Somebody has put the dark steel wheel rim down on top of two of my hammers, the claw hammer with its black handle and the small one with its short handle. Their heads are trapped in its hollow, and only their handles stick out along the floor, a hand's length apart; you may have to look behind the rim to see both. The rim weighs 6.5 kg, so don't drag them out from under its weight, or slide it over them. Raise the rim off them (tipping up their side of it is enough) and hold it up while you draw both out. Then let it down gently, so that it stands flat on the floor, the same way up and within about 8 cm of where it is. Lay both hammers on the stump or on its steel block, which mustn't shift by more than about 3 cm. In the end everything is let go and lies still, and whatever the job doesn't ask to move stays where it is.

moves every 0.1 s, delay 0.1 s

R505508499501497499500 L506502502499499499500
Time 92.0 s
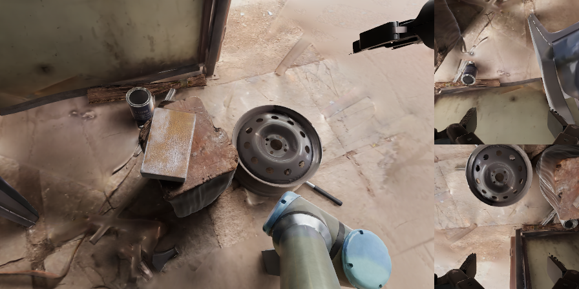C565 R587588342490586549403502476088 L393588292488588547403498478088

R510516497501493498500 L512504505499497498500
R522535494502485495495 L529510512497493495500
R530548491503480494495 L541514517495489493500
R538561489505475492491 L556520523493486491495
R540564489505474492500 L562520526492484490495
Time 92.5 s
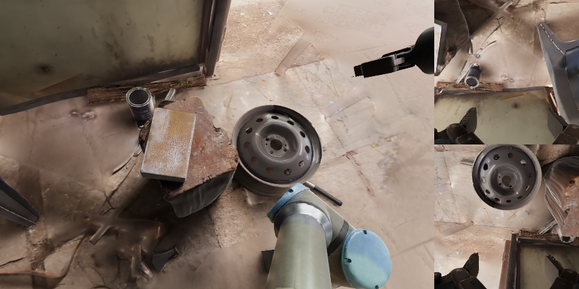C565 R598604339484585549412510454083 L406593298490591540406504466087

R541566488505473491492 L567522528492483489493
R541566488504473492500 L567522528492483488500
R540566488505473492492 L567523527492483488495
R539567489504472492500 L567522528492483488500
R537568489505472491492 L567522528492483489494
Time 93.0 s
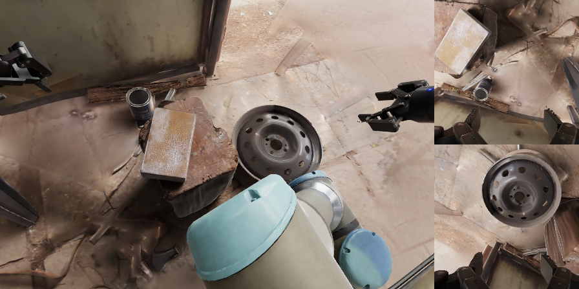C565 R616634334474585547441525423070 L437604310498597526421514441078

R534570490504472491495 L567522528493483489500
R530573490505472491491 L568522528493483489494
R527574491505472491495 L568522528492483488500
R523576491505471491492 L568521528492483488495
R519576492505471491500 L567522527492483488500
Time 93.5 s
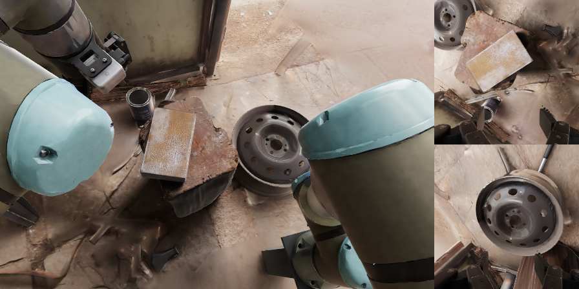C565 R630667330467585540485537408061 L467614323510598515443518420071

R514577493504471491492 L567523527492483489495
R512578494504472492495 L567524528492483489500
R507579495504472492491 L567525527492483489495
R504579495505472492495 L566527527492483488500
R499575496505473492492 L565531525492483488494
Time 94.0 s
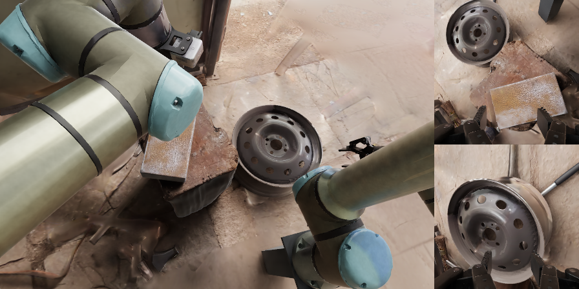C565 R635703327463588531532543415048 L498626335525597507470515406064

R497572497504475492500 L565533525492483488500
R495558499503480494495 L564536523492483488494
R496547499502484495500 L562537524491483488500
R499527500502490497500 L560541522491482488495
R499517500501494498500 L560542522492482488500
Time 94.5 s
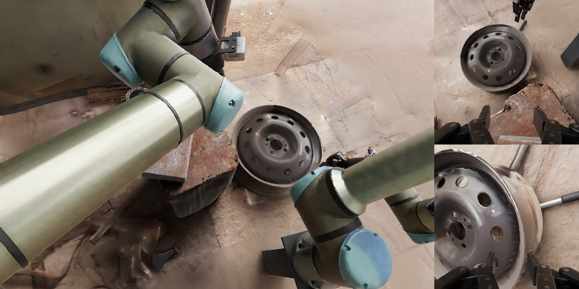C565 R633728326463590524559542432043 L526642346541591503499504400057

R501506500 L558546519492482488495
R500503500 L557547519492483488500
L555550518491483489494
L554551517492483489500
L548550515492484489495
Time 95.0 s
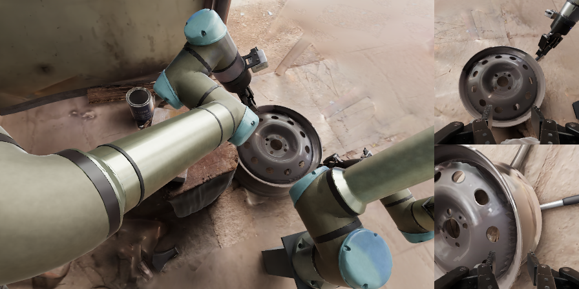C565 R633730326463590523561542433043 L552664355556583506526490404049

L544548513493485489500
L534539510494488492500
L527532508495491494500
L516519505497495497500
L510511503499497498500
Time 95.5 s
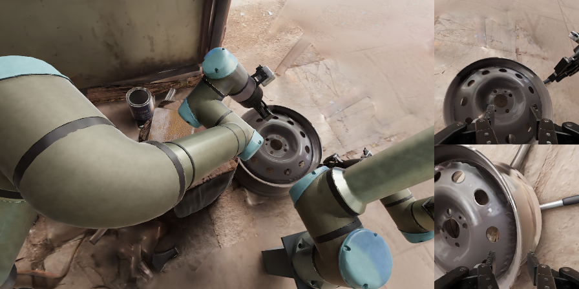C565 R633730326463590523561542433043 L567681359564576510541477411047

L504503501
L502502501
L501502500
hold
hold
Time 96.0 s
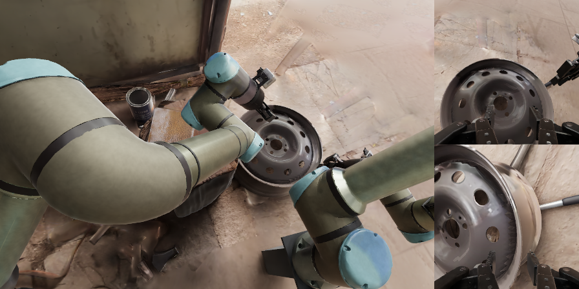C565 R633730326463590523561542433043 L568682360565576511541477412047

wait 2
R499510500
R497520500
R494531501
R492533503
R491529504
R491523505
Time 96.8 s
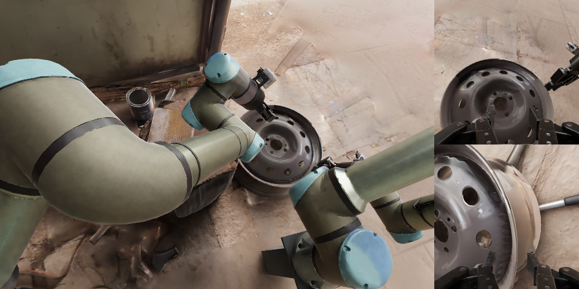C565 R631742327463590523561542433043 L568682360565576511541477412047

R492517504
R493515504
R496508502
R498503501
hold
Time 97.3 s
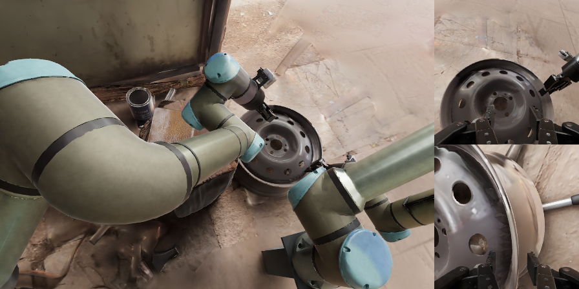C565 R629747328463590523561542433043 L568682360565576511541477412047

hold
R499500501
R498501501
R498502501
R499502500
R499502500
R499503501
R499503501
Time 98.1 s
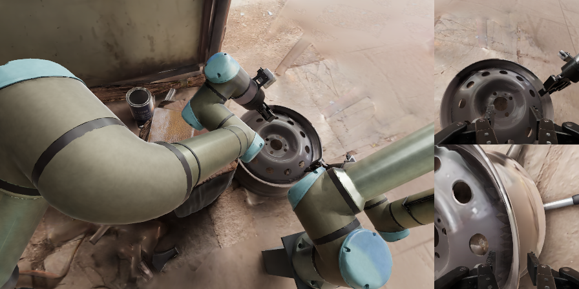C565 R628748329463590523561542433043 L568682360565576511541477412047

R499503501
R499503501
R498503501
R499502501
R499502500
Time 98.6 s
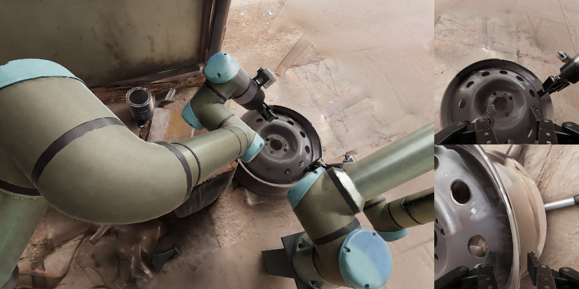C565 R628749329463590523561542433043 L568682360565576511541477412047

R499503500
R498503500
R499502501
R499502501
R499502501
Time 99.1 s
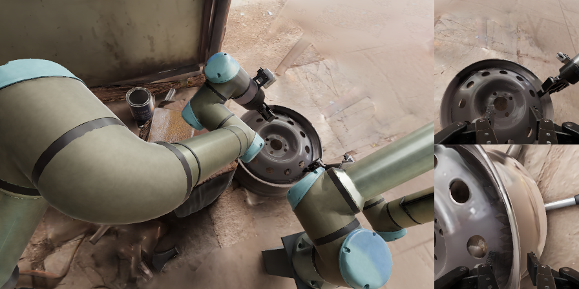C565 R628750329463590523561542433043 L568682360565575511541477412047

R498503500
R498503501
R499503501
R499503501
R499503500
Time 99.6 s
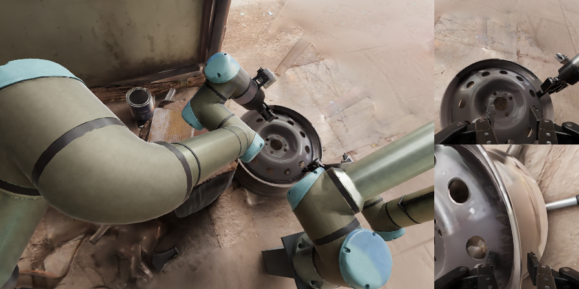C565 R627751330463590523561542433043 L568682360565575511541477412047

R498503501
R499503501
R499502501
R500500500
R500500500
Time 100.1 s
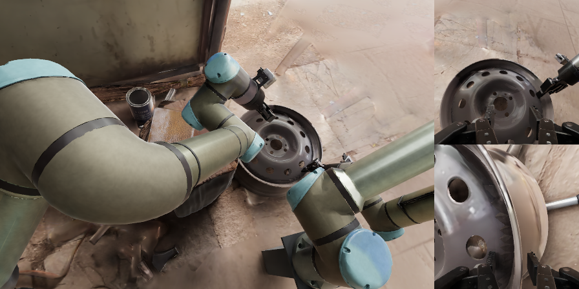C565 R627751330463590524561542433044 L568682360565575511541477412047

R500497499
R499499498
R501497498
R501496498
R502496499
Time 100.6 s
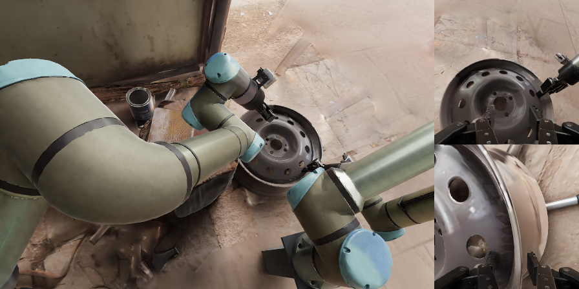C565 R627750329463590524561542433043 L568682360565575511541477412047

hold
hold
hold
hold
R501501499500500500489
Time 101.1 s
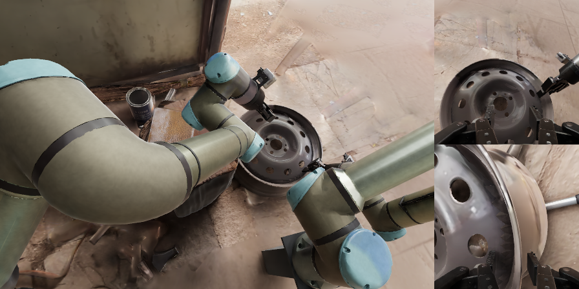C565 R627749329463590523561542433043 L568682360565575511541477412047

R501501499500500500489
R500501499500500500460
R499501500500500500468
R499501500500500500470
R499501500500500500485
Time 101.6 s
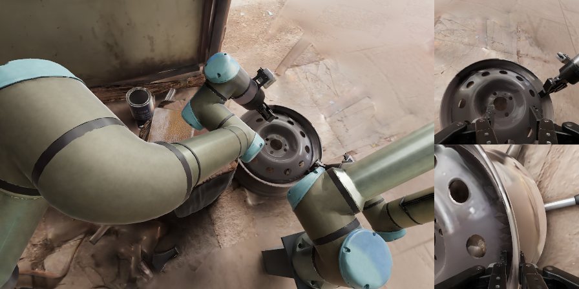C565 R628750329463590524561542433003 L568682360565575511541477412047

R499499500
R500498499
hold
R500498499
hold
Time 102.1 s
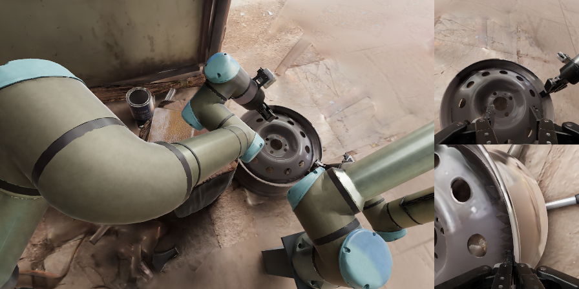C565 R627749329463590524561542433003 L568682360565575511541477412047

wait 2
R498499502
R498497503
R497496504
R497495503
R498495503499500501497
R498494503
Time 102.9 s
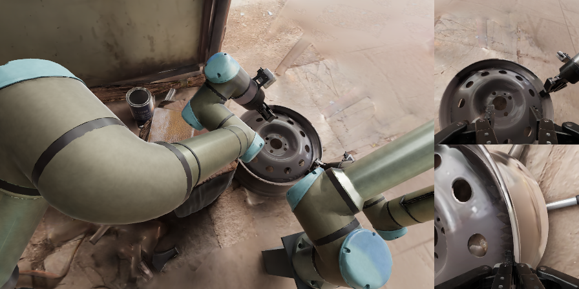C565 R627748330463590523561542433003 L568682360565575511541477412047

R499494503498500501498
R500494503
R500494504498500500498
R500494505
R499493505498500499498
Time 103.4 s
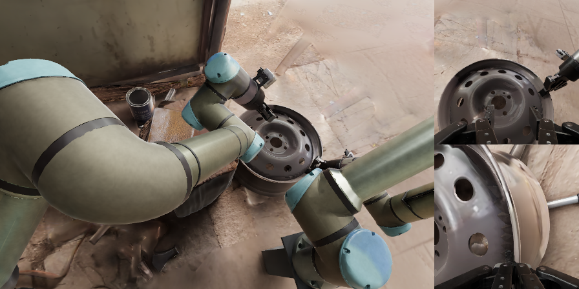C565 R627745331463591520561540431003 L568682360565575511541477412047

R498492505
R497492504498500499498
R497493504
R497493504499500499498
R497493504
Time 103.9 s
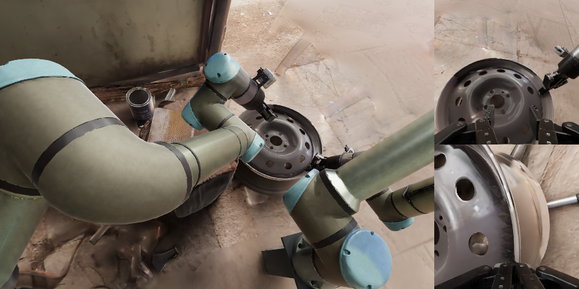C565 R626743333464592518561537430002 L568682360565575511541477412047

R497492504499500499498
R497493504
R497493504499500498498
R497493504
R497493504499500498498
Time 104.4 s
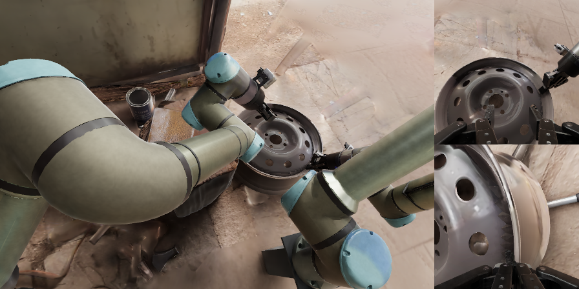C565 R625740334466593516562535429002 L568682360565575511541477412047

R498493504
R497494504499500499498
R497493504499500499498
R497493504
R498493504499500499498
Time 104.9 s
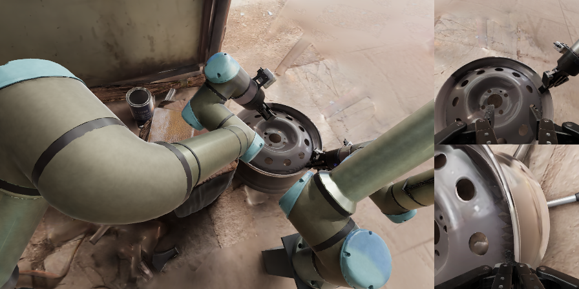C565 R624737335468594514562532429002 L568682360565575511541477412047

R498494504
R497493505499500498498
R497493505
R497493505499500498498
R498494504
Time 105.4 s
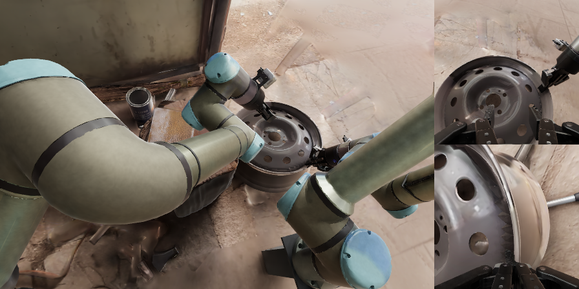C565 R623735336469594512563530428002 L568682360565575511541477412047

R497494505499500499498
R498493505499500499498
R497493505
R498493505499499499498
R498494505
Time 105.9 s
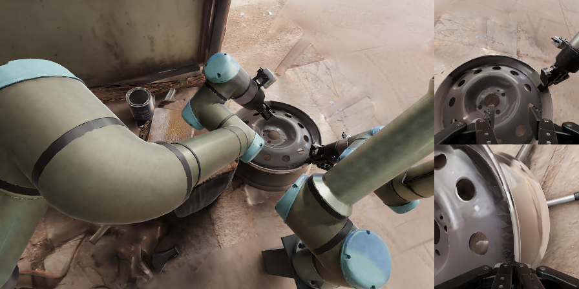C565 R621733337471595510563527427002 L568682360565575511541477412047

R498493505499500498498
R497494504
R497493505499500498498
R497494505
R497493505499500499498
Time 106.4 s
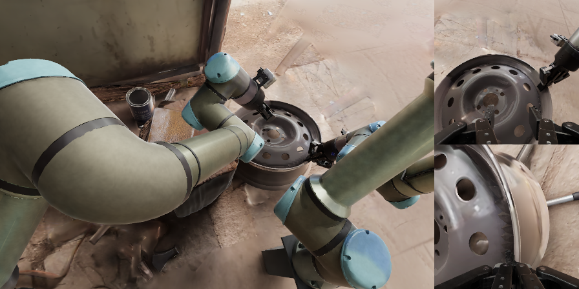C565 R620730339473596507564524427002 L568682360565575511541477412047

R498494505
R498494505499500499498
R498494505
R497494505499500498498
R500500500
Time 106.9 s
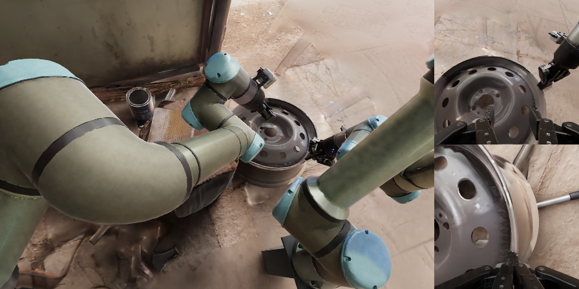C565 R620729339474597505564521426000 L568682360565575511541477412047

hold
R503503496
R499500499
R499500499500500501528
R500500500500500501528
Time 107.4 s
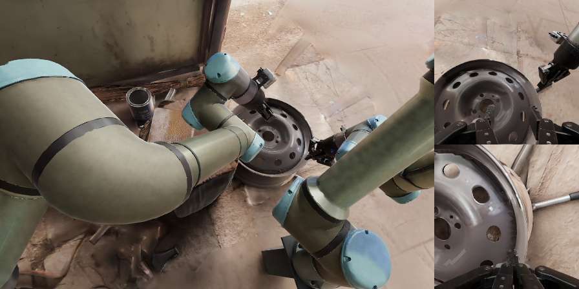C565 R620728339475597505564521426002 L568682360565575511541477412047

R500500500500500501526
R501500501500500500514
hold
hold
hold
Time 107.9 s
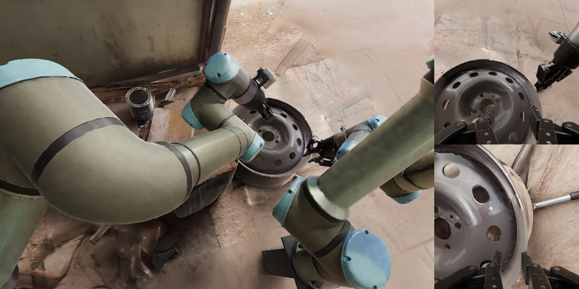C565 R620728339474596505564521426028 L568682360565576511541477412047

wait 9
R509501504499502501500 L497497488502500500500
R519502509497503501500 L494493476504501500500
R539504520495507502505 L491488453510501501500
R550506526493509503505 L490485440514502502500
R559513533492512504509 L494495430518503503500
R558519534491512505505 L499504432520503503500
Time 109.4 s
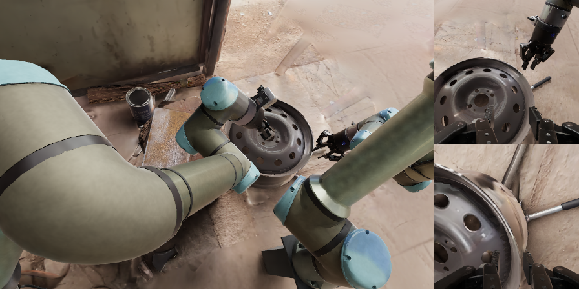C565 R637731348471596501555517418033 L564679339563575521540492408047

R553530536491513505509 L510523446521503503500
R549537536491513505505 L516533460520503502500
R539547536491513504508 L524546479517503502500
R534552535491513504500 L525550488515503502500
R524555532492512504507 L527552497513502502500
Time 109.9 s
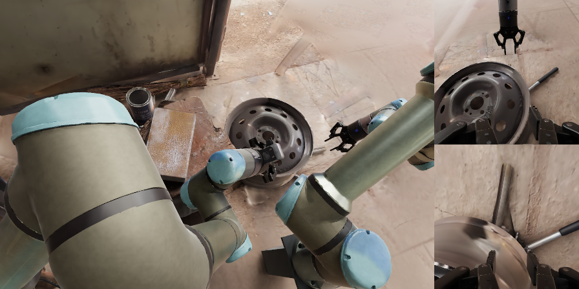C565 R658749365464593494536508407046 L572694322562568539535521409047

R518555530492511505500 L527552499512502502500
R511546524494508504505 L528552500511502502500
R509537519495506503500 L528552500511502502500
R505523511497504501500 L525547500509501501500
R503515508498503501500 L523542499507501501500
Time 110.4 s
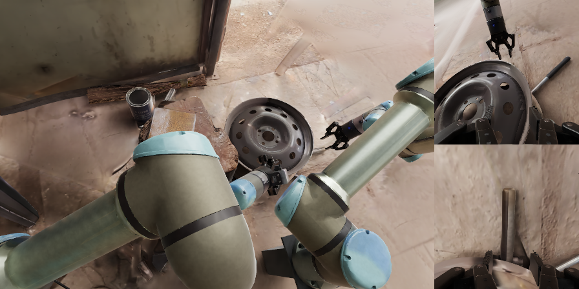C565 R664768375458590490524500403051 L584718322561562549531538413047

R500506503 L520536500504500500500
R500502502 L519534500
L517533500
L518533500
L514527500
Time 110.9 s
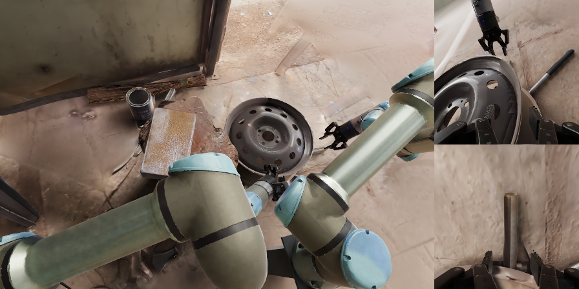C565 R665770376457590490523500403051 L593734321561560551531541414047

L511521500
L505511500
L503505500
hold
hold
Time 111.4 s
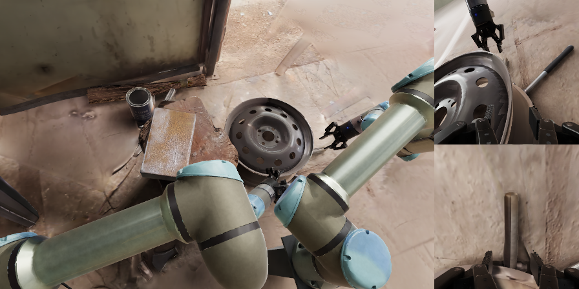C565 R664770376457590490523500403051 L596739321561560551531541414047

L508507506
L515514513500501501500
L520519517
L518519517
L515516514
L512514512
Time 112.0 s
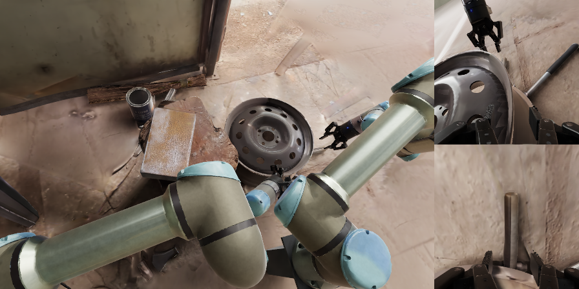C565 R664770376457590490523500403051 L604746327561561551530541414047

L506507507
L502503503
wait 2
L500500501
L501501502
L502501502
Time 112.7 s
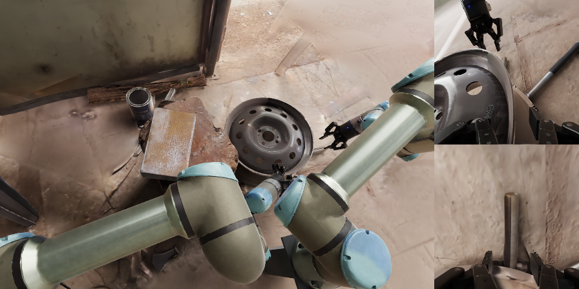C565 R664770376457590490523500403051 L605748329561561551530541414047

L501502502
L501503501
L501503502
L501503502
L501502502
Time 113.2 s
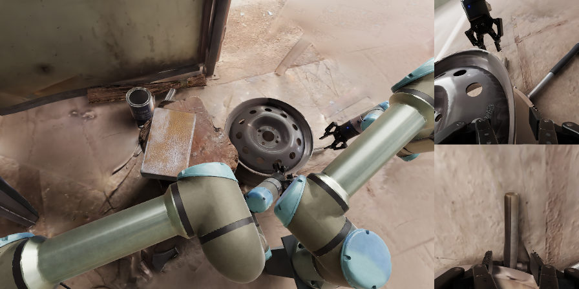C565 R664770376457590490523500403051 L606749330561561551530541414047

L501503501
L501503501
L501503501
L501503502
L501503502
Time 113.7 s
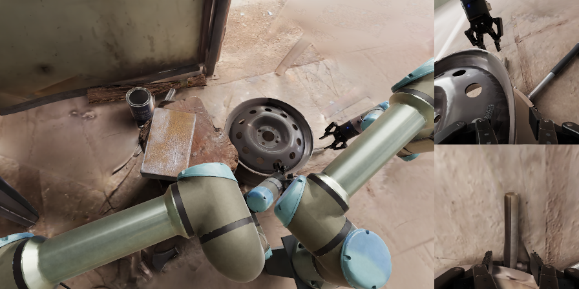C565 R664770376457590490523500403051 L607749330561561551530541414047

L501503502
L501502501
L501503501
L501503502
L501503502
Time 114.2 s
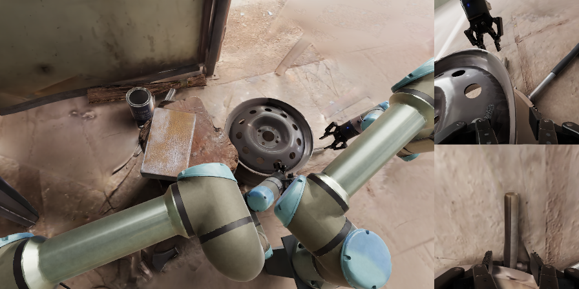C565 R664770376457590490523500403051 L607750331561561551530541414047

L501502502
L501503501
L500500500
L500500500
hold
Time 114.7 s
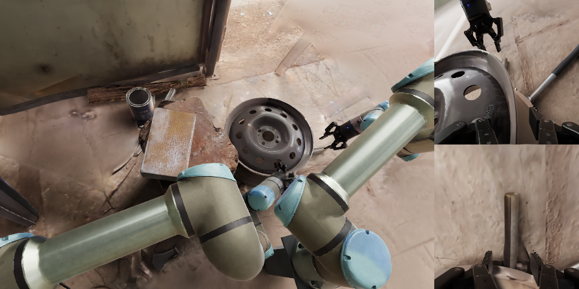C565 R664770376457590490523500403051 L608750331561561551530541414047

hold
L499499499
L497497498
L497497498
L500497499
L502498500
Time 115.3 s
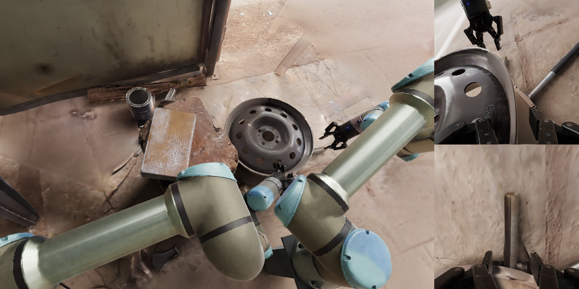C565 R664770376457590490523500403051 L607750331561561551530541414047

L502498500
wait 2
L501499500500500499490
L500498501500500499490
L500498501500500500460
L499501501500500501464
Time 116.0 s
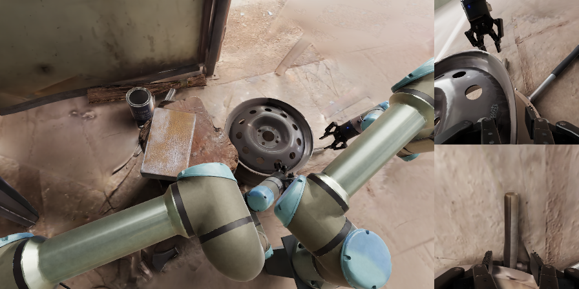C565 R664770376457590490523500403051 L607749331561561551530541414035

L499501501500500500466
L499500501500500500482
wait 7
L498500503
L498499503
L498497504
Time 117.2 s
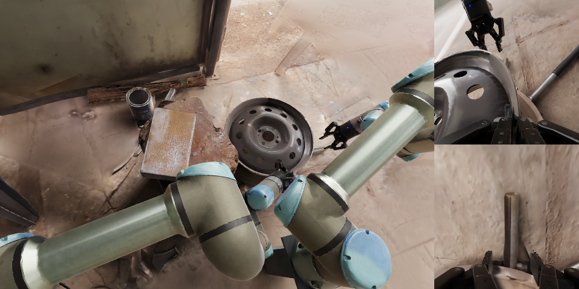C565 R664770376457590490523500403051 L607749332561561550530541414004

L498496504
L498495505
L499494505499500500497
L499493506
L500492506498500501497
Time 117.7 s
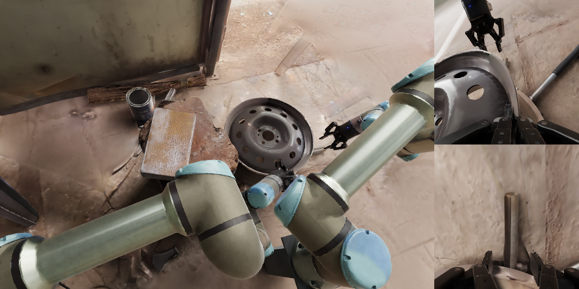C565 R664770376457590490523500403051 L607748332561562549529540413004

L500490507
L501489507498499501497
L500489507
L500488507498499500497
L500488507
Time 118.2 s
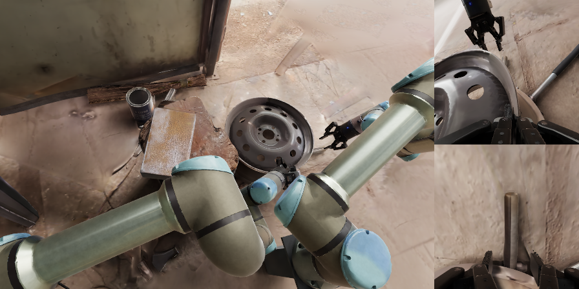C565 R664770376457590490523500403051 L607746334560565547528538412004

L500487507498499498497
L500487507
L499487507
L500487508499500498496
L500486509
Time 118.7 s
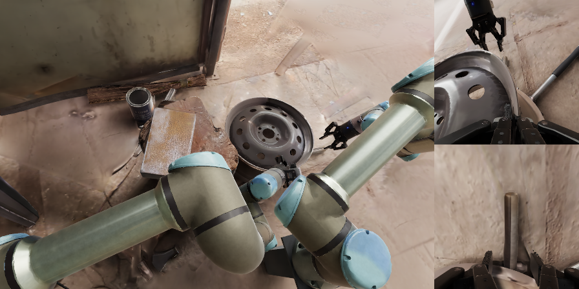C565 R664770376457590490523500403051 L607744335560566545528535411005

L500485509
L500485509500499498496
L500485508499499498496
L500485508
L500486508499499498497
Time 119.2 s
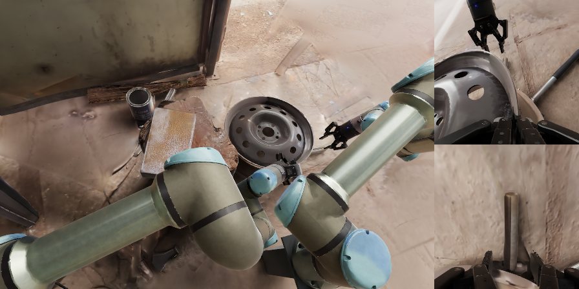C565 R664770376457590490523500403051 L606742336561567543528532410004

L500486508
L501487508
L500487508500499498497
L501489507
L501490506
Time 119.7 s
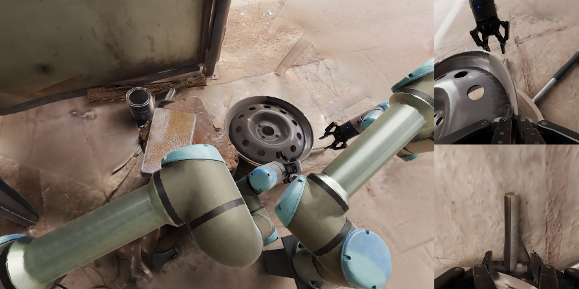C565 R664770376457590490523500403051 L606740337561567542529530409004

L501491505
L501491505
L500500500500500500497
hold
L501499500
L501496502
L501496502
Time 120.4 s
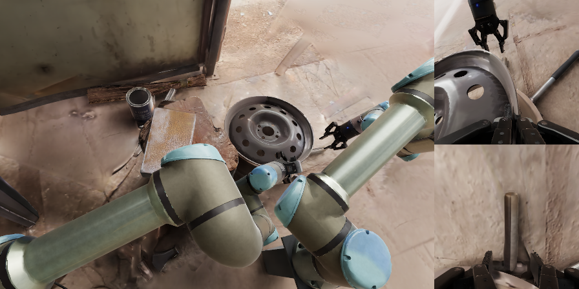C565 R664770376457590490523500403051 L606741336560568541528530409004

L501496502
L501496502
L501495502
L501495503
L501495503
L501495503
L501495503
L501494503
L502494502
L502495502
L502494503
L502494503
L502494503
L502494503
L502494503
L502494503
L502494503
R493512497 L502494503
R486525495500498500500 L502494503
R479538492 L502494503
R478542492 L502494503
R481537493 L502494503
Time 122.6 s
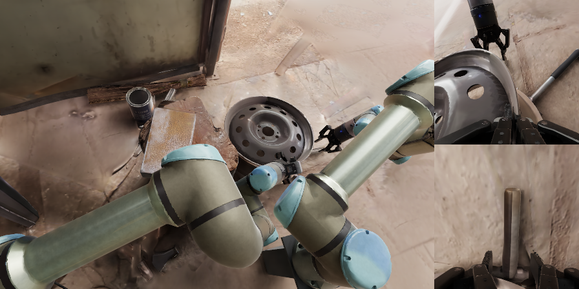C565 R659780374458590489524500403051 L606741336560568541528530409004

R484532495 L502494503
R489523497 L502494503
R491520498 L502494503
R495511499500499500460 L502494503
R497505500500499500460 L502494503
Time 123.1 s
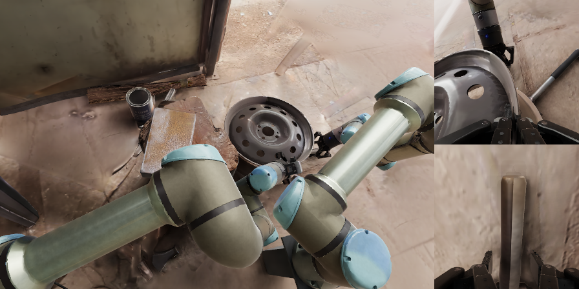C565 R654791373458590489525500403050 L606741336560568541528530409004

R499501500500499500460 L502494503
R499501499500500500466 L502494503
R499501499500500500470 L502494503
R499501499500500500470 L502494503
R499501499500500500470 L502494503
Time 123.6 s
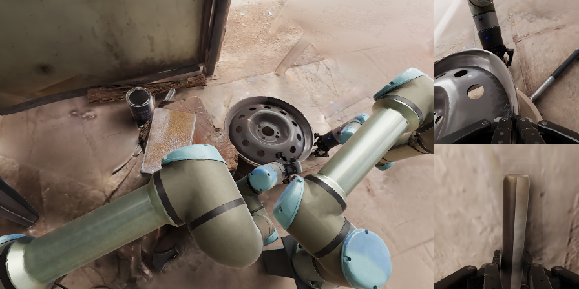C565 R654791373458590489525500403030 L606741336560568541528530409004

L502494503
L502494503
L502494503
L502494503
L502494503
L502494503
L502494503
L502494503
L502494503
L502494503
L502494503
L502494503
R508499501 L502494503
R516496503 L502494503
R530496506 L502494503
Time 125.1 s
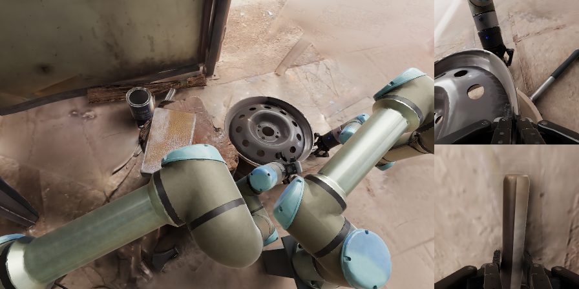C565 R656790373458590489525500403030 L606741336560568541528530409004

R536497508 L502494503
R540499509 L502494503
R534500507 L502494503
R527502505 L502494503
R522503504 L502494503
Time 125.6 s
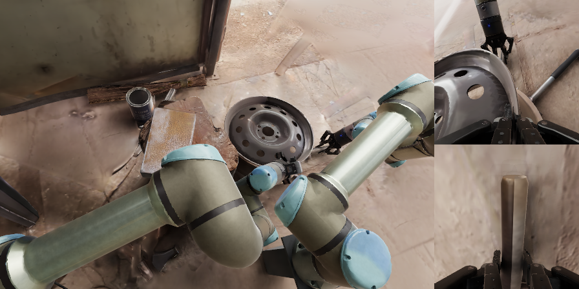C565 R671789377458590489525500403030 L606741336560568541528530409004

R512503502 L502494503
R506502500 L502494503
L502494503
L502494503
L502494503
L502494503
L502494503
L502494503
R500500500500500500520 L502494503
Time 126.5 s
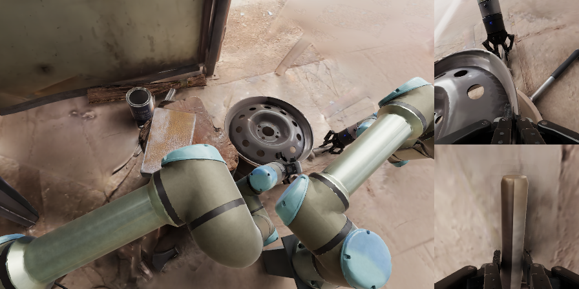C565 R674790377458590489525500403030 L606741336560568541528530409004

R500500500500500500520 L502494503
R500500500500500500520 L502494503
R500500500500500500513 L502494503
L502494503
L502494503
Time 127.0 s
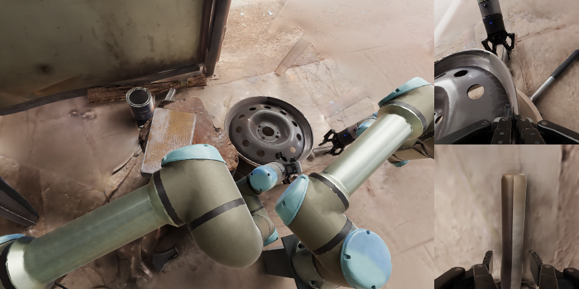C565 R674790377458590489525500403050 L606741336560568541528530409004

L502494503
L502494503
L502494503
L502494503
L502494503
L502494503
R505487501 L502494503
R511475503 L502494503
R513454493500505500500 L502494503
R511444482500510500500 L502494503
R496448460500521500500 L502494503
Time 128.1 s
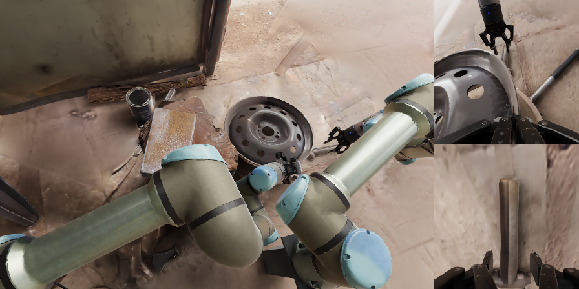C565 R678777374457590491520500402050 L606741336560568541528530409004

R484462447500528500500 L502494503
R468477435500533500500 L502494503
R465483436501532500500 L502494503
R459492438501530500500 L502494503
R459497440500528500500 L502494503
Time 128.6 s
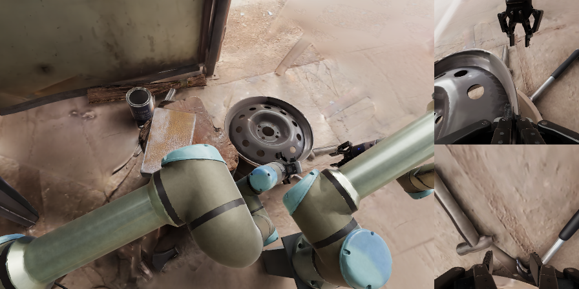C565 R665765348457590512474500404050 L606741336560568541528530409004

R462502450500523500500 L502494503
R468503459500518500500 L502494503
R478503474500512500500 L502494503
R484502482500508501500 L502494503
R493501493500504500500 L502494503
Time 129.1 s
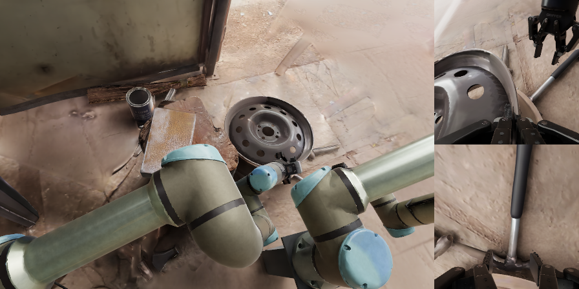C565 R652766330462590522449500414050 L606741336560568541528530409004

R497500497 L502494503
L502494503
L502494503
L502494503
L502494503
L502494503
L502494503
R496509503 L502494503
R491519505 L502494503
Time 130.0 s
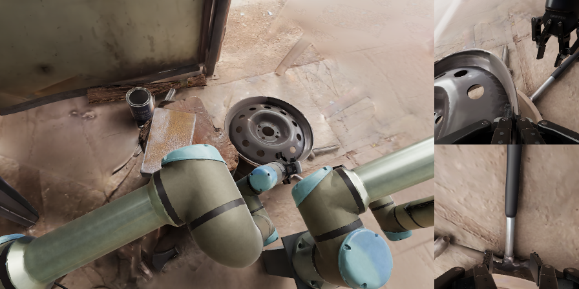C565 R651767330463590523448500415050 L606741336560568541528530409004

R485532509500500500493 L502494503
R483538510500501500493 L502494503
R483539510500501500494 L502494503
R485535509 L502494503
R488527507 L502494503
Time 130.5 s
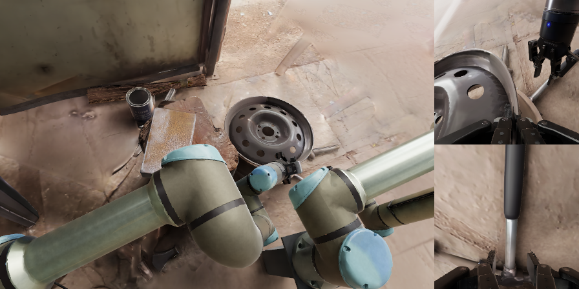C565 R644782334463590523447500415043 L606741336560568541528530409004

R491521506 L502494503
R493516504 L502494503
R494514504 L502494503
R496508502500500501460 L502494503
R498504501500500501460 L502494503
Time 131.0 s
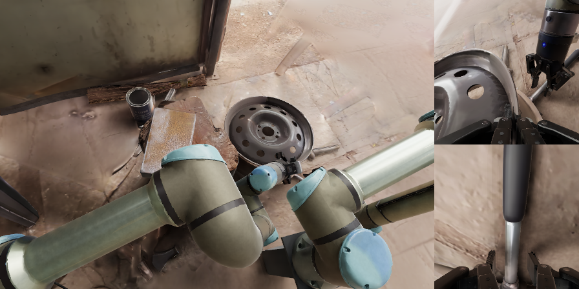C565 R641790336463590523447500415042 L606741336560568541528530409004

R500501500500500500460 L502494503
R501500501501500499474 L502494503
R501500501500500500483 L502494503
R499500500500500501483 L502494503
R500501500500500500483 L502494503
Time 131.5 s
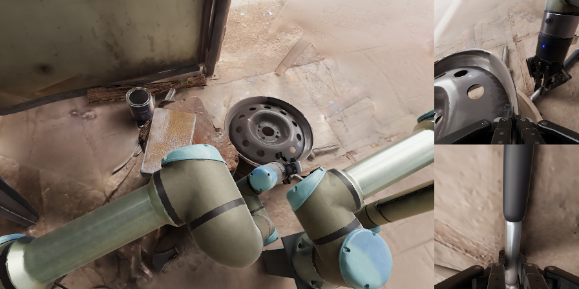C565 R641790336462590523447499415018 L606741336560568541528530409004

L502494503
L502494503
L502494503
L502494503
L502494503
L502494503
L502494503
L502494503
L502494503
L502494503
L502494503
L502494503
R506495496 L502494503
R512489493 L502494503
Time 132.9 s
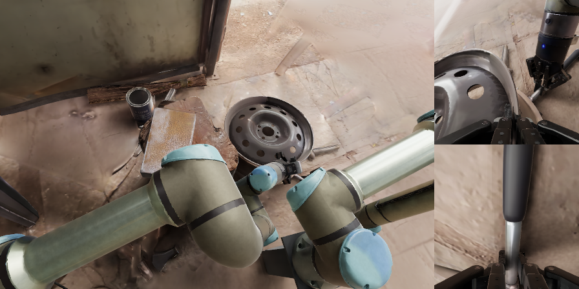C565 R641790336462590523447500415018 L606741336560568541528530409004

R525488485 L502494503
R535491480 L502494503
R539481478 L502494503
R537467482 L502494503
R525449493 L502494503
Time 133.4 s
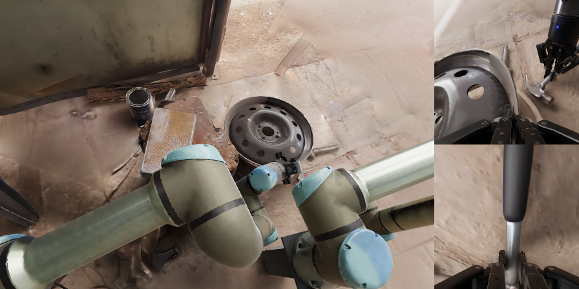C565 R655781328462590523447500415018 L606741336560568541528530409004

R515441501 L502494503
R507445506 L502494503
R505454505 L502494503
R503471504 L502494503
R502479503 L502494503
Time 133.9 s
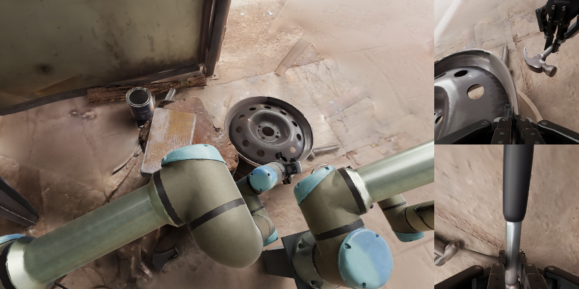C565 R659759328463590523447500415018 L606741336560568541528530409004

R501492502 L502494503
R501496501 L502494503
L502494503
L502494503
L502494503
L502494503
L502494503
L502494503
L502494503
L502496502
L502497501502500499497
L502500500503500499496
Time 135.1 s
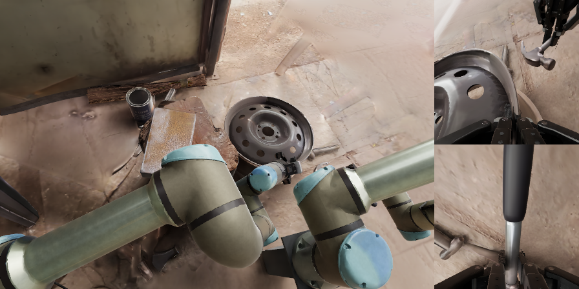C565 R660757329463590523447500415018 L606742336560569541528530409004

L502501499504500499496
L502503499504499499497
L503503498504499499496
L503503499504499499496
L502503498504500499496
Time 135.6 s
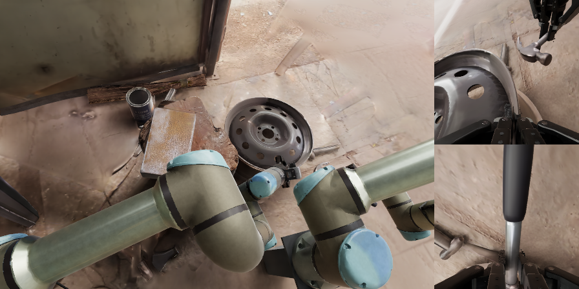C565 R660757329463590523447500415018 L606746334559567544528534410004

L502504499504500498496
L502504499504499498496
L503504499505499499496
L502504500505499499496
L502500501503500499495
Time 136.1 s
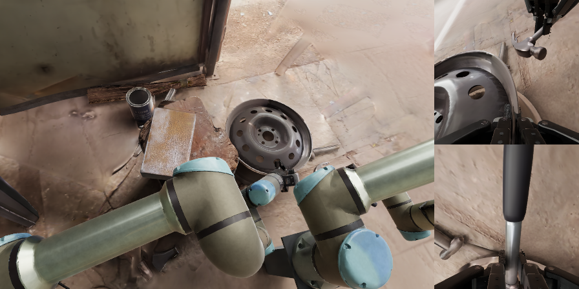C565 R660757329463590523447500415018 L606750331559565547527539412005

L501499502503499498495
L501500501503499499495
L501499502503499499495
L501501501
L500503500502500499495
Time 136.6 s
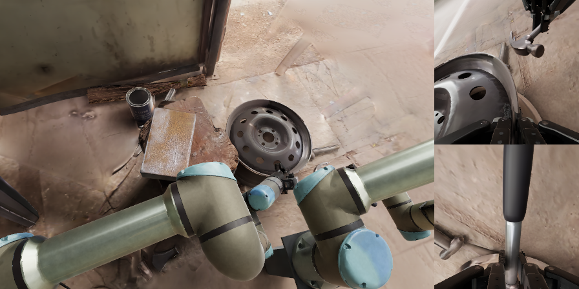C565 R660757329463590523447500415018 L607751331559563549527542413006

L500504500
L500506499502500500494
L499507499502500501494
L498508498
L497509498
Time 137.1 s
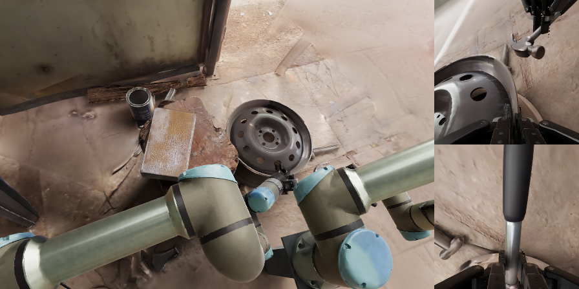C565 R660757329463590523447500415018 L608751331560561552528545415007

L497511497500500501494
L497512497
L495515497
L497515498
L495516498500500502493
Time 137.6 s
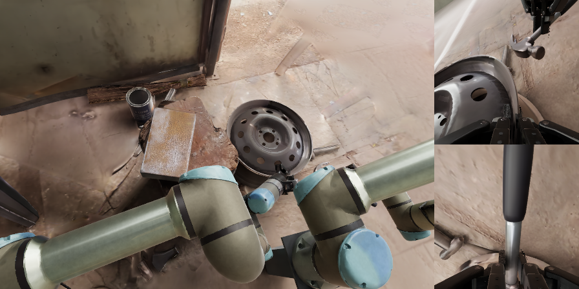C565 R660757329463590523447500415018 L608752330561560552528545415007

L496516500
L495517501
L493516500
L495519502500500503494
L494519502500500503493
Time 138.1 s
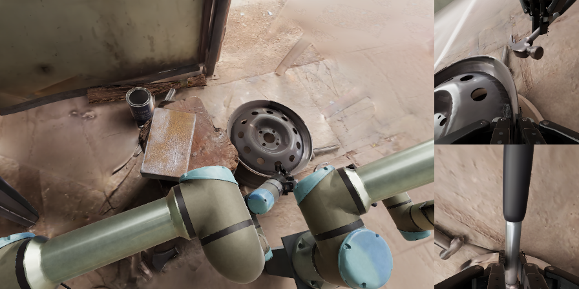C565 R660757329463590523447500415018 L608752331561560553528545416007

L500500500500500500493
L500500500
L501501501
hold
L500501501500500500521
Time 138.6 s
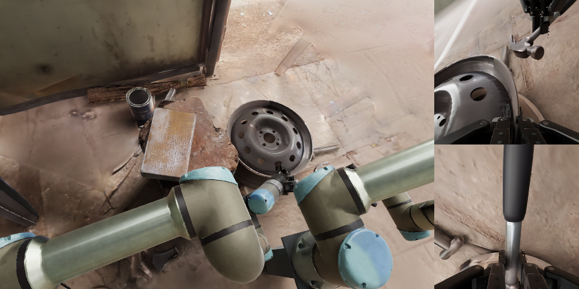C565 R660757329463590523447500415018 L609752331561560552528545415007

L499501501500500500521
L499501501500500500521
L499502500500500500510
hold
hold
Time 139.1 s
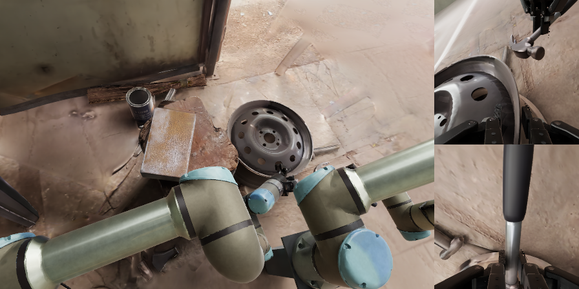C565 R660757329463590523447500415018 L609752331561559552528545416029

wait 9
L492493493500500500505
L485486486500500500505
L478476481500500500512
L478470481500500500508
L473462485499500499508
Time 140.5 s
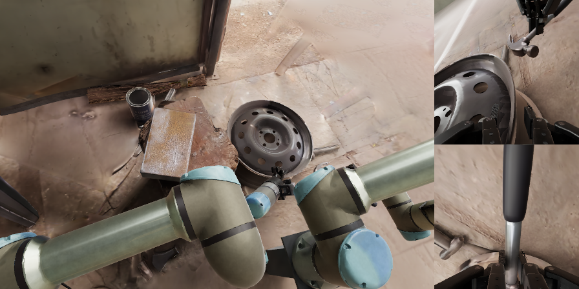C565 R660757329463590523447500415018 L601747325561560552528545415041

L471455489499499499500
L469447496498499498500
L468444500497498499500
R501487501500502500490 L467439502498499498500
R502474502500503500490 L466437501499499499500
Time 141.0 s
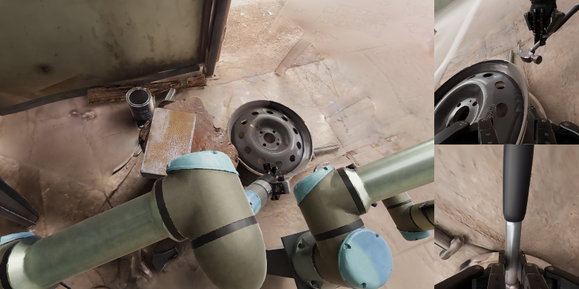C565 R659757329463590523447500415018 L587725322561561551530542414042

R504449505500507500490 L465433502
R505436506500509500490 L464431502
R501424509500511500490 L463430503
R497424511500511500490 L463430502
R488424516500511500490 L460432502
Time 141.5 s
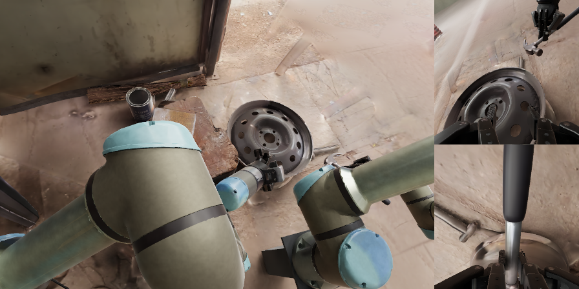C565 R660729332466590528436499423018 L571694323561561551530542414042

R483426518500511500490 L457434501
R475429520501511499490 L452438500501504505500
R473431520501511499490 L449441498502508511500
R463435519500511500490 L445445497505515519500
R458438518500512500490 L442448496506518523500
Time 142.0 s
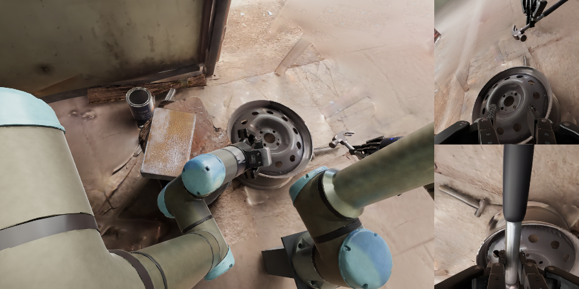C565 R649697340471590534423500436018 L549667322557567547517547413042

R447445514500512500490 L438452496507521526500
R443450511500512499490 L435455495507521526500
R435459507500511500490 L434459494507521526500
R433465505500511500490 L434461494507521526500
R429472502500511500490 L433464493507521526500
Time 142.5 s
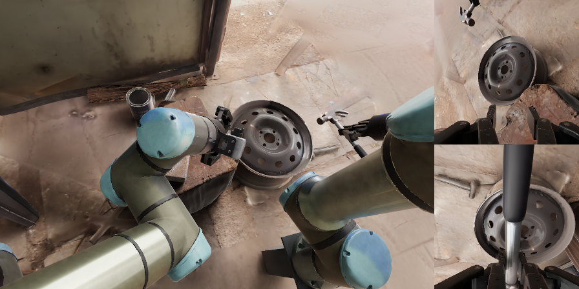C565 R621675345478590538413499451018 L520648319540583538467552421042

R428475500500510500490 L432466493507521526500
R426479498501510500490 L430469492506519524500
R426481498501510500490 L429471492506517522500
R425483497500511499490 L426476490505515519500
R425484496500511499490 L425479489504513517500
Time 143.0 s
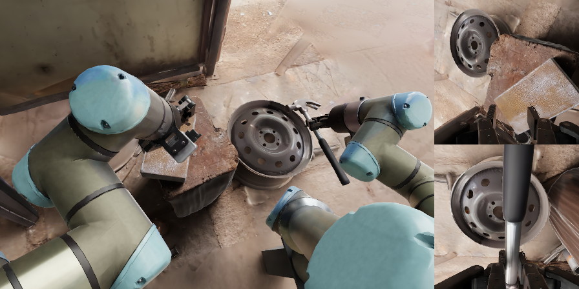C565 R588666344485590541406500466018 L488634316518591538428538442042

R425487493500511500490 L424483488503512516500
R425488493501510500490 L424485487504511515500
R425490492500510500490 L423489486504512515500
R424491492501511500490 L422491486504512515500
R425494490500511500490 L423492486503512516500
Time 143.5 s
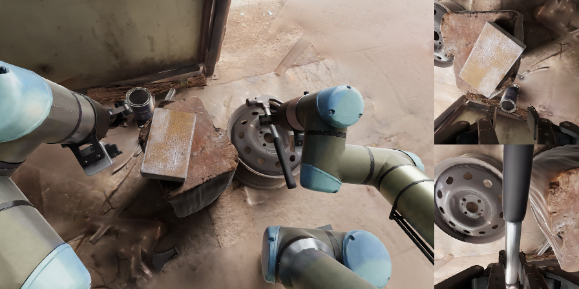C565 R553661340492590543402500482018 L453628310503591541411521459042

R424496488501511500490 L423492486503511516500
R424498487500511500490 L429493487503510515500
R424499486501511500490 L435494488503510513500
R425501486500510500490 L451496491502508510500
R425503486501509500490 L462497493502506507500
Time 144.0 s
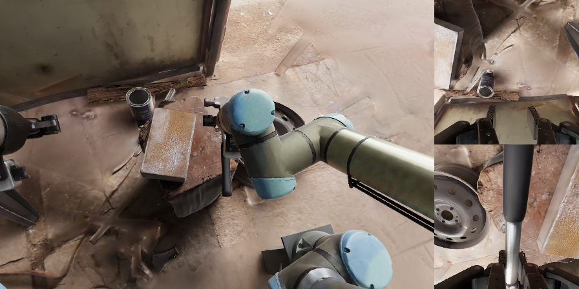C565 R518661334499590544400500499018 L423625304490589545403502475042

R428508488500509500490 L479498496501503504500
R431513489501509500490 L487498497501501503500
R444522493500506500490 L496499499
R453528496 L497499499
R472529500 L499500499
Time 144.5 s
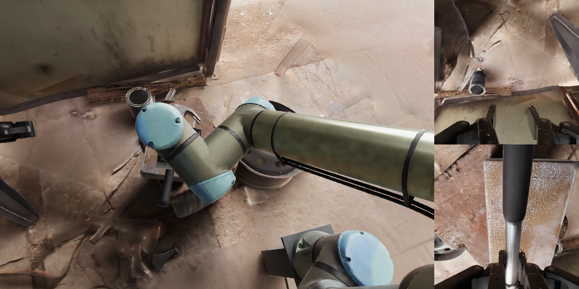C565 R490669329504590543400500510018 L417625303487588547403498478042

R481526500
R494522501
R497520500
R500511501
R500504501
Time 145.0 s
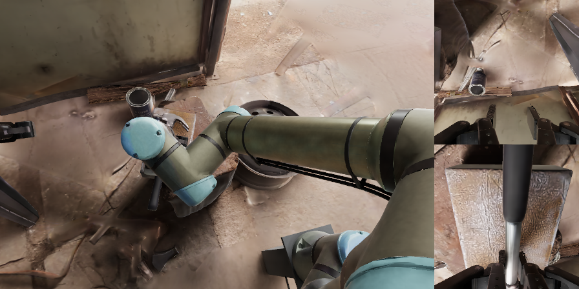C565 R485679329504590543400500510018 L417625303487588547403498478042

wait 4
R500500501
R500501501
R500502501
R501503500
R501504500
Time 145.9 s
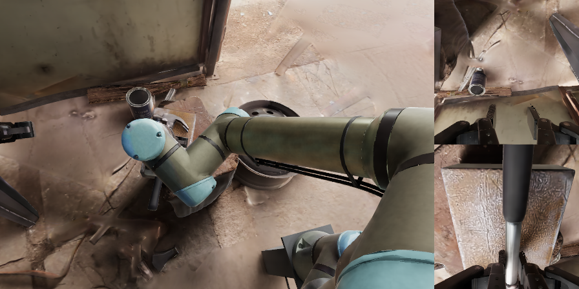C565 R485680329504590544400500510018 L417625303487588547403498478042

R501503500
R501504500
R501503500
R501504500
R500500500
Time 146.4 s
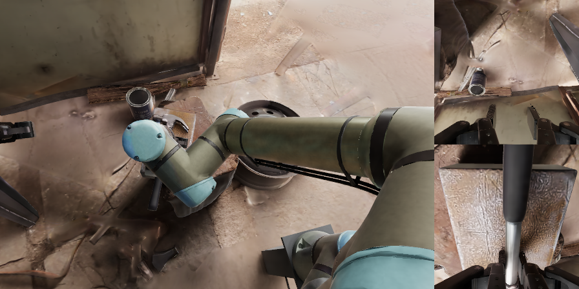C565 R485680329504590544400500510018 L417625303487588547403498478042

hold
hold
hold
hold
R500500500500500500529
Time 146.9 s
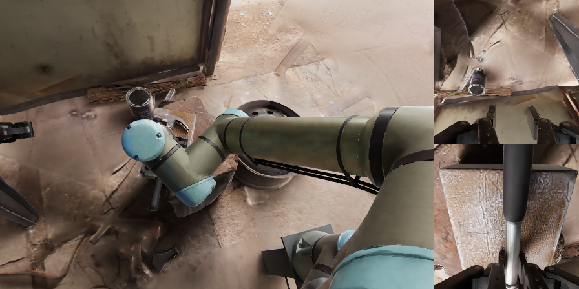C565 R485680329504590543400500510018 L417625303487588547403498478042

R500500500500500500529
R500500500500500500529
R500500500500500500519
R500501500500500500506
hold
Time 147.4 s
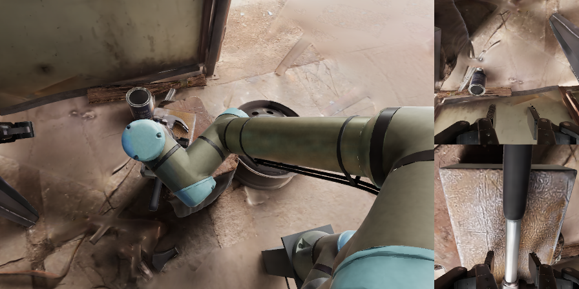C565 R485680329504590544400500510047 L417625303487588547403498478042

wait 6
R500488496
R499475491
R507454486
R515442485500498500500
R540453494500491500500
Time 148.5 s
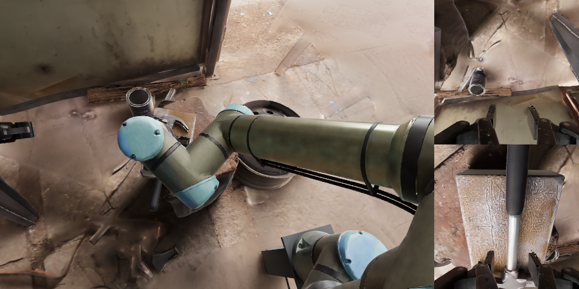C565 R487667325504590543400500509046 L417625303487588547403498478042

R559473503499484499500
R574493512499482499500
R573497514499483498500
R574502516499483498500
R574503516498483498500
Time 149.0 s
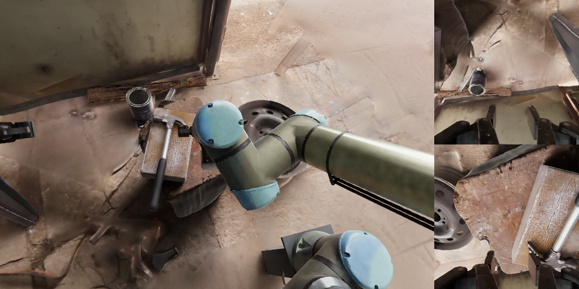C565 R517661329496591542401503484046 L417625303487588547403498478042

R574505516498483499500
R573507517499483499500
R572510517499482499500
R572512518499483498500
R571514519499483498500
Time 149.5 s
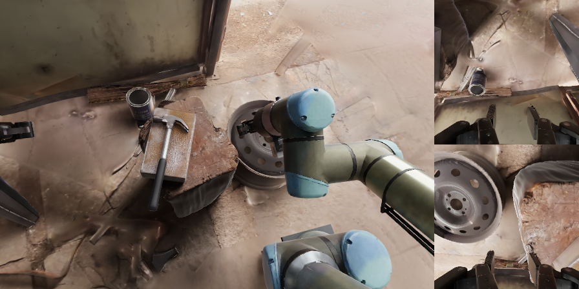C565 R551665337486592537410504457046 L417625303487588547403498478042

R571516519499484498500
R571518519499483499500
R570520519498484499500
R570522521498484499500
R569523522499484498500
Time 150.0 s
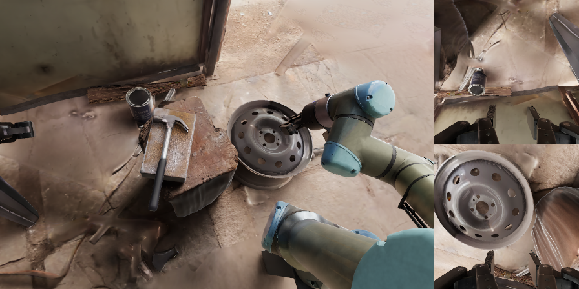C565 R583673346480593530424504436046 L417625303487588547403498478042

R569525522499483498500
R568525521499483498500
R568527521499483499500
R567530521499483499500
R564534521499483499500
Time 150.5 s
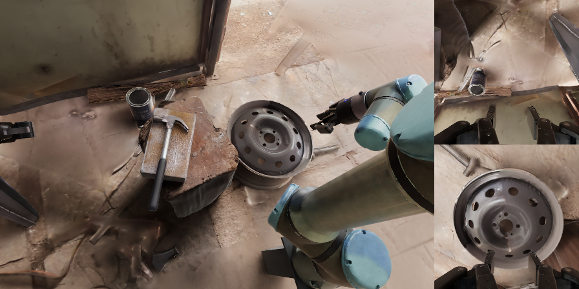C565 R614686356475594523444505418046 L417625303487588547403498478042

R563537520498482498500
R560542519498482498504
R559545519498482498500
R554550518499482498500
R553552517499482498500
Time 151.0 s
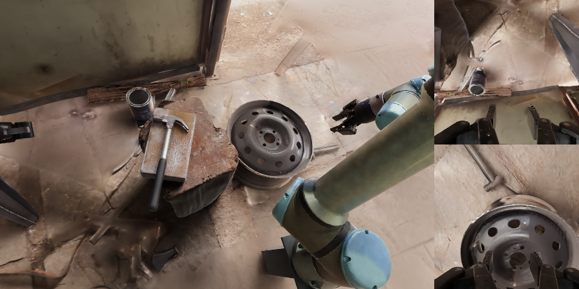C565 R642705365473595513469504405050 L417625303487588547403498478042

R549556516499482498500
R547558516498482499500
R542562515498482499500
R540564514498483498500
R535566513499483498500
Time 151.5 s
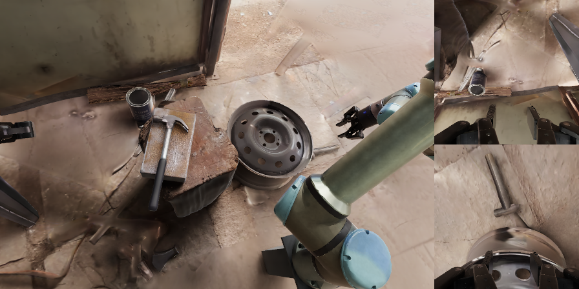C565 R662732372473596503497502400050 L417625303487588547403498478042

R533567513499483498500
R529564511499484499500
R526559510499486499500
R519545507499489499500
R514535506499492499500
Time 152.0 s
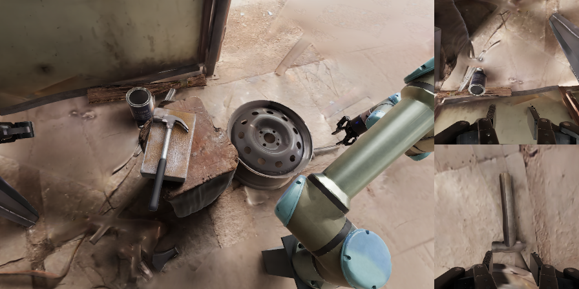C565 R675760377475597495521500402050 L417625303487588547403498478042

R508520503499495499500
R504512502
R501504501
hold
hold
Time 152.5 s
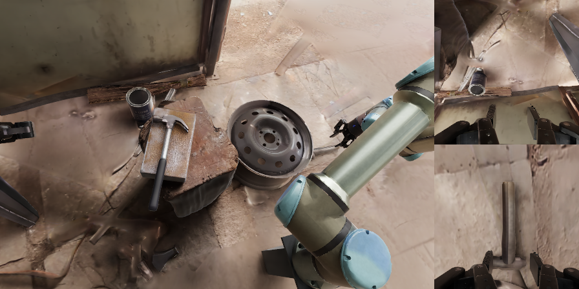C565 R677766378477597493525499403050 L417625303487588547403498478042

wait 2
R496510499501499500500
R492520497
R486535496501498501500
R484542495500497501500
R485543496
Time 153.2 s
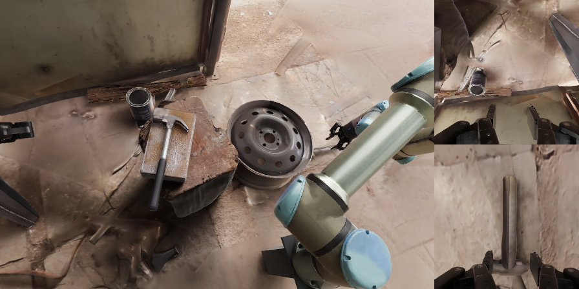C565 R673776377476597493527500404050 L417625303487588547403498478042

R488539497
R492530498
R494524498
R496517499
R496515500
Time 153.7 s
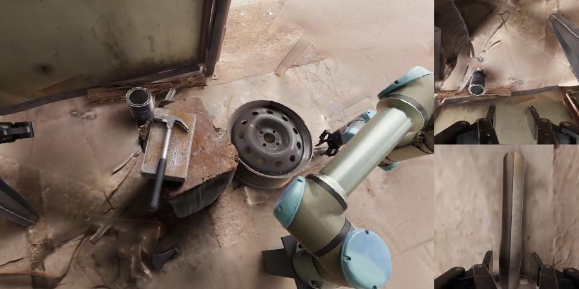C565 R669790375476597493528500404050 L417625303487588547403498478042

R498508500501500500460
R499503500501500500460
R500500500500500500460
R501499500500500500468
R501499500500500500469
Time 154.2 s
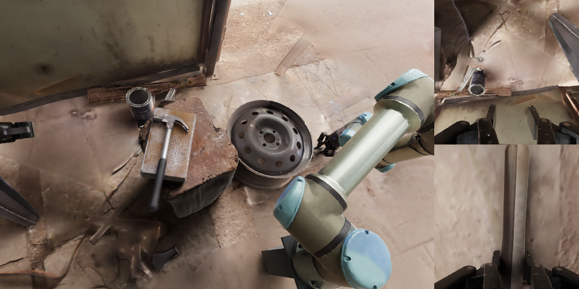C565 R668792375476597493528500404031 L417625303487588547403498478042

R500499501500500500469
R500499501500501500469
hold
hold
hold
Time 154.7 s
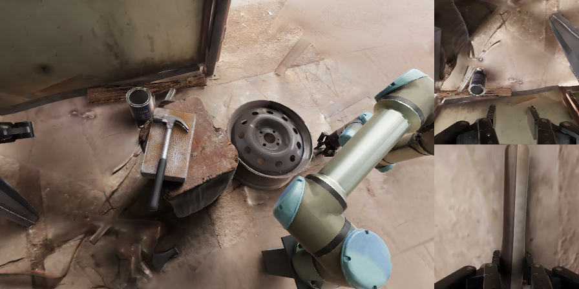C565 R668792375476597493528500404031 L417625303487588547403498478042

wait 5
R501488500500502500490
R503476500500505500490
R505452500500511500490
R506438501500514500490
R504425500500517500490
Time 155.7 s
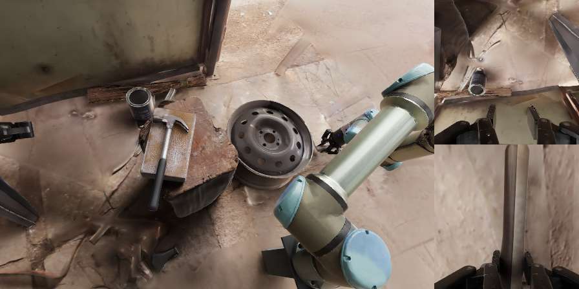C565 R670777376476597496517501401031 L417625303487588547403498478042

R503424500500517500490
R496424497500518500490
R492424496500518500490
R483426492500518500490
R479427491500518500490
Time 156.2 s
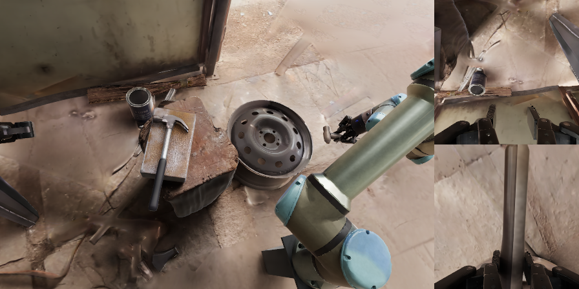C565 R668742375476597503489501401031 L417625303487588547403498478042

R473429489499517500490
R471430490499517500490
R467431489500517500490
R465433488500518500490
R460436486500519500490
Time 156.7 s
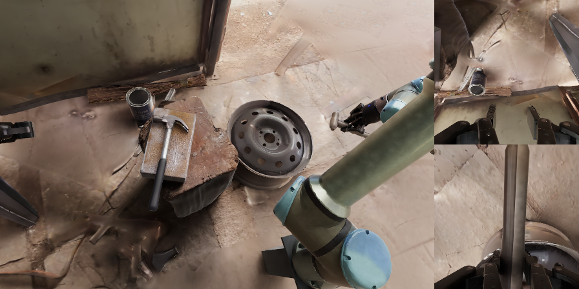C565 R654710370478597510462500408031 L417625303487588547403498478042

R457439485500519500490
R450444484500519500490
R446448484500519500490
R440455482500519501490
R438459481500518501490
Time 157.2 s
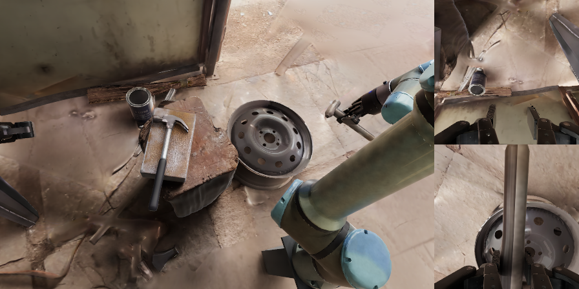C565 R632685362482597516436500423031 L417625303487588547403498478042

R434465480500517500490
R433469481500517500490
R431474479500517500490
R431476480500516500490
R429479479499516500490
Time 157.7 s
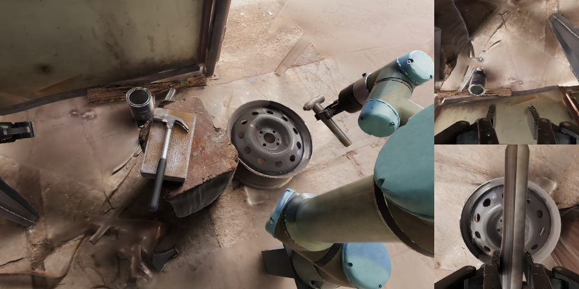C565 R601670353486597520417500444031 L417625303487588547403498478042

R429480479499515500490
R428483479499516500490
R427485479500516500490
R427490479500518500490
R427493479500518500490
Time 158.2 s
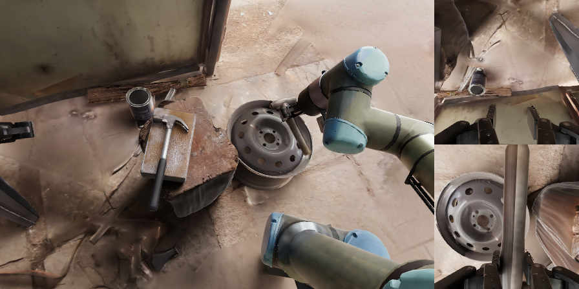C565 R568662344492597523406500467031 L417625303487588547403498478042

R427499479500519500490
R426501481500519500490
R427509481500518500490
R428514482500517499490
R440527485500512499490
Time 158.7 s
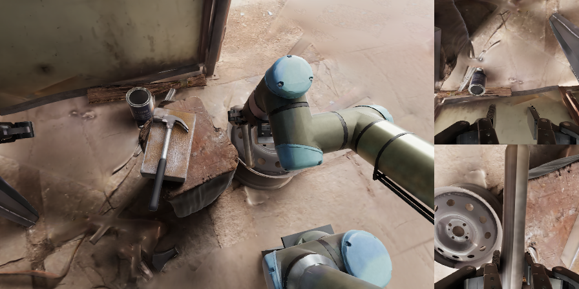C565 R535664334498597524400500495031 L417625303487588547403498478042

R450534489500509500490
R467543493500504500490
R476544496
R488540498
R494533499
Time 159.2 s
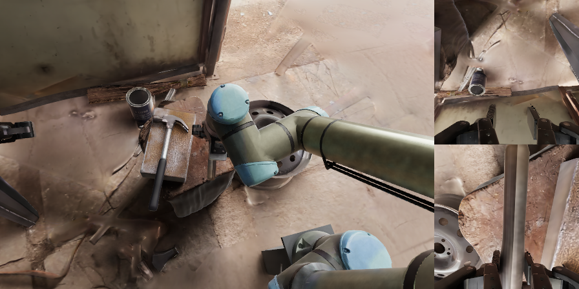C565 R519682331500597524400500503031 L417625303487588547403498478042

R498525499
R500522500
R501513499
R501507500
hold
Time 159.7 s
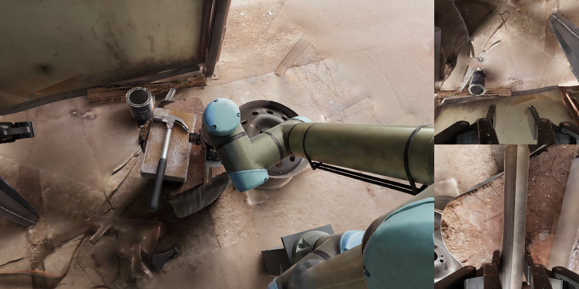C565 R518689331501597524400500503031 L417625303487588547403498478043

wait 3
R500501500
R500502500
R500503500
R500503500
R500503499
R501503499
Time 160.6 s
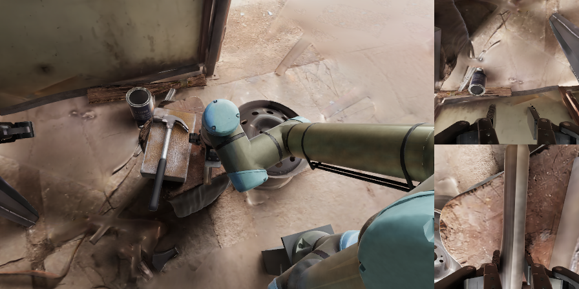C565 R518690331501597524400500503031 L417625303487588547403498478043

R501503499
R501503499
R500504499
R500504499
R500504499
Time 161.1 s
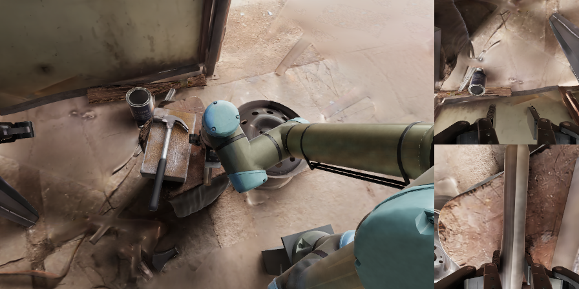C565 R518692331501597524400500503031 L417625303487588547403498478043

R500503499
R500503499
R501503499
R501503499
R500500500
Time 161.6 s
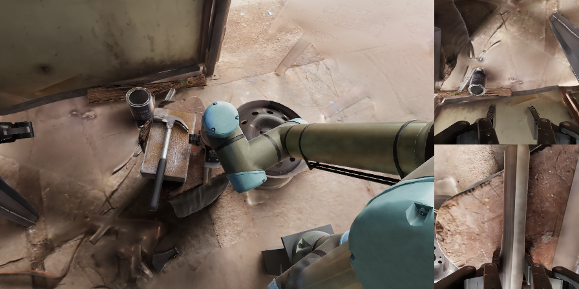C565 R518692331500597525400500503032 L417625303487588547403498478043

hold
hold
hold
hold
R500501500500500500516
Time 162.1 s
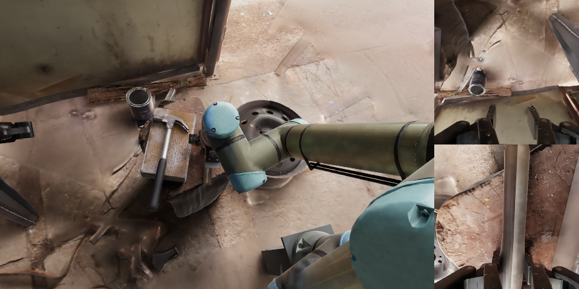C565 R518692331500597525400500503032 L417625303487588547403498478043

R500501500500500500516
R500501500500500500516
R500501500500500500509
hold
hold
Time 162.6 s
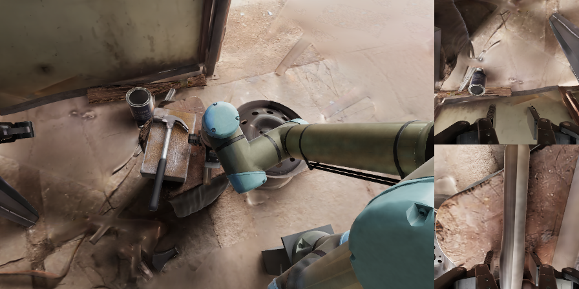C565 R518692331500597525400500503047 L417625303487588547403498478043

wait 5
R500489497
R500478494
R501456489
R502442487
R511432488
R520432491
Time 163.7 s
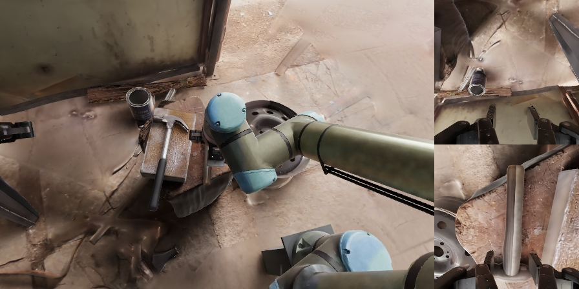C565 R519674327501597525400500503047 L417625303487588547403498478043

R535438497
R544444501
R555455507
R559460511
R562465513
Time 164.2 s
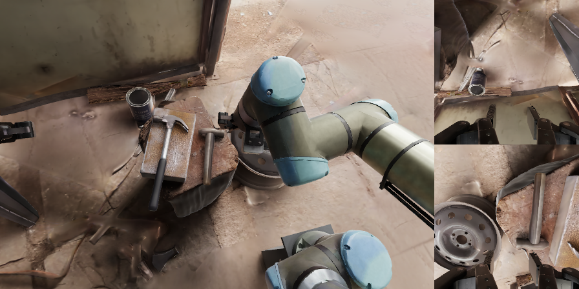C565 R540650328500597525400500503047 L417625303487588547403498478043

R562465512
R563466512
R563466513
R557469512
R551471511
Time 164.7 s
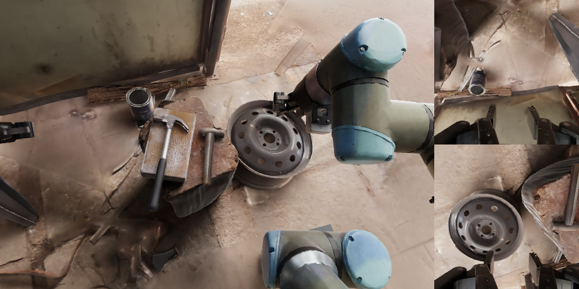C565 R569635333500597525400500503047 L417625303487588547403498478043

R538478508
R530483506
R517490503
R510494502
R503497501
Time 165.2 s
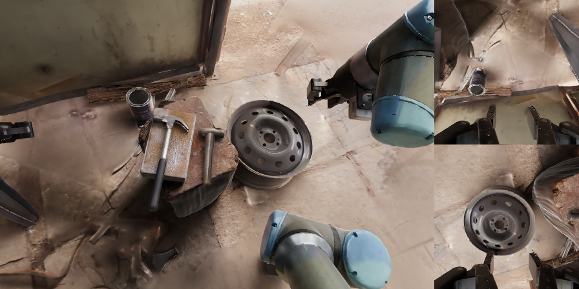C565 R581628336500597525400500503047 L417625303487588547403498478043

R501498501
hold
hold
hold
hold
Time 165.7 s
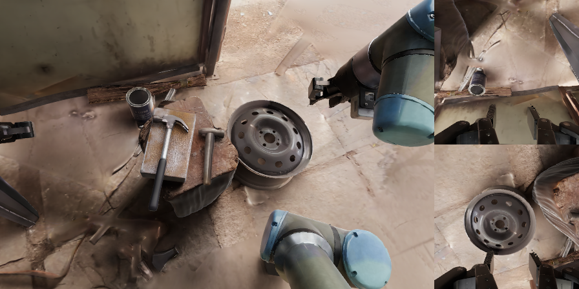C565 R582628336500597525400500503047 L417625303487588547403498478043

hold
hold
hold
hold
hold
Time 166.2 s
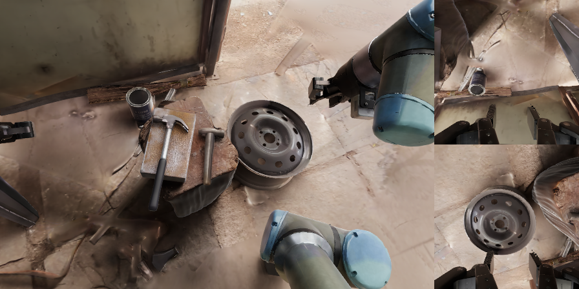C565 R581628336500597525400500503047 L417625303487588547403498478043

hold
hold
hold
hold
hold
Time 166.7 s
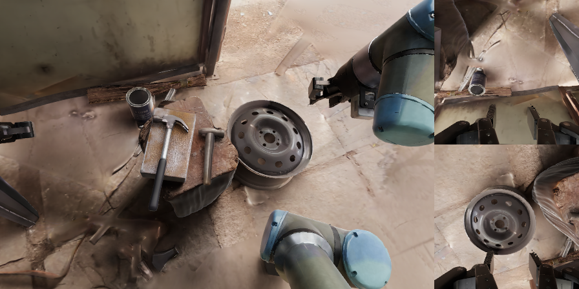C565 R581628336500597525400500503047 L417625303487588547403498478043

done
